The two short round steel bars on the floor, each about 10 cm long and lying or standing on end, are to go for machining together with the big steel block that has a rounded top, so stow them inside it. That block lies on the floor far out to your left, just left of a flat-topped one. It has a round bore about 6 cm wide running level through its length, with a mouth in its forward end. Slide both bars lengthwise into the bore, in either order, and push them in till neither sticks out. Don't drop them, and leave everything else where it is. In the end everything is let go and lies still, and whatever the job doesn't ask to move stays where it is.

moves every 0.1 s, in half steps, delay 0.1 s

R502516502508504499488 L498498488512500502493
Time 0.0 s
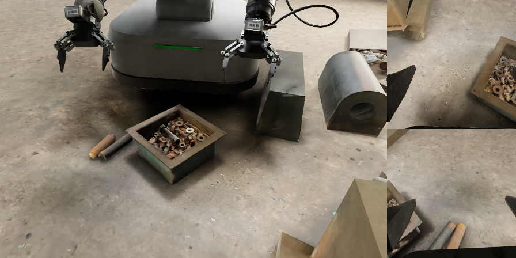C538 R430579404504555417400501496102e418508552 L530582394478558421404500527101e571507534

R502532502516508498488 L499498478525500505493
R506544499522514495472 L499482462525502507489e532544441
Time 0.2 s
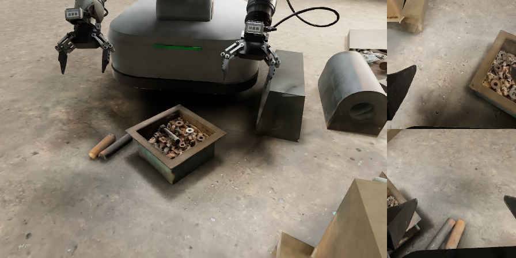C538 R430583404502560420400502499093e420510551 L530584393477565428404496527096e573510531

R506552499525516494478e505542465 L499482464523502505492e539544432
R510560501529518494464e500548456 L502484467518502501491
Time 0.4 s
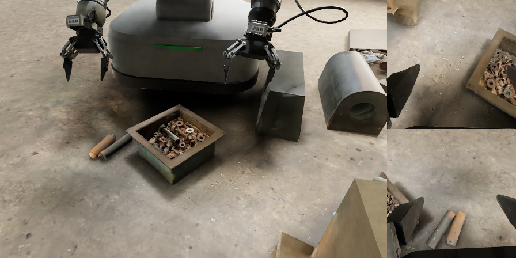C538 R431588405498568426400504506075e421514547 L530583390475572435404491527090e576514525

R510562501532516496474 L500488474515502504495
R512558500529516494474 L503490477515502504493
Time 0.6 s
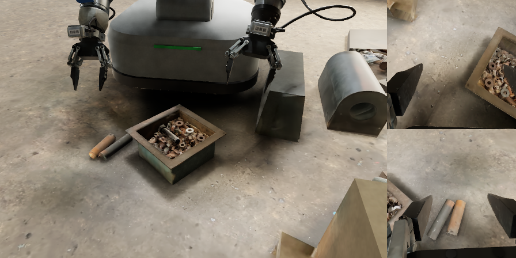C538 R431595406495576435401504512055e424519543 L530581388473575439404487526085e584515516

R510554499525516494486e490546443 L503496481518502500495
R508558499527518494486e408540422 L502498484520502501491e615454369
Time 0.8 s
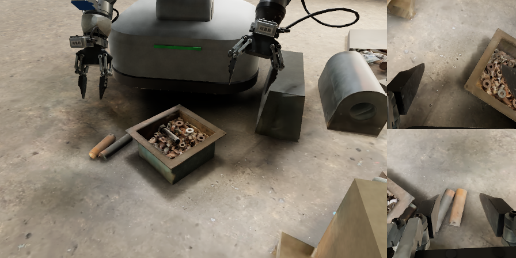C538 R432600406494582443402506520043e422523537 L530581386472578444404484525082e597512505

R504562501530514498491 L503496481523504503493e597448369
R506572499534516497494 L509496479527504502489
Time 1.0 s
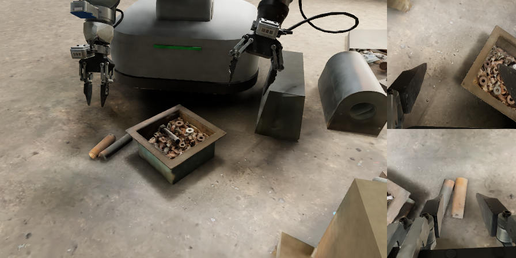C538 R433608407492590456404505529036e414529526 L530580385469584454405478524075e609506489

R510584503540520494500e457546381 L513494478529502502492
R504574497536518497500e475538392 L519494479529502504492e557422373
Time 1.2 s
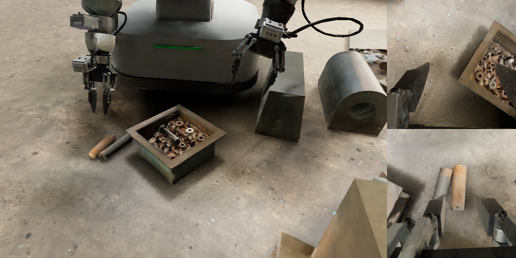C538 R435615408492594467406504535035e411532518 L530580384468587462406475522070e614501480

R497560496528514498500 L522496483531502504500e549408376
R502534498516508498500 L524498485522502501500
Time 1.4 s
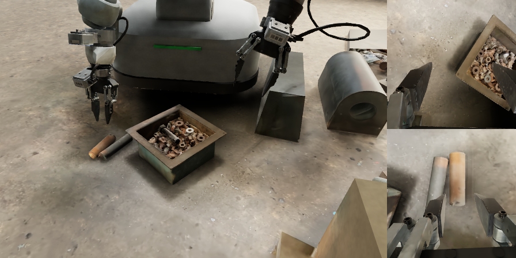C538 R435621407491597478408501540035e410535510 L531579383465590473407470520066e619493469

R500512500e470498470 L520500487514500500500
Re463492481 L508502499508500501500e508472471
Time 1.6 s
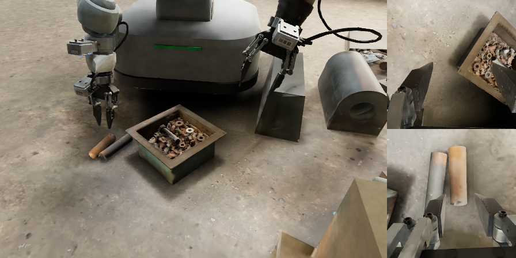C538 R435622407492598480409501541035e409536507 L533579382464591478407468519066e621488462

R494500497 L508502497e506482483
hold
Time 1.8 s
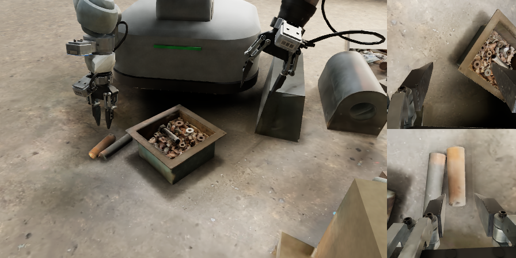C538 R435622407491598480409500541035e407535505 L534579382465591478407469519066e621487461

hold
hold
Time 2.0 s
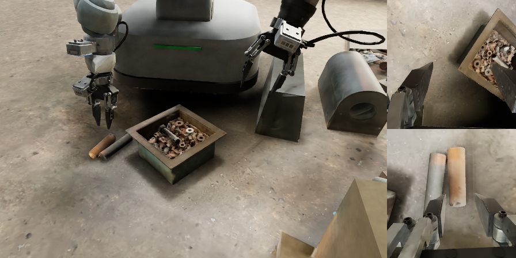C538 R434622407491598480409500541035e407535505 L534579382465591478407469519066e621486460

hold
R499520496
R495538493
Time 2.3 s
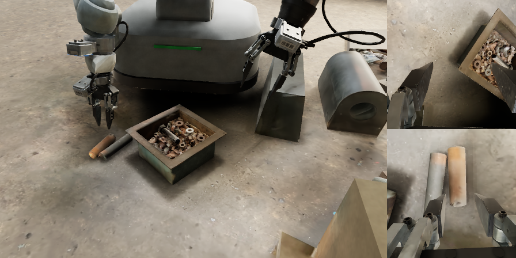C538 R435625406491598480409500541035e407535504 L534579382465591478407469519066e621486460

R491552493e467494466
R491556493e460492459
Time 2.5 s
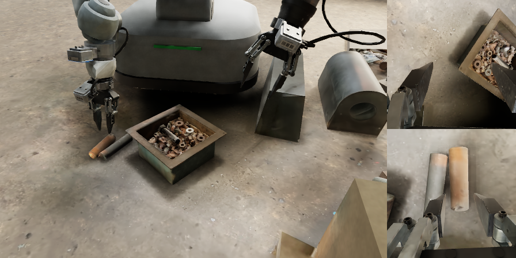C538 R435628406492598480409501541035e404535502 L534579382465591478407469519066e621486460

R489548491
R495542495
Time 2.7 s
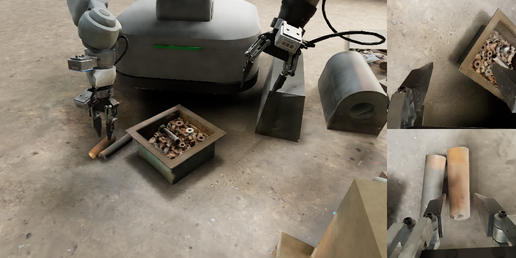C538 R433634405491598480409500541035e402535498 L534579382465591478407469519066e621486460

R495530497e478494471
R498522498e470492470
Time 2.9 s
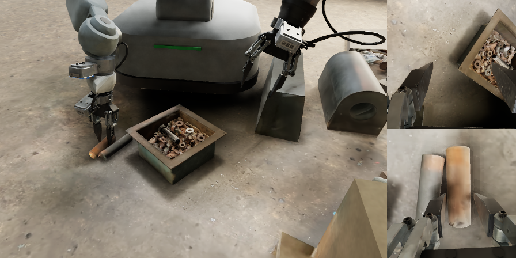C538 R434637404492598480409501541035e400534496 L534579382465591478407469518066e621486460

R494512497498498502465
R498506498500500502465
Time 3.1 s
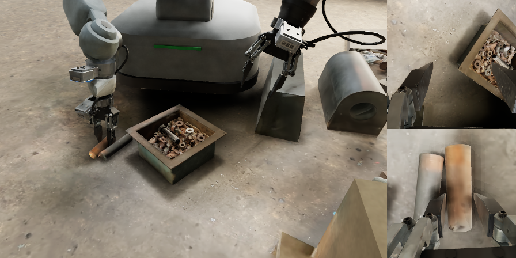C538 R433638404491598480409500541028e398534495 L534579382465591478407469518066e621486460

R498502500500500502472
R498502500500500500472e486496490
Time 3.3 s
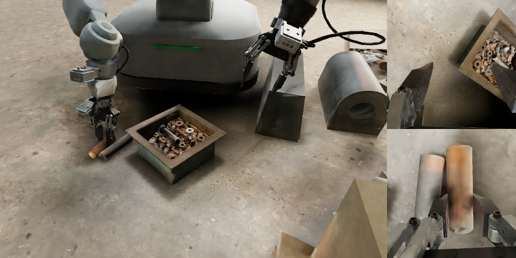C538 R433638404491598480409500541028e398534494 L534579382465591478407469518066e621486460

R498502500500500500472e486494490
hold
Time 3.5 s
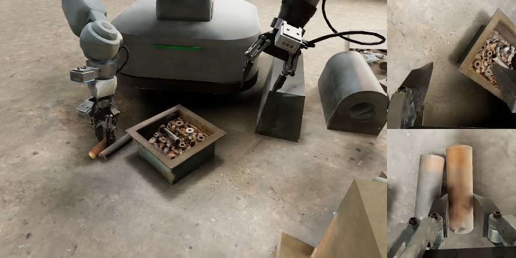C538 R433638404491598480409500541028e397533493 L534579382465591478407469518066e621486460

hold
hold
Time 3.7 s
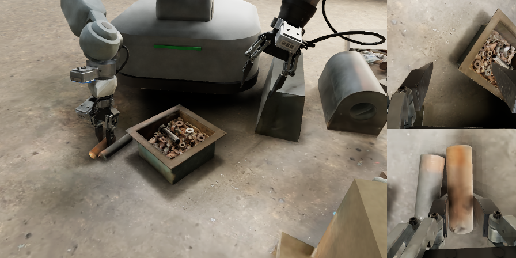C538 R433638404491598480409500541028e396533493 L534579382465591478407469518066e621486459

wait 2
R498470500498498498490 L506498501510500501500
R498438500497496494490 L515498504519500503500
R511396494492490489490 L523496495516502502500
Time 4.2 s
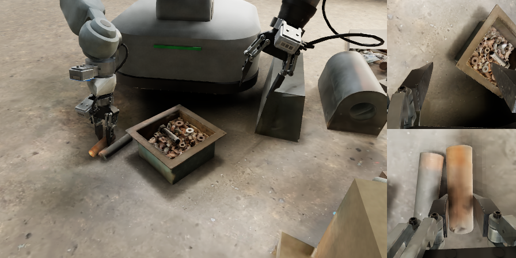C538 R433634405493598480408501540028e394531495 L534579383463592485408465516066e622482456

R524374487488488484490e427452510 L522500499512502500500
R570382482485482476490e431454497 L516500500510500501500
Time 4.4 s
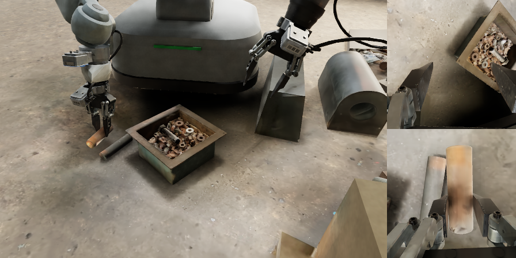C538 R435622405499597477407508536028e387527496 L536578382462592489408464515066e623476452

R604400477480474472490 L510500503510500501500
R640418478479472465490 L512498500510502501500
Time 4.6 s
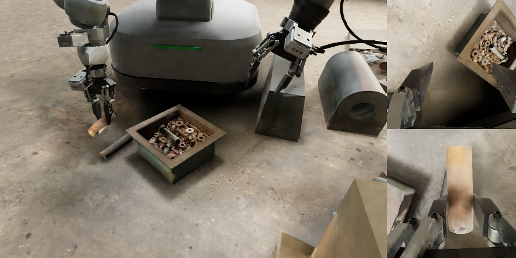C538 R448611402514594470406522525028e382524496 L537578383461592494408462513066e623471447

R639430483481472466490 L512498500510502501500
R637440485481474468490e485492468 L518500498510500499500
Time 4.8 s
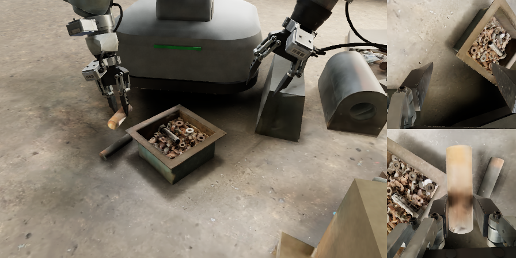C538 R458606402525591467406531517028e381523495 L538578383461592497409461512066e623468445

R641440482481474466490e488496457 L514498500510500501500
R641446480481472466490 L512498500512502500500
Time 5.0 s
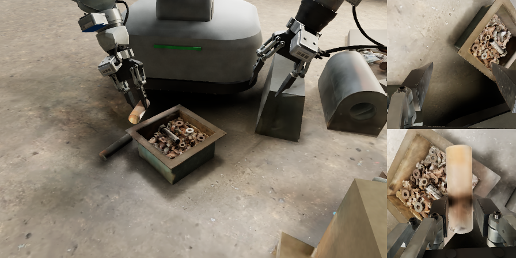C538 R472601400538585465410543506028e381523492 L538578384460592500409460510066e622463441

R641452480481472466490 L516498500514502500500
R645462482481472464490 L522496497514502500500
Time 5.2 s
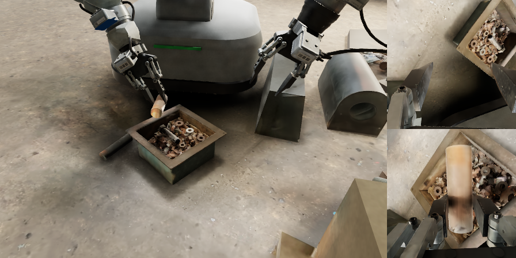C538 R486596398552578464416553494028e382525488 L539578384459591505410458509066e620457435

R643470482481472464490e527522444 L526498498516502500500
R643480482481472464490e535524435 L530498500520502501500
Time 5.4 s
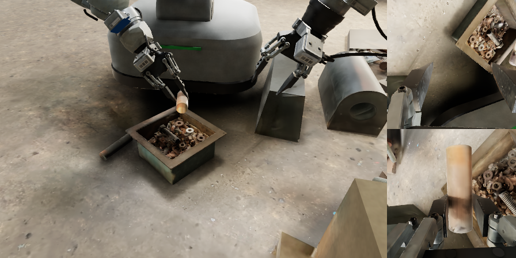C538 R501593397565567465425563482028e385527484 L540577385457590511410456507066e616450428

R643484480481472466490 L536498501524500501500
R645488482481474466490 L536502497514500496500
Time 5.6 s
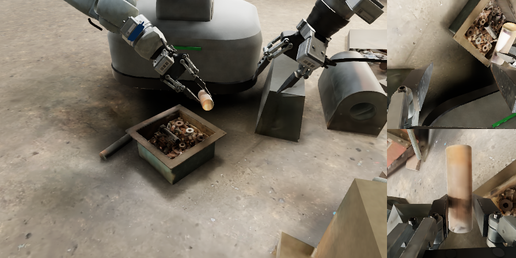C538 R519591395579553469438571467028e392531476 L542576385456587520411454503066e607440417

R645490480481474464490 L526506496503500495500e454460460
R617496484486478472490 L505502503e464470471
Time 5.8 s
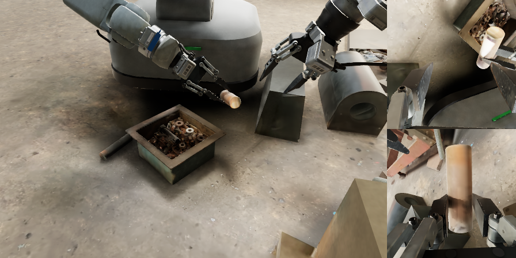C538 R531590395586543472449575458028e398533471 L544577385456587520411454502066e603437414

R587500484489484479490 L506500501
R543500488492492489490 L504502501
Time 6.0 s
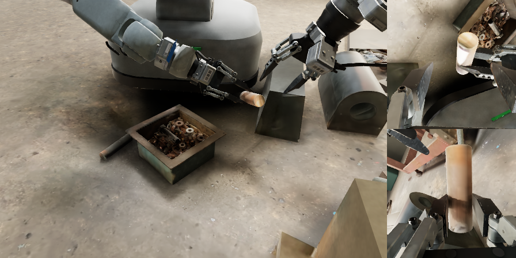C538 R539590393590536476457577453028e404535466 L544577385456588520411455502066e601435412

R515496494 Le489492491
R503492495 Le486490488
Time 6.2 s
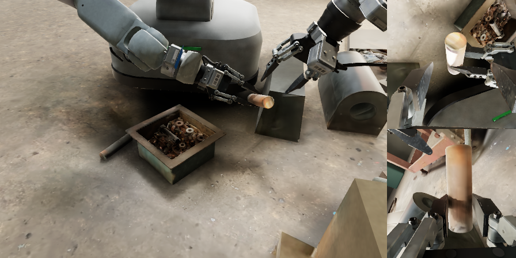C538 R541591393591535477458577452028e406535464 L544577385456588520411455502066e601434411

R505486495
R505486495
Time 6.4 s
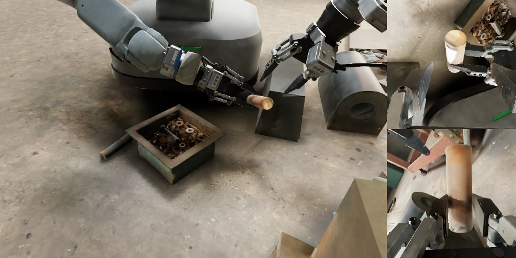C538 R541591393591535477458577452028e406535464 L544577385457588521411455502066e600434411

R505486495
R506488497
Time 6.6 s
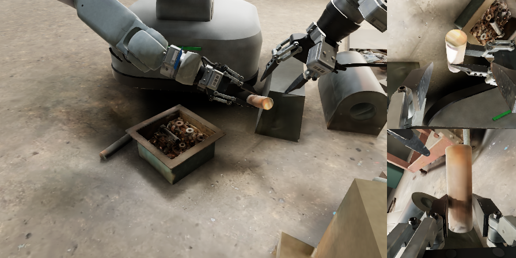C538 R541591393591535477458577451028e406535464 L544577385457588521411455502066e600434411

R504490499
R504494499
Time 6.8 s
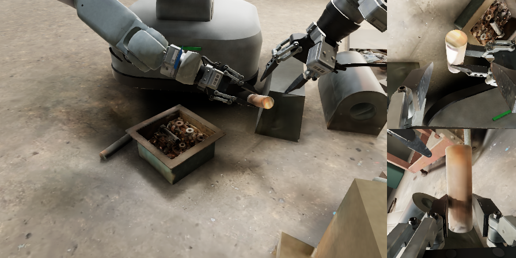C538 R541590393591535477459577451028e406535464 L544577385457588521411455502066e600434411

R502496498
hold
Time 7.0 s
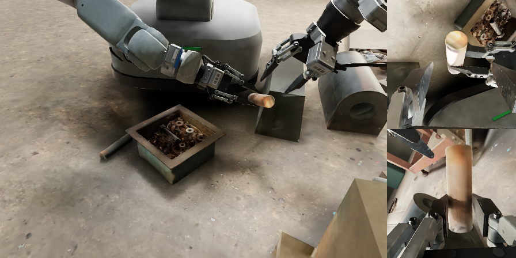C538 R541590393591534477459577451028e406535464 L544577385457588521411455502066e600434411

hold
hold
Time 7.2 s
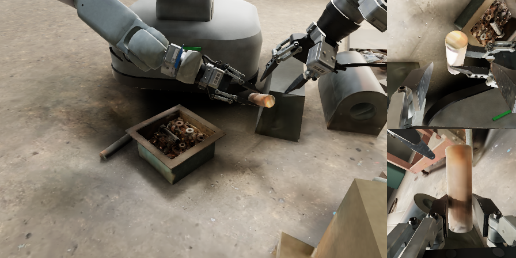C538 R541590393591534477459577451028e406535464 L544577385457588521411455502066e600434411

hold
L496518501500500498491
L492538501498500498491
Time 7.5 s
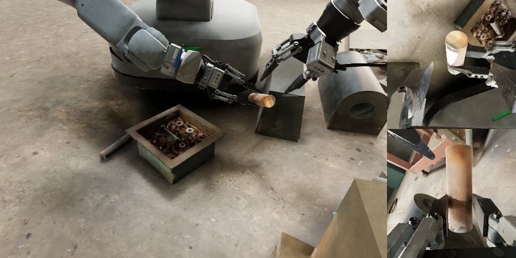C538 R541590393591534477459577451028e406535464 L544578384457588520410456502063e599434410

L487546510500502500486
L486544512500500500490e458514459
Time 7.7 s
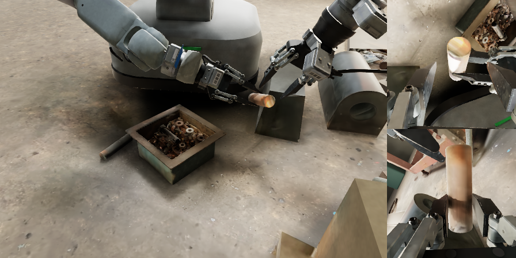C538 R541590393591534477459577451028e406535464 L543582385457588520410456503055e597436407

L487532508500500500490e454504460
L496524513502502498495
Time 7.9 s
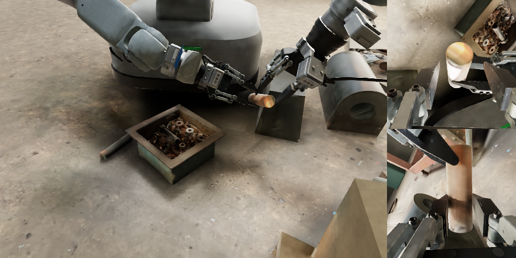C538 R541590392591534477459577451028e406535464 L541586385457588519411455503047e593437403

L501516508502500500460
L499508504502500500460
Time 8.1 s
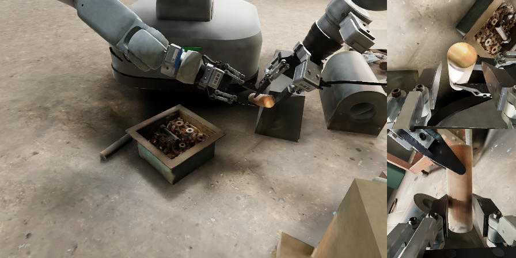C538 R541590392591534477459577451028e406535464 L541587386457588520410456503032e592438402

L498504502500500500464e480494487
L498502502500500500472e480492487
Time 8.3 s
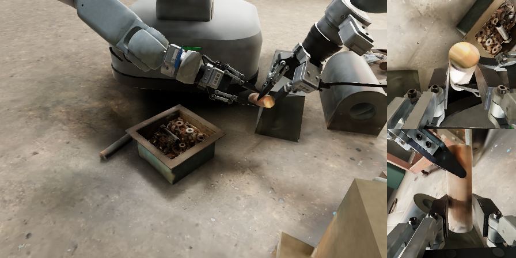C538 R541590392591534477459577451028e406535464 L540588386457588519410456503028e590437401

L501500504500502500472
L501500504500500500472
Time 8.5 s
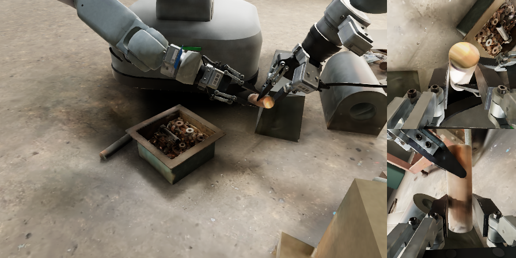C538 R541590392591534477459577451028e406535464 L541587386457588519411455503028e589437401

hold
hold
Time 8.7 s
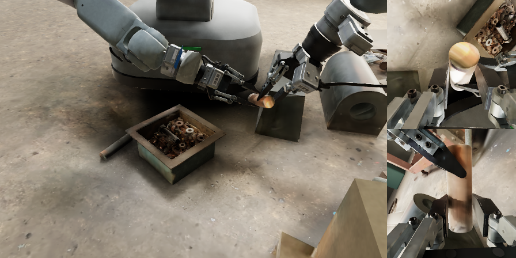C538 R541590392591534477459577451028e406535464 L541587386457588519410456503028e589437401

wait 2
R500498502500500500528
R498498502500500500528
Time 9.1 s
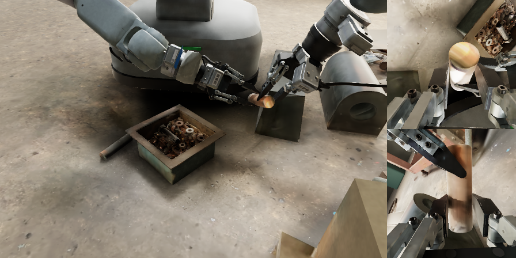C538 R542589393591533477459577451038e406535464 L541588386457588519410456503028e589437401

R478492505500500500526 L528506498503504490490e471492484
R453500511503500504510 L555508490505506481490e460488477
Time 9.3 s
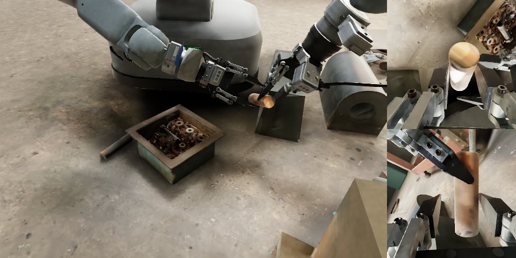C538 R540586393592532477460577450054e403534464 L544589387461590522409460503028e586436399

R426496518503500506505 L590512481508510471490
R417490526 L612516476507510465490
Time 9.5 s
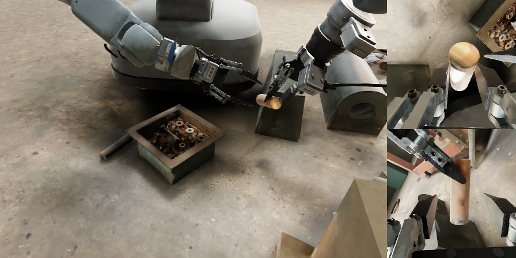C538 R535585394592533477460577450056e399533466 L551589386469592525406467505028e583436397

R404486534505508507500 L623522487509512460490
R399482540508514511500 L629524500512514458490
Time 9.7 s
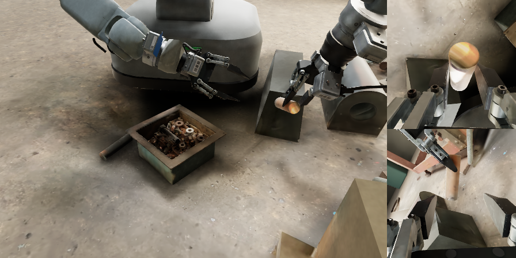C538 R523582396590535474456577453058e389529473 L566592385487594530402483509028e578437394

R389478560515528522496 L628524523512514456490
R380472569520540529500 L624522537512514454490
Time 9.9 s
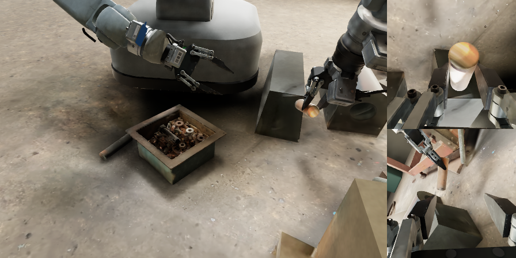C538 R514580399585542468447575460057e383525480 L576594386499594533401495513028e574438392

R382470581523546531492 L614522563514514456490
R381476577523548533494e458442621 L607522576514514458490
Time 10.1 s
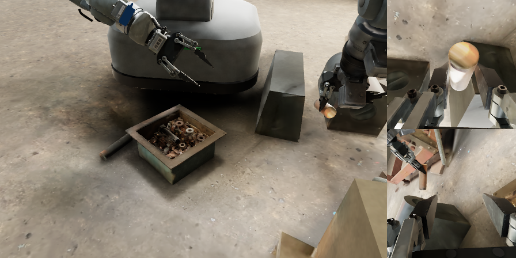C538 R502578406573554458434571476054e376519491 L588596392516592537402510518028e570441390

R379510561525546533492e482458601 L586516569511510466490e499534494
R377540545525548533495 L568512555509508475490e514530500
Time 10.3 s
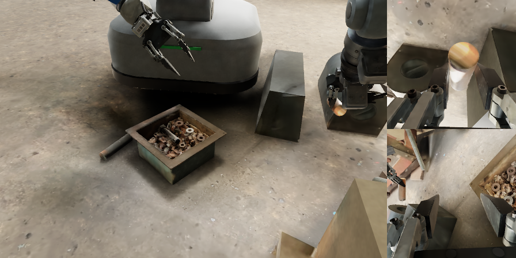C538 R490577411559565452424564494049e374515501 L598598399530587540405522522028e568444389

R374580524523546533500 L530508526505504489490
R385600516522540529500 L505504509
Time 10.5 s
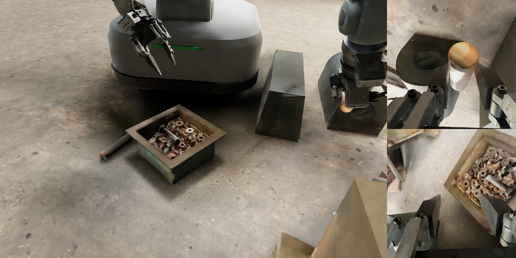C538 R478582413542574448418555512047e374513506 L601599403534585541407526524028e569446389

R389620501520538529500
R393628497520536528500 Le517498506
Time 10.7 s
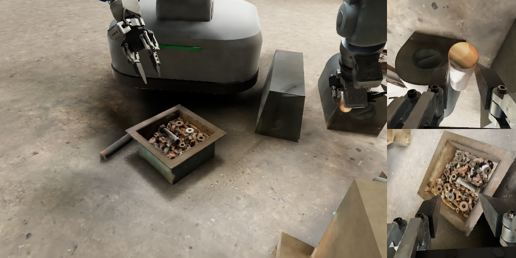C538 R465595412525582448416545530047e378516509 L601599403534585541407526524028e570447389

R394632494520534528500 Le519498507
R390632491520534528500e559546504
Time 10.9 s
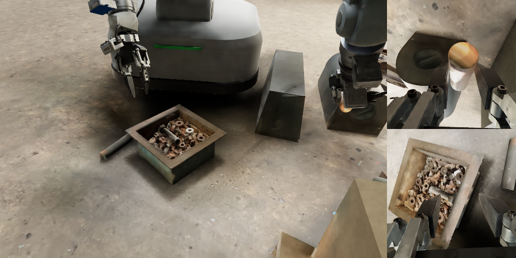C538 R458604411515585450416538540047e382520509 L601599403534585541407526524028e571447389

R408608493515528522500e553540501 L501498496
R423590501515522518500 L501498496
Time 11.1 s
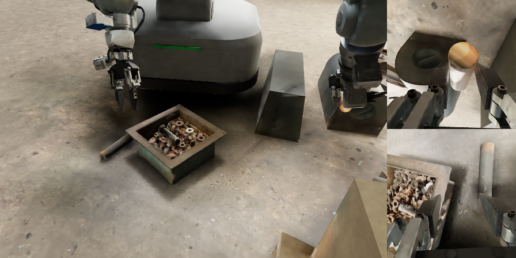C538 R450614408504588453419530550047e387524508 L601599403534585541407526524028e571447389

R455554508510512513500 L502498498
R477526507505504507500
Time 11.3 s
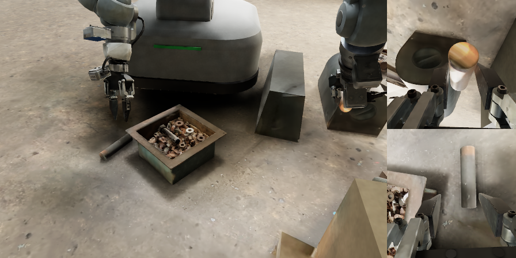C538 R446619408498590455420526555047e389526508 L601599403535585541407526525028e571447389

R488514512
R489512512
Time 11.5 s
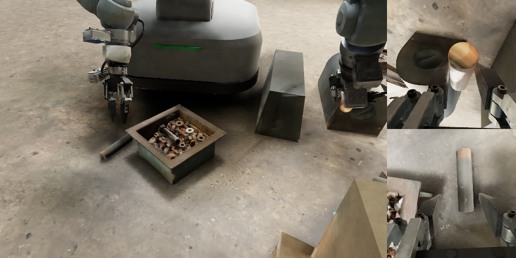C538 R446619408498590455420526555047e390526508 L601599403535585541407526525028e571447389

R489512512
R489512512
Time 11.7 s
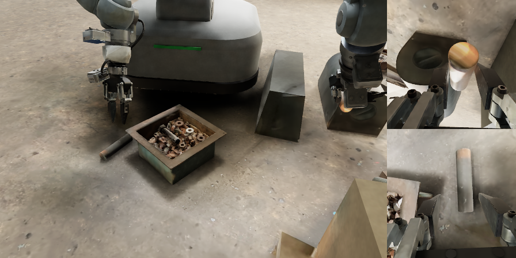C538 R445619408498590456420525555047e390526508 L601599403535585541407526525028e571447389

R493508509
R495506507
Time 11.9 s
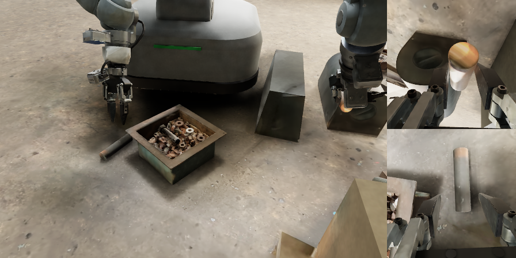C538 R445620408497590456420524555047e390526508 L601599403535585541407526525028e572447389

R497504505
R496502503
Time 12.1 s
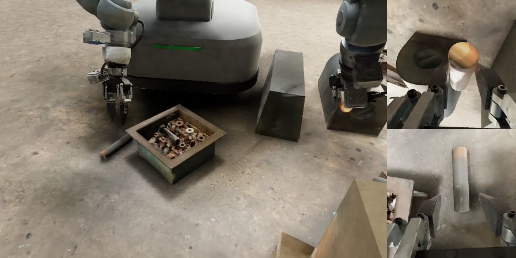C538 R444620409497590457420524555047e390526508 L601599403535585541407526525028e572447389

hold
hold
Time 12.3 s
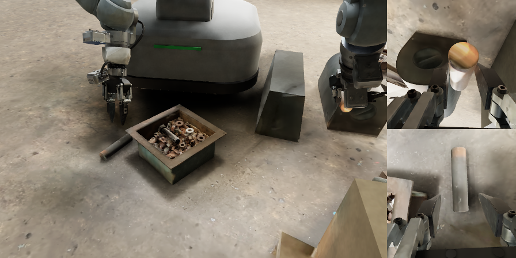C538 R444621409497590457420524555047e390526508 L602599402535585541407526525028e572447390

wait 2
R499520496 L520514501500500498490
R501540490 L539530503499500496490
R500554482500500500493 L566550507499498492490
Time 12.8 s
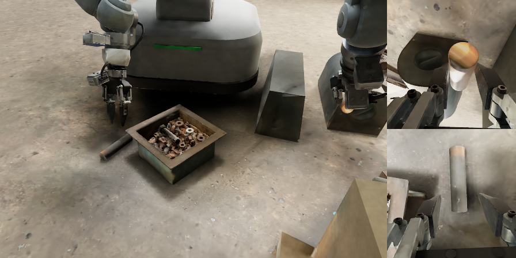C538 R444624409497590457420523555047e391527507 L604601403536584540407527525028e572450390

R499556476500500500493 L580560507501498490490
R497548478500500500493 L588564506501498490490
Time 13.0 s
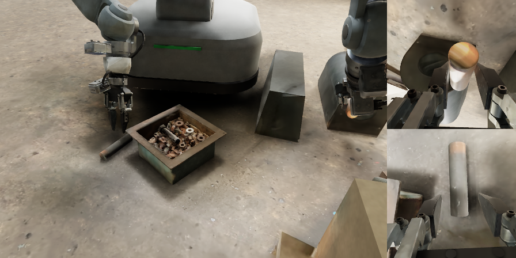C538 R444630407497590457420524555042e393529505 L612607404538583541408530524028e574456390

R499540480 L587562504501498490490e527582517
R500528484 L571550516501498492490e525566519
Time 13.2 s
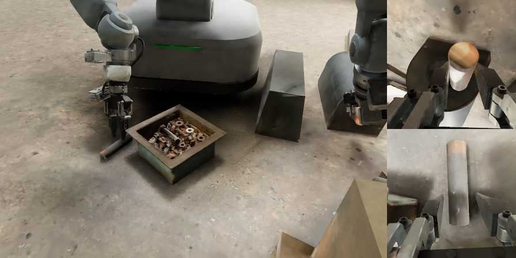C538 R444634405497590457420524555039e394530503 L620613404540582542409533524028e576464391

R500520486 L555540531503498494490
R501510490498500500461 L532526542506498497490
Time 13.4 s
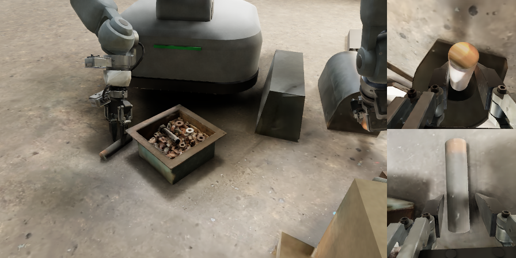C538 R444636404497590457420523555039e395531502 L626617407542580543409535523028e578469393

R503504494498500500461 L523518547506498499490
R501502496500500500471 L519512548506498499490
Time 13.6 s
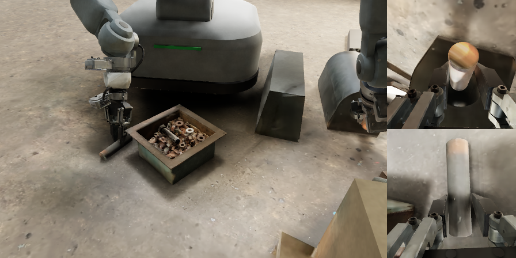C538 R444636403497590457420524555027e395531502 L628619413542579545409534523028e579472394

R500502498500500500474 L519510550506498497490
R500502498500500500474 L518508546506498497490
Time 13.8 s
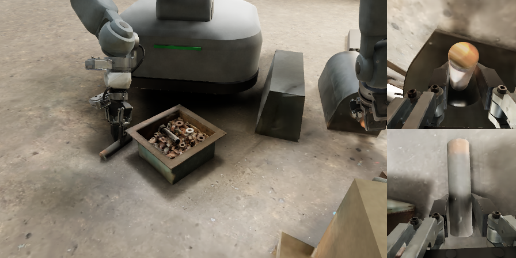C538 R444636403497590457420524555027e395531502 L629620417542578547409535523028e579474394

R500502498500500500474 L516508544506498497490
L513506535
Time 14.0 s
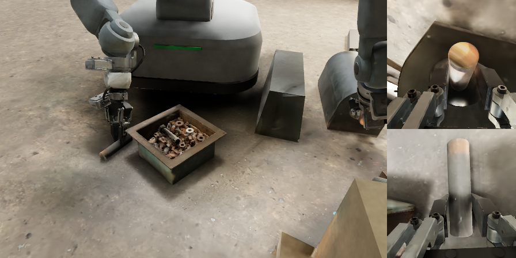C538 R444636403497590457420524555027e395531502 L630621420542577548409535523028e580475395

L512504525
L508502515
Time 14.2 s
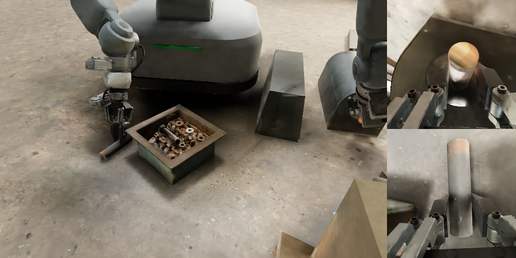C538 R444636403497590457420524555027e395531502 L631621422542577548409535523028e580475395

L506500511
L505500505
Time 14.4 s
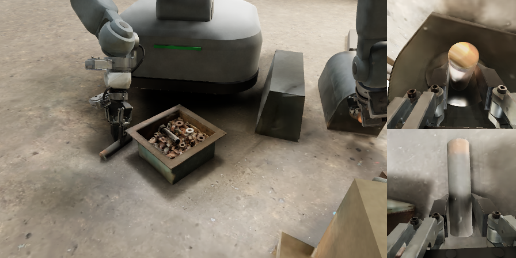C538 R444636403497590457420524555027e395531502 L631621422542577548409535523028e580475395

L505500505
L506500503
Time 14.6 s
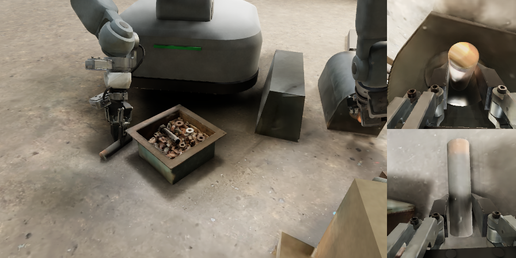C538 R444636403497590457420524555027e395531502 L631621423542577549409535523028e580475395

L506500503
L505500503
hold
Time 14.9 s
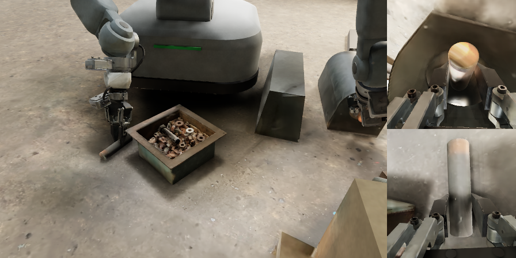C538 R444636403497590457420524555027e395531502 L632621423542577549409535524028e580475395

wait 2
R498474498498498498490 L500500500502500500514
R498446498497494496490 L500500498502500500511
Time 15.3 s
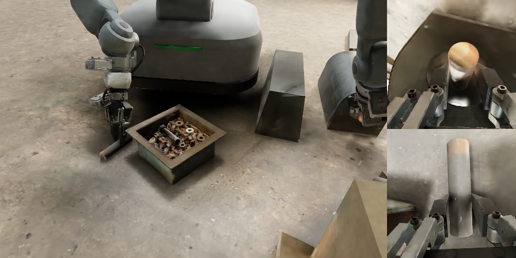C538 R444636404498590457419524554027e394530503 L632621423542576549409535523028e580476395

R499404492493490493490 L493494477498500500510
R504378483488490489490 L484490456494502503500
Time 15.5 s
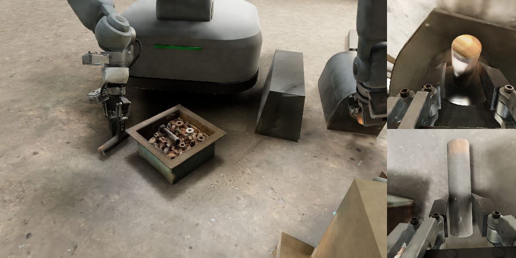C538 R443629405500590457418525551027e389527504 L632621423543576549409535524038e580475395

R528368482484484484490 L465476436491502507500
R552370483481478480490e457456528 L448464431490500514500
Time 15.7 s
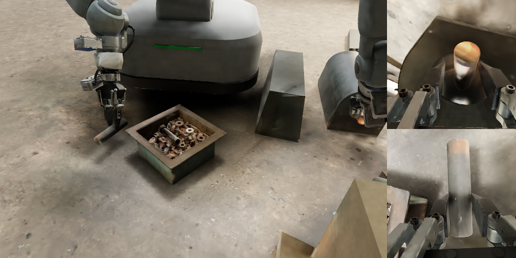C538 R443617405506588454417530546027e384522507 L630618417542578546409535524038e580471394

R598398480478470475490e482478519 L415446441488494528511
R624428477476468473490 L393432454487488538511
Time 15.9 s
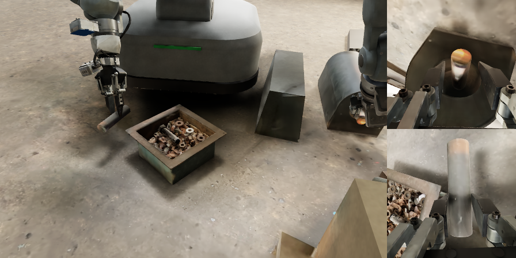C538 R452607403518584449415540535027e381519508 L622614410534583543406528521041e582463394

R638454479476466471490 L382424462486486542515
R640464478476466471490 L377424460486488544509
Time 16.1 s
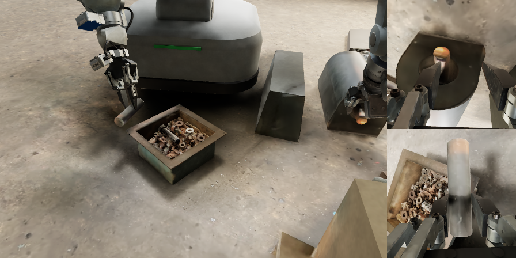C538 R469602402536575445417553517027e382520507 L608604405516590540402511515053e588449398

R638470475476468473490 L376426463486488542512
R638472477478468475490e538538470 L377430460487488540508
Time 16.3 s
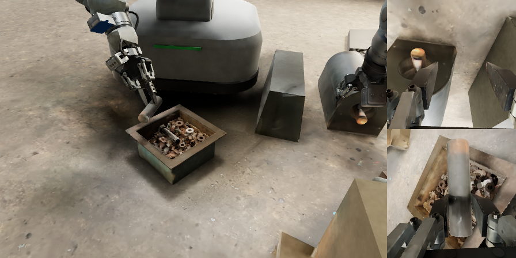C538 R479600401546569445420559507027e384522505 L599599403504593537401500511057e591443401

R638470477478468473490e546542465 L373434459489490538508
R638470475478468473490 L373438457489492536500
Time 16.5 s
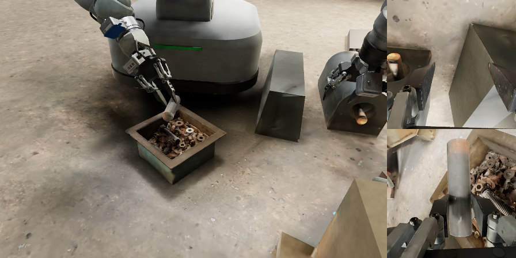C538 R493598399559560446426566493027e388526502 L587593399491594533401488508063e594437404

R636472475478468475490 L366444454489492534500
R638470475476468473490 L366448454490492532500e490468503
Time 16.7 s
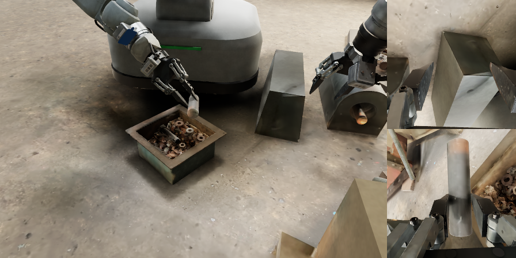C538 R507596398570551450433571480027e392530497 L575587395479593529403476505065e595433406

R638468477476468473490 L364452454490494530500e479474491
R636472477478468473490 L371456455491494525500
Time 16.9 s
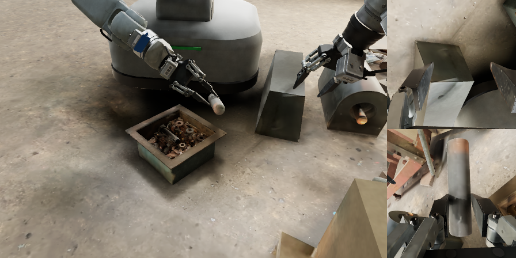C538 R520593397580540455443575466027e398534489 L561582390468592525406467504065e594431406

R612474478481474478490e568530434 L392464466493496521500
R586478478486480484490e559522445 L411470470495498519500
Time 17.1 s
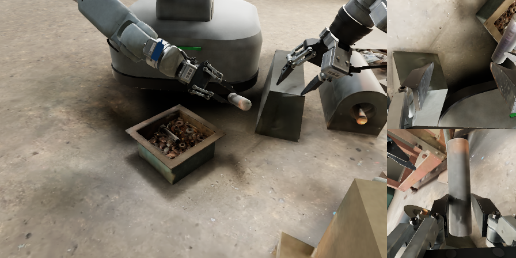C538 R533591396587531462453577456027e404537483 L550579387461589522409460503065e593430406

R542486484493490491490 L451484483497498510500e482492488
R516486488495498495490 L481494493e483492490
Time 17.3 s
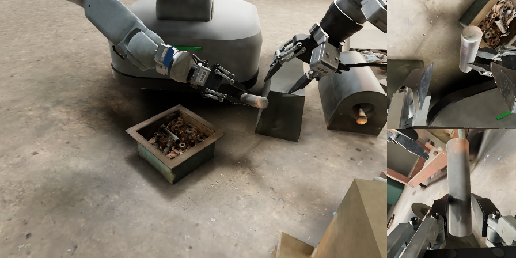C538 R537591394589528465457577452027e408538480 L544577384457588521411455502065e592429405

R505488493
R507482495
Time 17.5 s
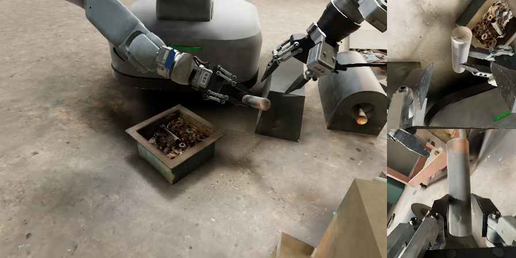C538 R537592394589528464457577452027e408538479 L545577385457588521410456502065e591429405

R508482497 L495498497
R510482497 L495498497
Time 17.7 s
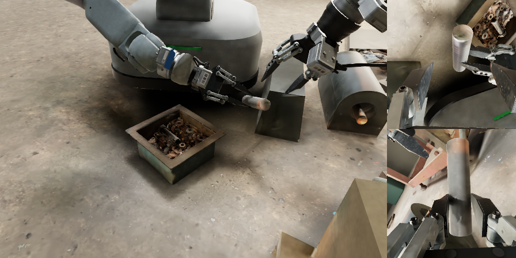C538 R537592394589527464457577452027e408539479 L545577385457588521410456502065e591429405

R508484497 L495498497
R506488497 L497498496
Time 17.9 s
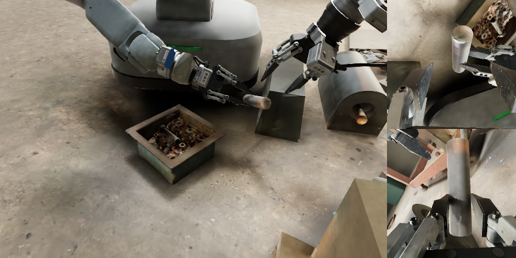C538 R538590394590526464458577452027e408539479 L544577385457588521410456502065e591429405

R502494498
R502496498
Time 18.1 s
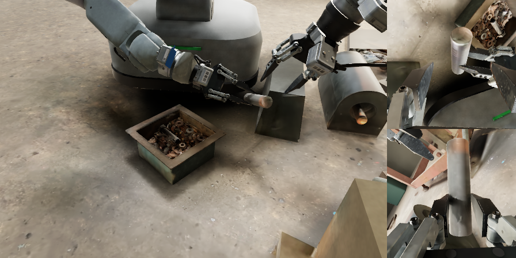C538 R538590394590526464458577452027e409539479 L544577385457588521410456502065e590429405

R502496498
hold
hold
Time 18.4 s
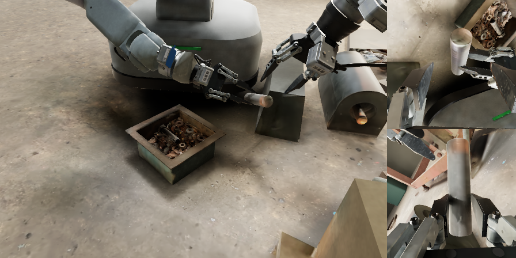C538 R538589394590526464459577451027e409539479 L544577385457588521410456502065e590429404

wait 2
L491518505500500500493
L481538511498500500493
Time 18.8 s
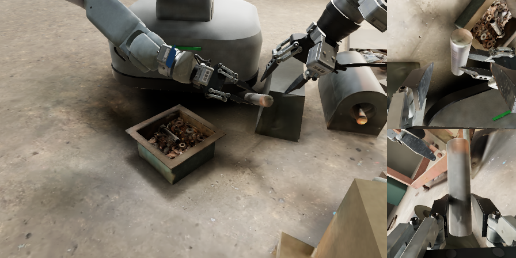C538 R538589394590526464459577451027e409539479 L543579384457588520411455503062e590430403

L478550517500500500486
L478548519502500500489e474530471
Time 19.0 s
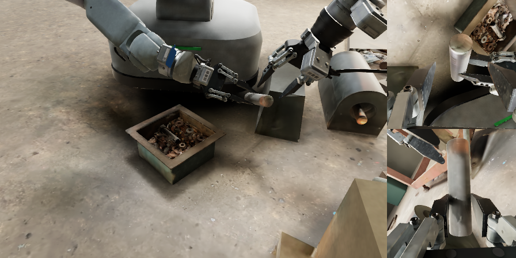C538 R538589394590526464459577451027e409539479 L540583386457588520411455503054e588433401

L486536512500500500489e472520474
L493526511500500498494
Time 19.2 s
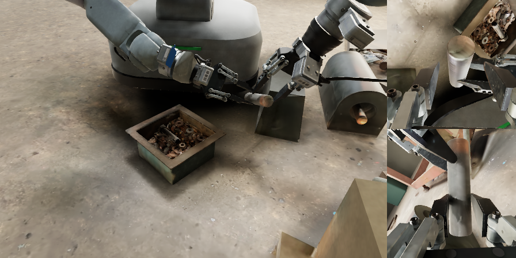C538 R538589394590526464459577451027e409539479 L539586386456588520411455503049e586435400

L501516510502500498460
L501510506502500500460
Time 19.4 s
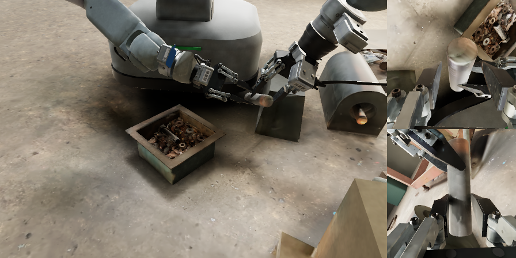C538 R538589394590526464459577451027e409539479 L539587387457588520410456503036e585436398

L500504502500500500464
L499502504500500500474
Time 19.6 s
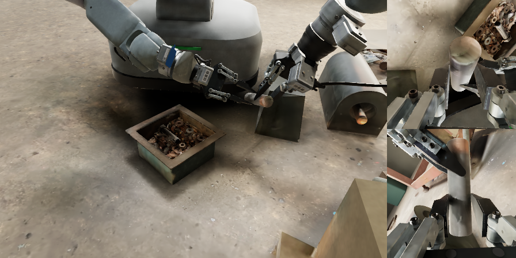C538 R538589394590526464458577451027e409539479 L539588387457588520410456503027e585436398

L499502504500500500474
L499502504500500500474
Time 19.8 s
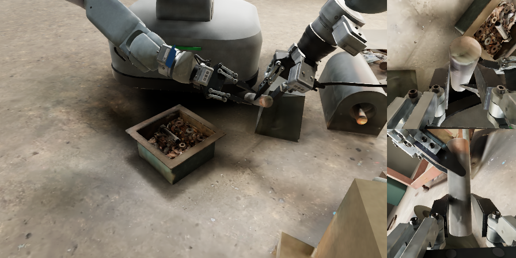C538 R538590394590526464458577452027e409539479 L539588387457588520410456503027e585436398

hold
hold
R498500500500500500529
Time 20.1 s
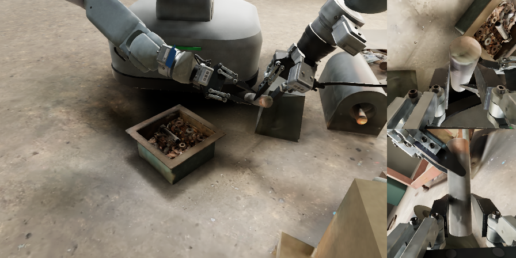C538 R538590394590526464458577452027e409539479 L539588387457588520410456503027e585436398

R498498500500500500529
R487496506500500500528 L532510496503502492490
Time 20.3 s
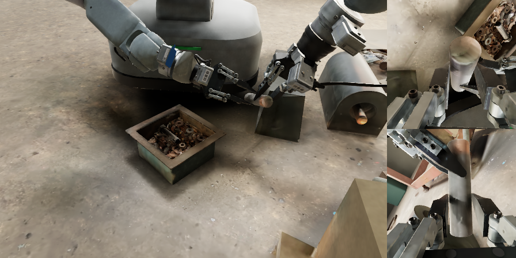C538 R539587393590524464460577451049e408539479 L539588388458588521410456503027e585436398

R471508512503500504511 L563520485504504483490
R445502524503500504507 L604534476506508471490
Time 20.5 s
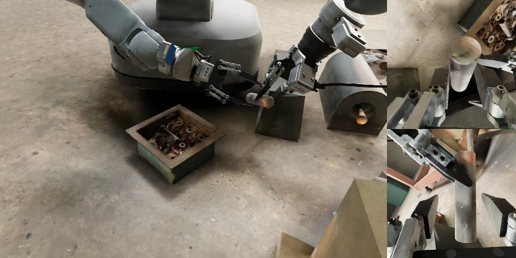C538 R537586394590524464460577451056e406538480 L544590387462590522408461503027e583437397

R428494532503500504505 L623540473507508467490
R414490536503500504507 L640544473507510463490
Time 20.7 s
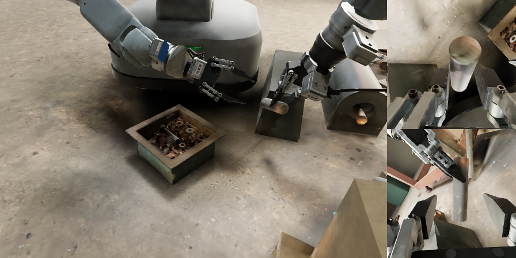C538 R530585396590525464459577451059e401536483 L555594385473593526404471505027e580439395

R416484538502500502505 L646548476506510459490
R434490531502500502505 L648548490508510458490
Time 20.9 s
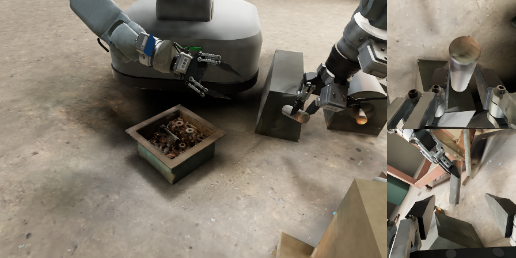C538 R522582399590524464459577451062e394533486 L570599384488595529402484508027e577443392

R449496525 L648548502508512458490
R474502516 L650548520508512458490
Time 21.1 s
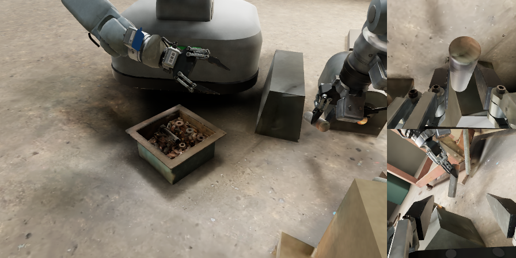C538 R517580401590524464460577451064e390530488 L584604384502595532401498512027e574448390

R487510510 L646546532508512458490e497564496
R495512507 L642544547508510458490e504568501
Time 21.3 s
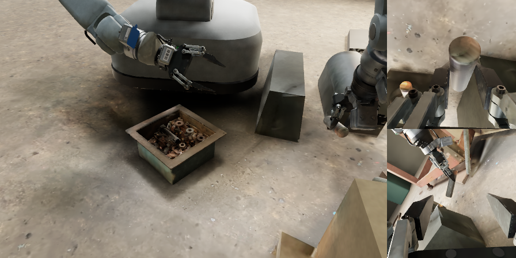C538 R516580402590524464460577451064e389529489 L602610389521591535403516517027e573456390

R495514505 L636544552509510460490
R493516505 L609536543508508469490
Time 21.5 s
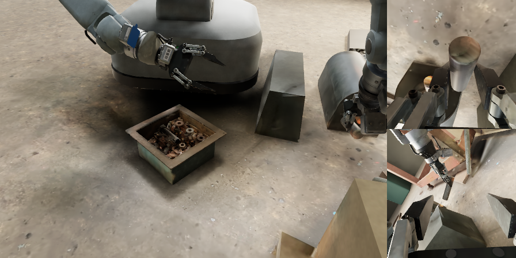C538 R516580402590524464460577451064e389529489 L611614393530588537405525520027e573461390

R493516505 L591526530506508473490
R495514505 L552512509502504486490e511530509
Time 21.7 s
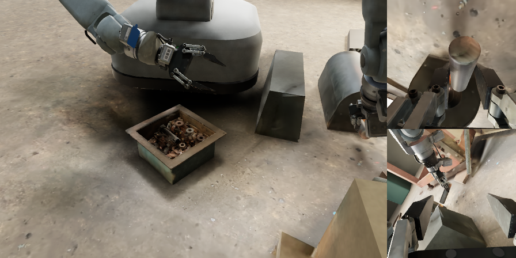C538 R516580402590525464459577451064e389529489 L620617397539584538408532522027e572467390

R496510503 L522502499501502494490e515508508
R498506502 L507496493
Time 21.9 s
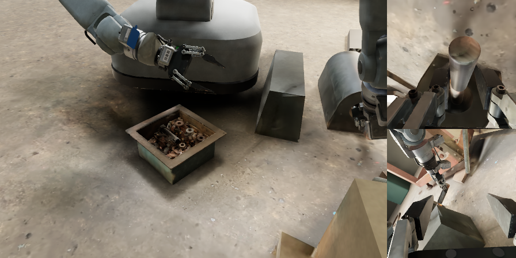C538 R516581402590525464459577452064e389529489 L622617398541583538409534523027e573469391

R498504502 L505496493
L507496495
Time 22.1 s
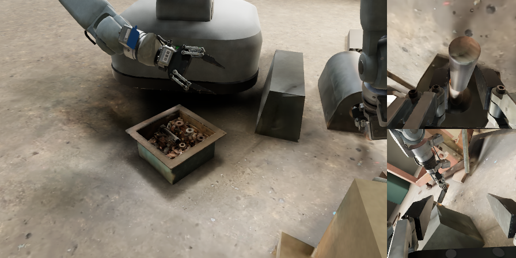C538 R516581402590525464459577452064e389529489 L622617397541583538409534523027e574469391

L508496497
L508496497
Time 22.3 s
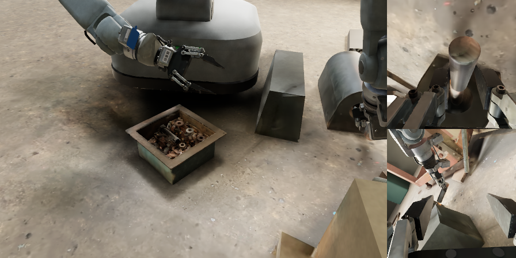C538 R516581402590526464459577452064e389529489 L622617397541583538409534523027e574469391

L504498499
L504498499
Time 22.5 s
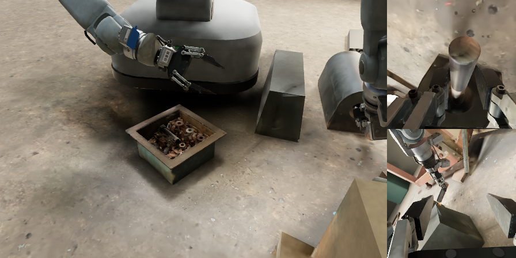C538 R516581402590526464459577452064e389529489 L622617397541583538409535523027e574469391

hold
hold
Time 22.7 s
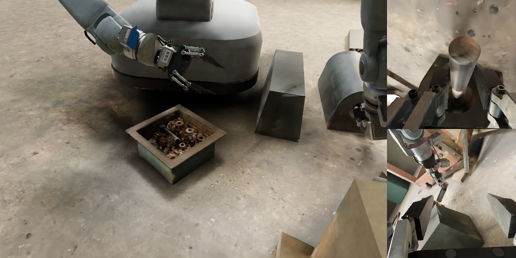C538 R516581402590526464459577452064e389529489 L623617397542583538409535523027e574469391

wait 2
L504502512
L509504523502500500490
L514506540506498499490
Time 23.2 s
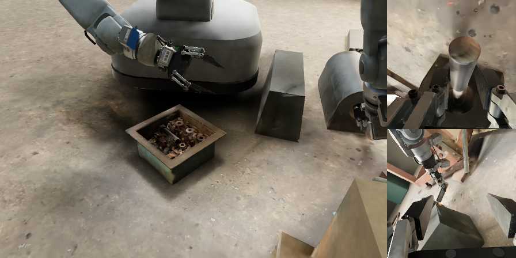C538 R516581402590526464459577452064e389529489 L623617398542582538409535524027e574469391

L519508548506496499490
L518508554508496499490
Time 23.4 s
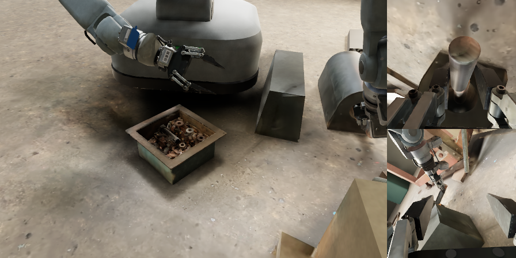C538 R516581402590526464459577452064e389529489 L625618401542582540409535524027e575470392

L521508562508496497490
L517508562508498499490e522514513
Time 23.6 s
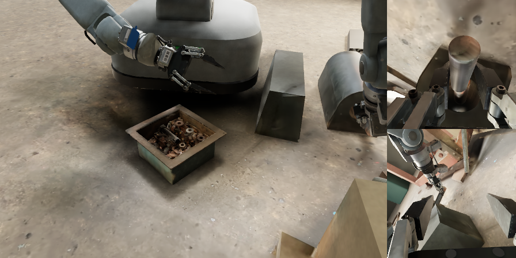C538 R516581402590526464459577452064e389529489 L627618406542581542409535523027e576471392

L517510562508498499490e522514513
L514510559508496499490
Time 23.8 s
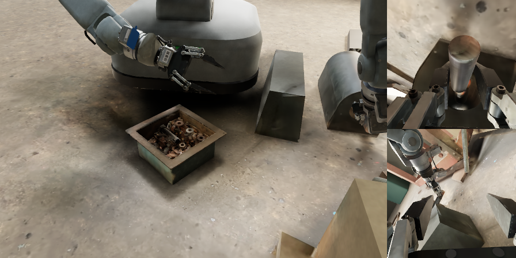C538 R516581402590526464459577452064e389529489 L629619412543579544410535524027e578473394

L510510557508496499490
L510508555508496499490
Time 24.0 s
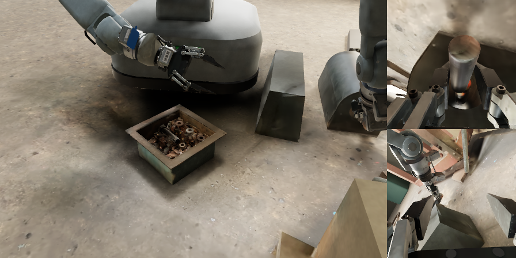C538 R516581402590526464459577452064e389529489 L630620416543578546410535524027e579474394

L512508557506496499490
L511506549506498499490
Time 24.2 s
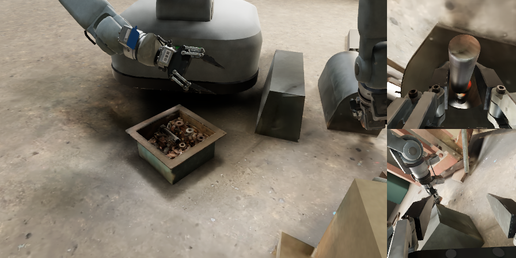C538 R516581402590526464459577452064e389529489 L631621419542577547409535524027e579475395

L508502543
L501502524
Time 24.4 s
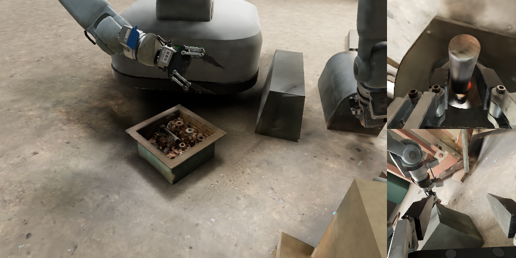C538 R516581402590526464459577452064e389529489 L632621422543577548410535524027e580475395

L499500510
L499500506
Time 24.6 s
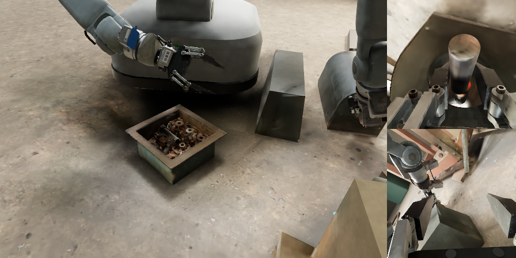C538 R516581402590526464459577452064e389529489 L632621422543577548410535524027e580476395

L499500506
L499502506
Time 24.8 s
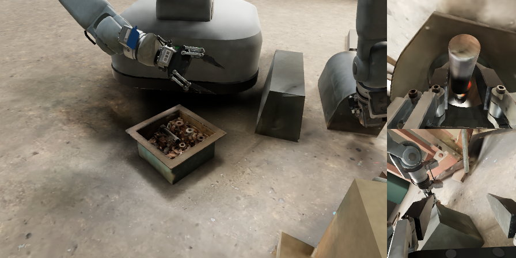C538 R516581402590526464459577452064e389529489 L632621423543576549410535524027e580476395

L499502506
L499500504
L499500504
L499500504
hold
L498500502500498500514
L498500500500498500513
L496500482500500500511
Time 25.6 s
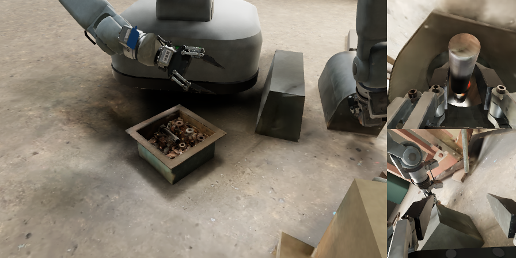C538 R516581402590526464459577452064e389529489 L632621424542576550409535523036e580476395

L491502461
L484502440494502501500
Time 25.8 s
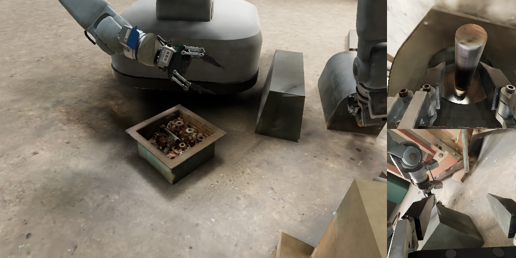C538 R516581402590526464459577452064e389529489 L631621421543575550410535524038e579476395

L482502432492502503500
L483502436492502503500
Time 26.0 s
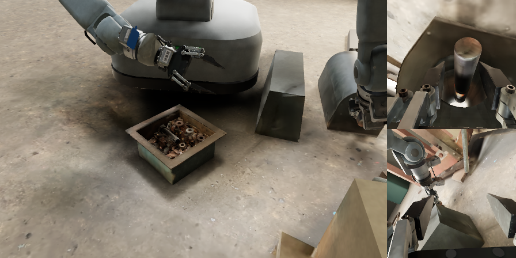C538 R516581402590526464459577452064e389529489 L630621417542576549409535524038e578476394

L486502439492502501500
L488502459496500501468
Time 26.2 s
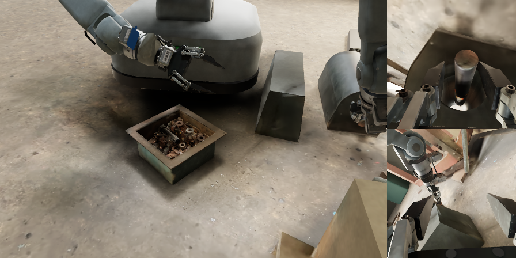C538 R516581402590526464459577452064e389529489 L629621412542577547409535524038e577476394

L492504473496500501468
L501502490498502500478
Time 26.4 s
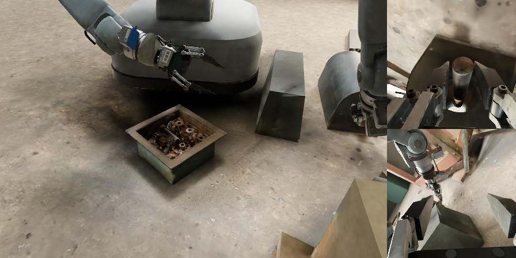C538 R516581402590526464459577452064e389529489 L628621410542578547409535524011e575476393

L503502504498500500495
L504502516
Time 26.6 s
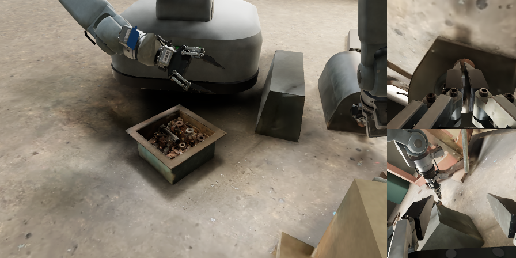C538 R516581402590526464459577452064e389529489 L628621411542578547409535524004e575476393

L508500525
L508500529
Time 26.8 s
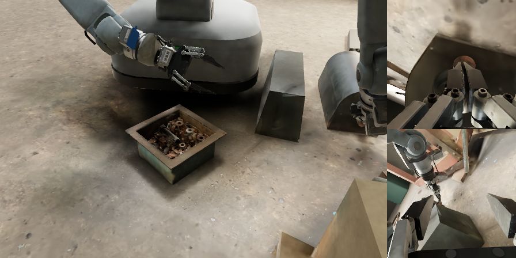C538 R516581402590526464459577452064e389529489 L629621413542578546409535523003e576476393

L509500537
L511498549
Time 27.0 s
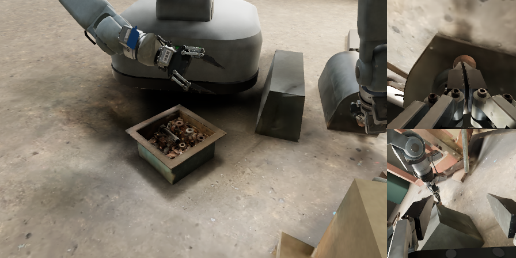C538 R516581402590526464459577452064e389529489 L629622414542579545409535523002e577475394

L513496553e528494512
L512498543e528494512
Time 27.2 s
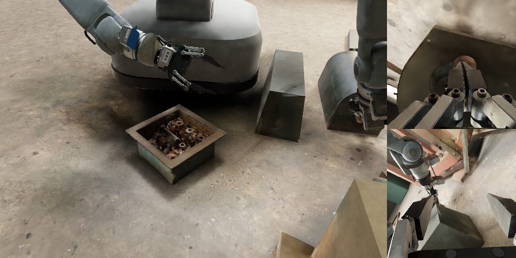C538 R516581402590526464459577452064e389529489 L631621419543578546410535524002e579474395

L505500538
L500500528
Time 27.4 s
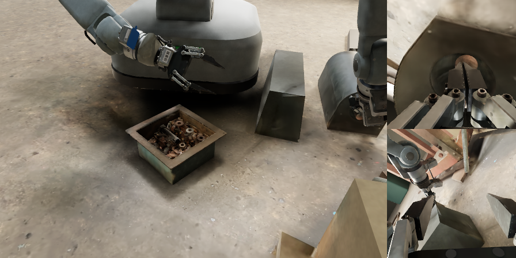C538 R516581402590526464459577452064e389529489 L632621422542578546409535524002e581474396

L501500522
L502500516
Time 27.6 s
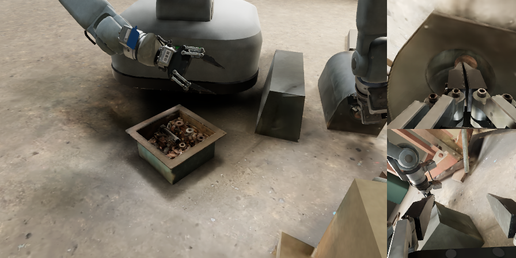C538 R516581402590526464459577452064e389529489 L632621424542578546409535524002e582474396

L504500514
L495496491502500500505
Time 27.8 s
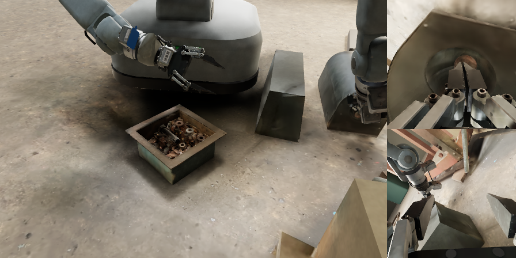C538 R516581402590526464459577452064e389529489 L632621424542578545409535524002e582474396

L490492469502500500505
L478484441496500501517e493482493
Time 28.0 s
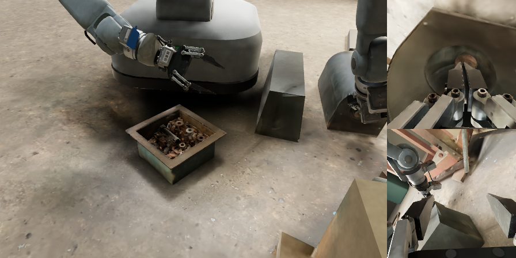C538 R516581402590526464459577452064e389529489 L631620422543577547410535524007e581473395

L472478417490502501516
L464466412486504504536
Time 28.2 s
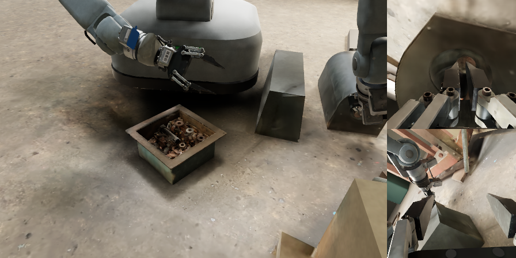C538 R516581402590526464459577452064e389529489 L629618417543578545410535524017e581470395

L461458421486504504528
L467462436488504504533
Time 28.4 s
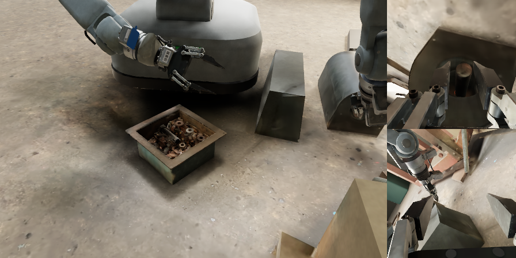C538 R516581402590526464459577452064e389529489 L626614410542581542410535524041e580465393

L472470447490504503519
L486484470494502503511
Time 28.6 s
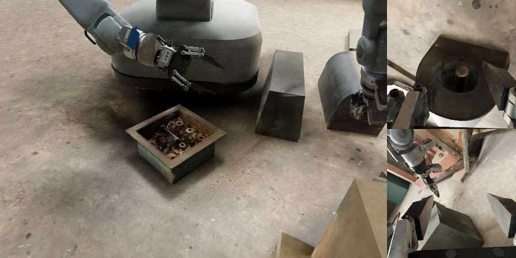C538 R516581402590526464459577452064e389529489 L623610405542582539409535524058e580460393

L494496483
L497500492
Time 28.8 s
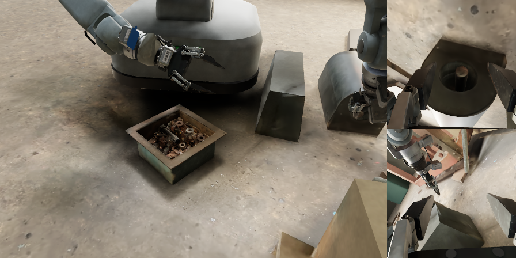C538 R516581402590526464459577452064e389529489 L623610404542583538409535524059e580460393

L499500492
L499500492
L499500492
L499500492
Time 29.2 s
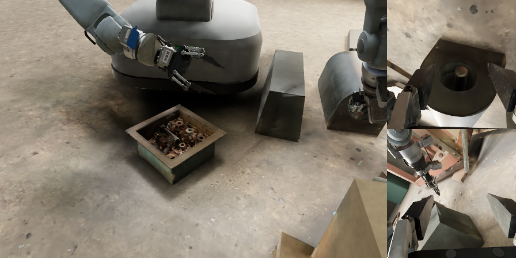C538 R516581402590526464459577452064e389529489 L623610404542583538409535524059e580460393

L499500494
hold
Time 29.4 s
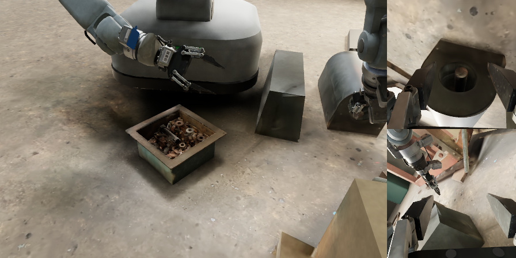C538 R516581402590526464459577452064e389529489 L623610403541583538409535524059e580459393

hold
hold
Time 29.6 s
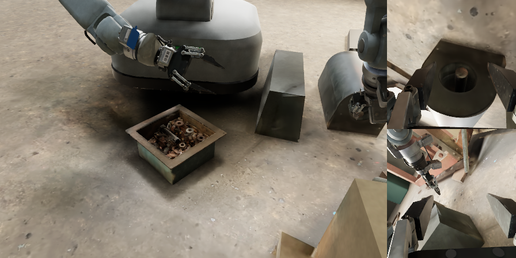C538 R516581402590526464459577452064e389529489 L623610403541583538409535524059e580459393

hold
hold
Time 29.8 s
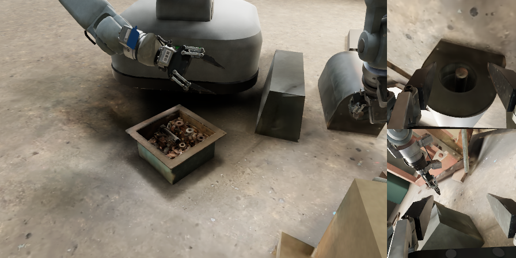C538 R516581402590526464459577452064e389529489 L623610403541583538409535524059e580459393

hold
hold
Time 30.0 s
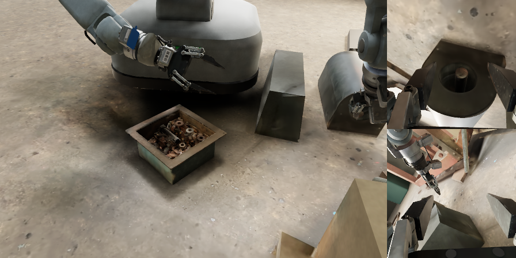C538 R516581402590526464459577452064e389529489 L623610403541583538409535524059e580459393

hold
hold
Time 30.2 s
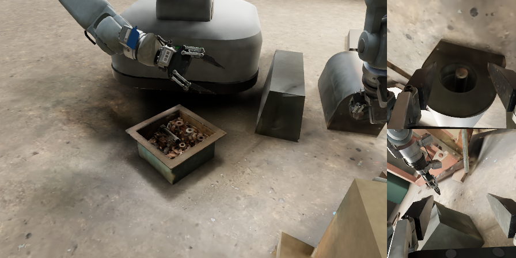C538 R516581402590526464459577452064e389529489 L623610403541583538409535524059e580459393

hold
hold
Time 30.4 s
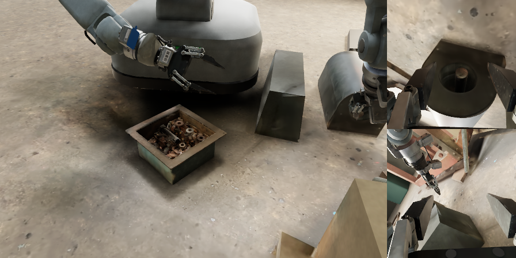C538 R516581402590526464459577452064e389529489 L623610403541583538409535524059e580459393

hold
hold
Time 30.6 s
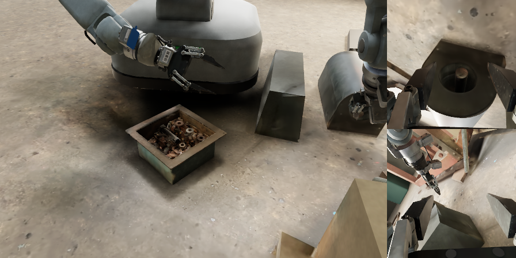C538 R516581402590526464459577452064e389529489 L623610403541583538409535524059e580459393

done
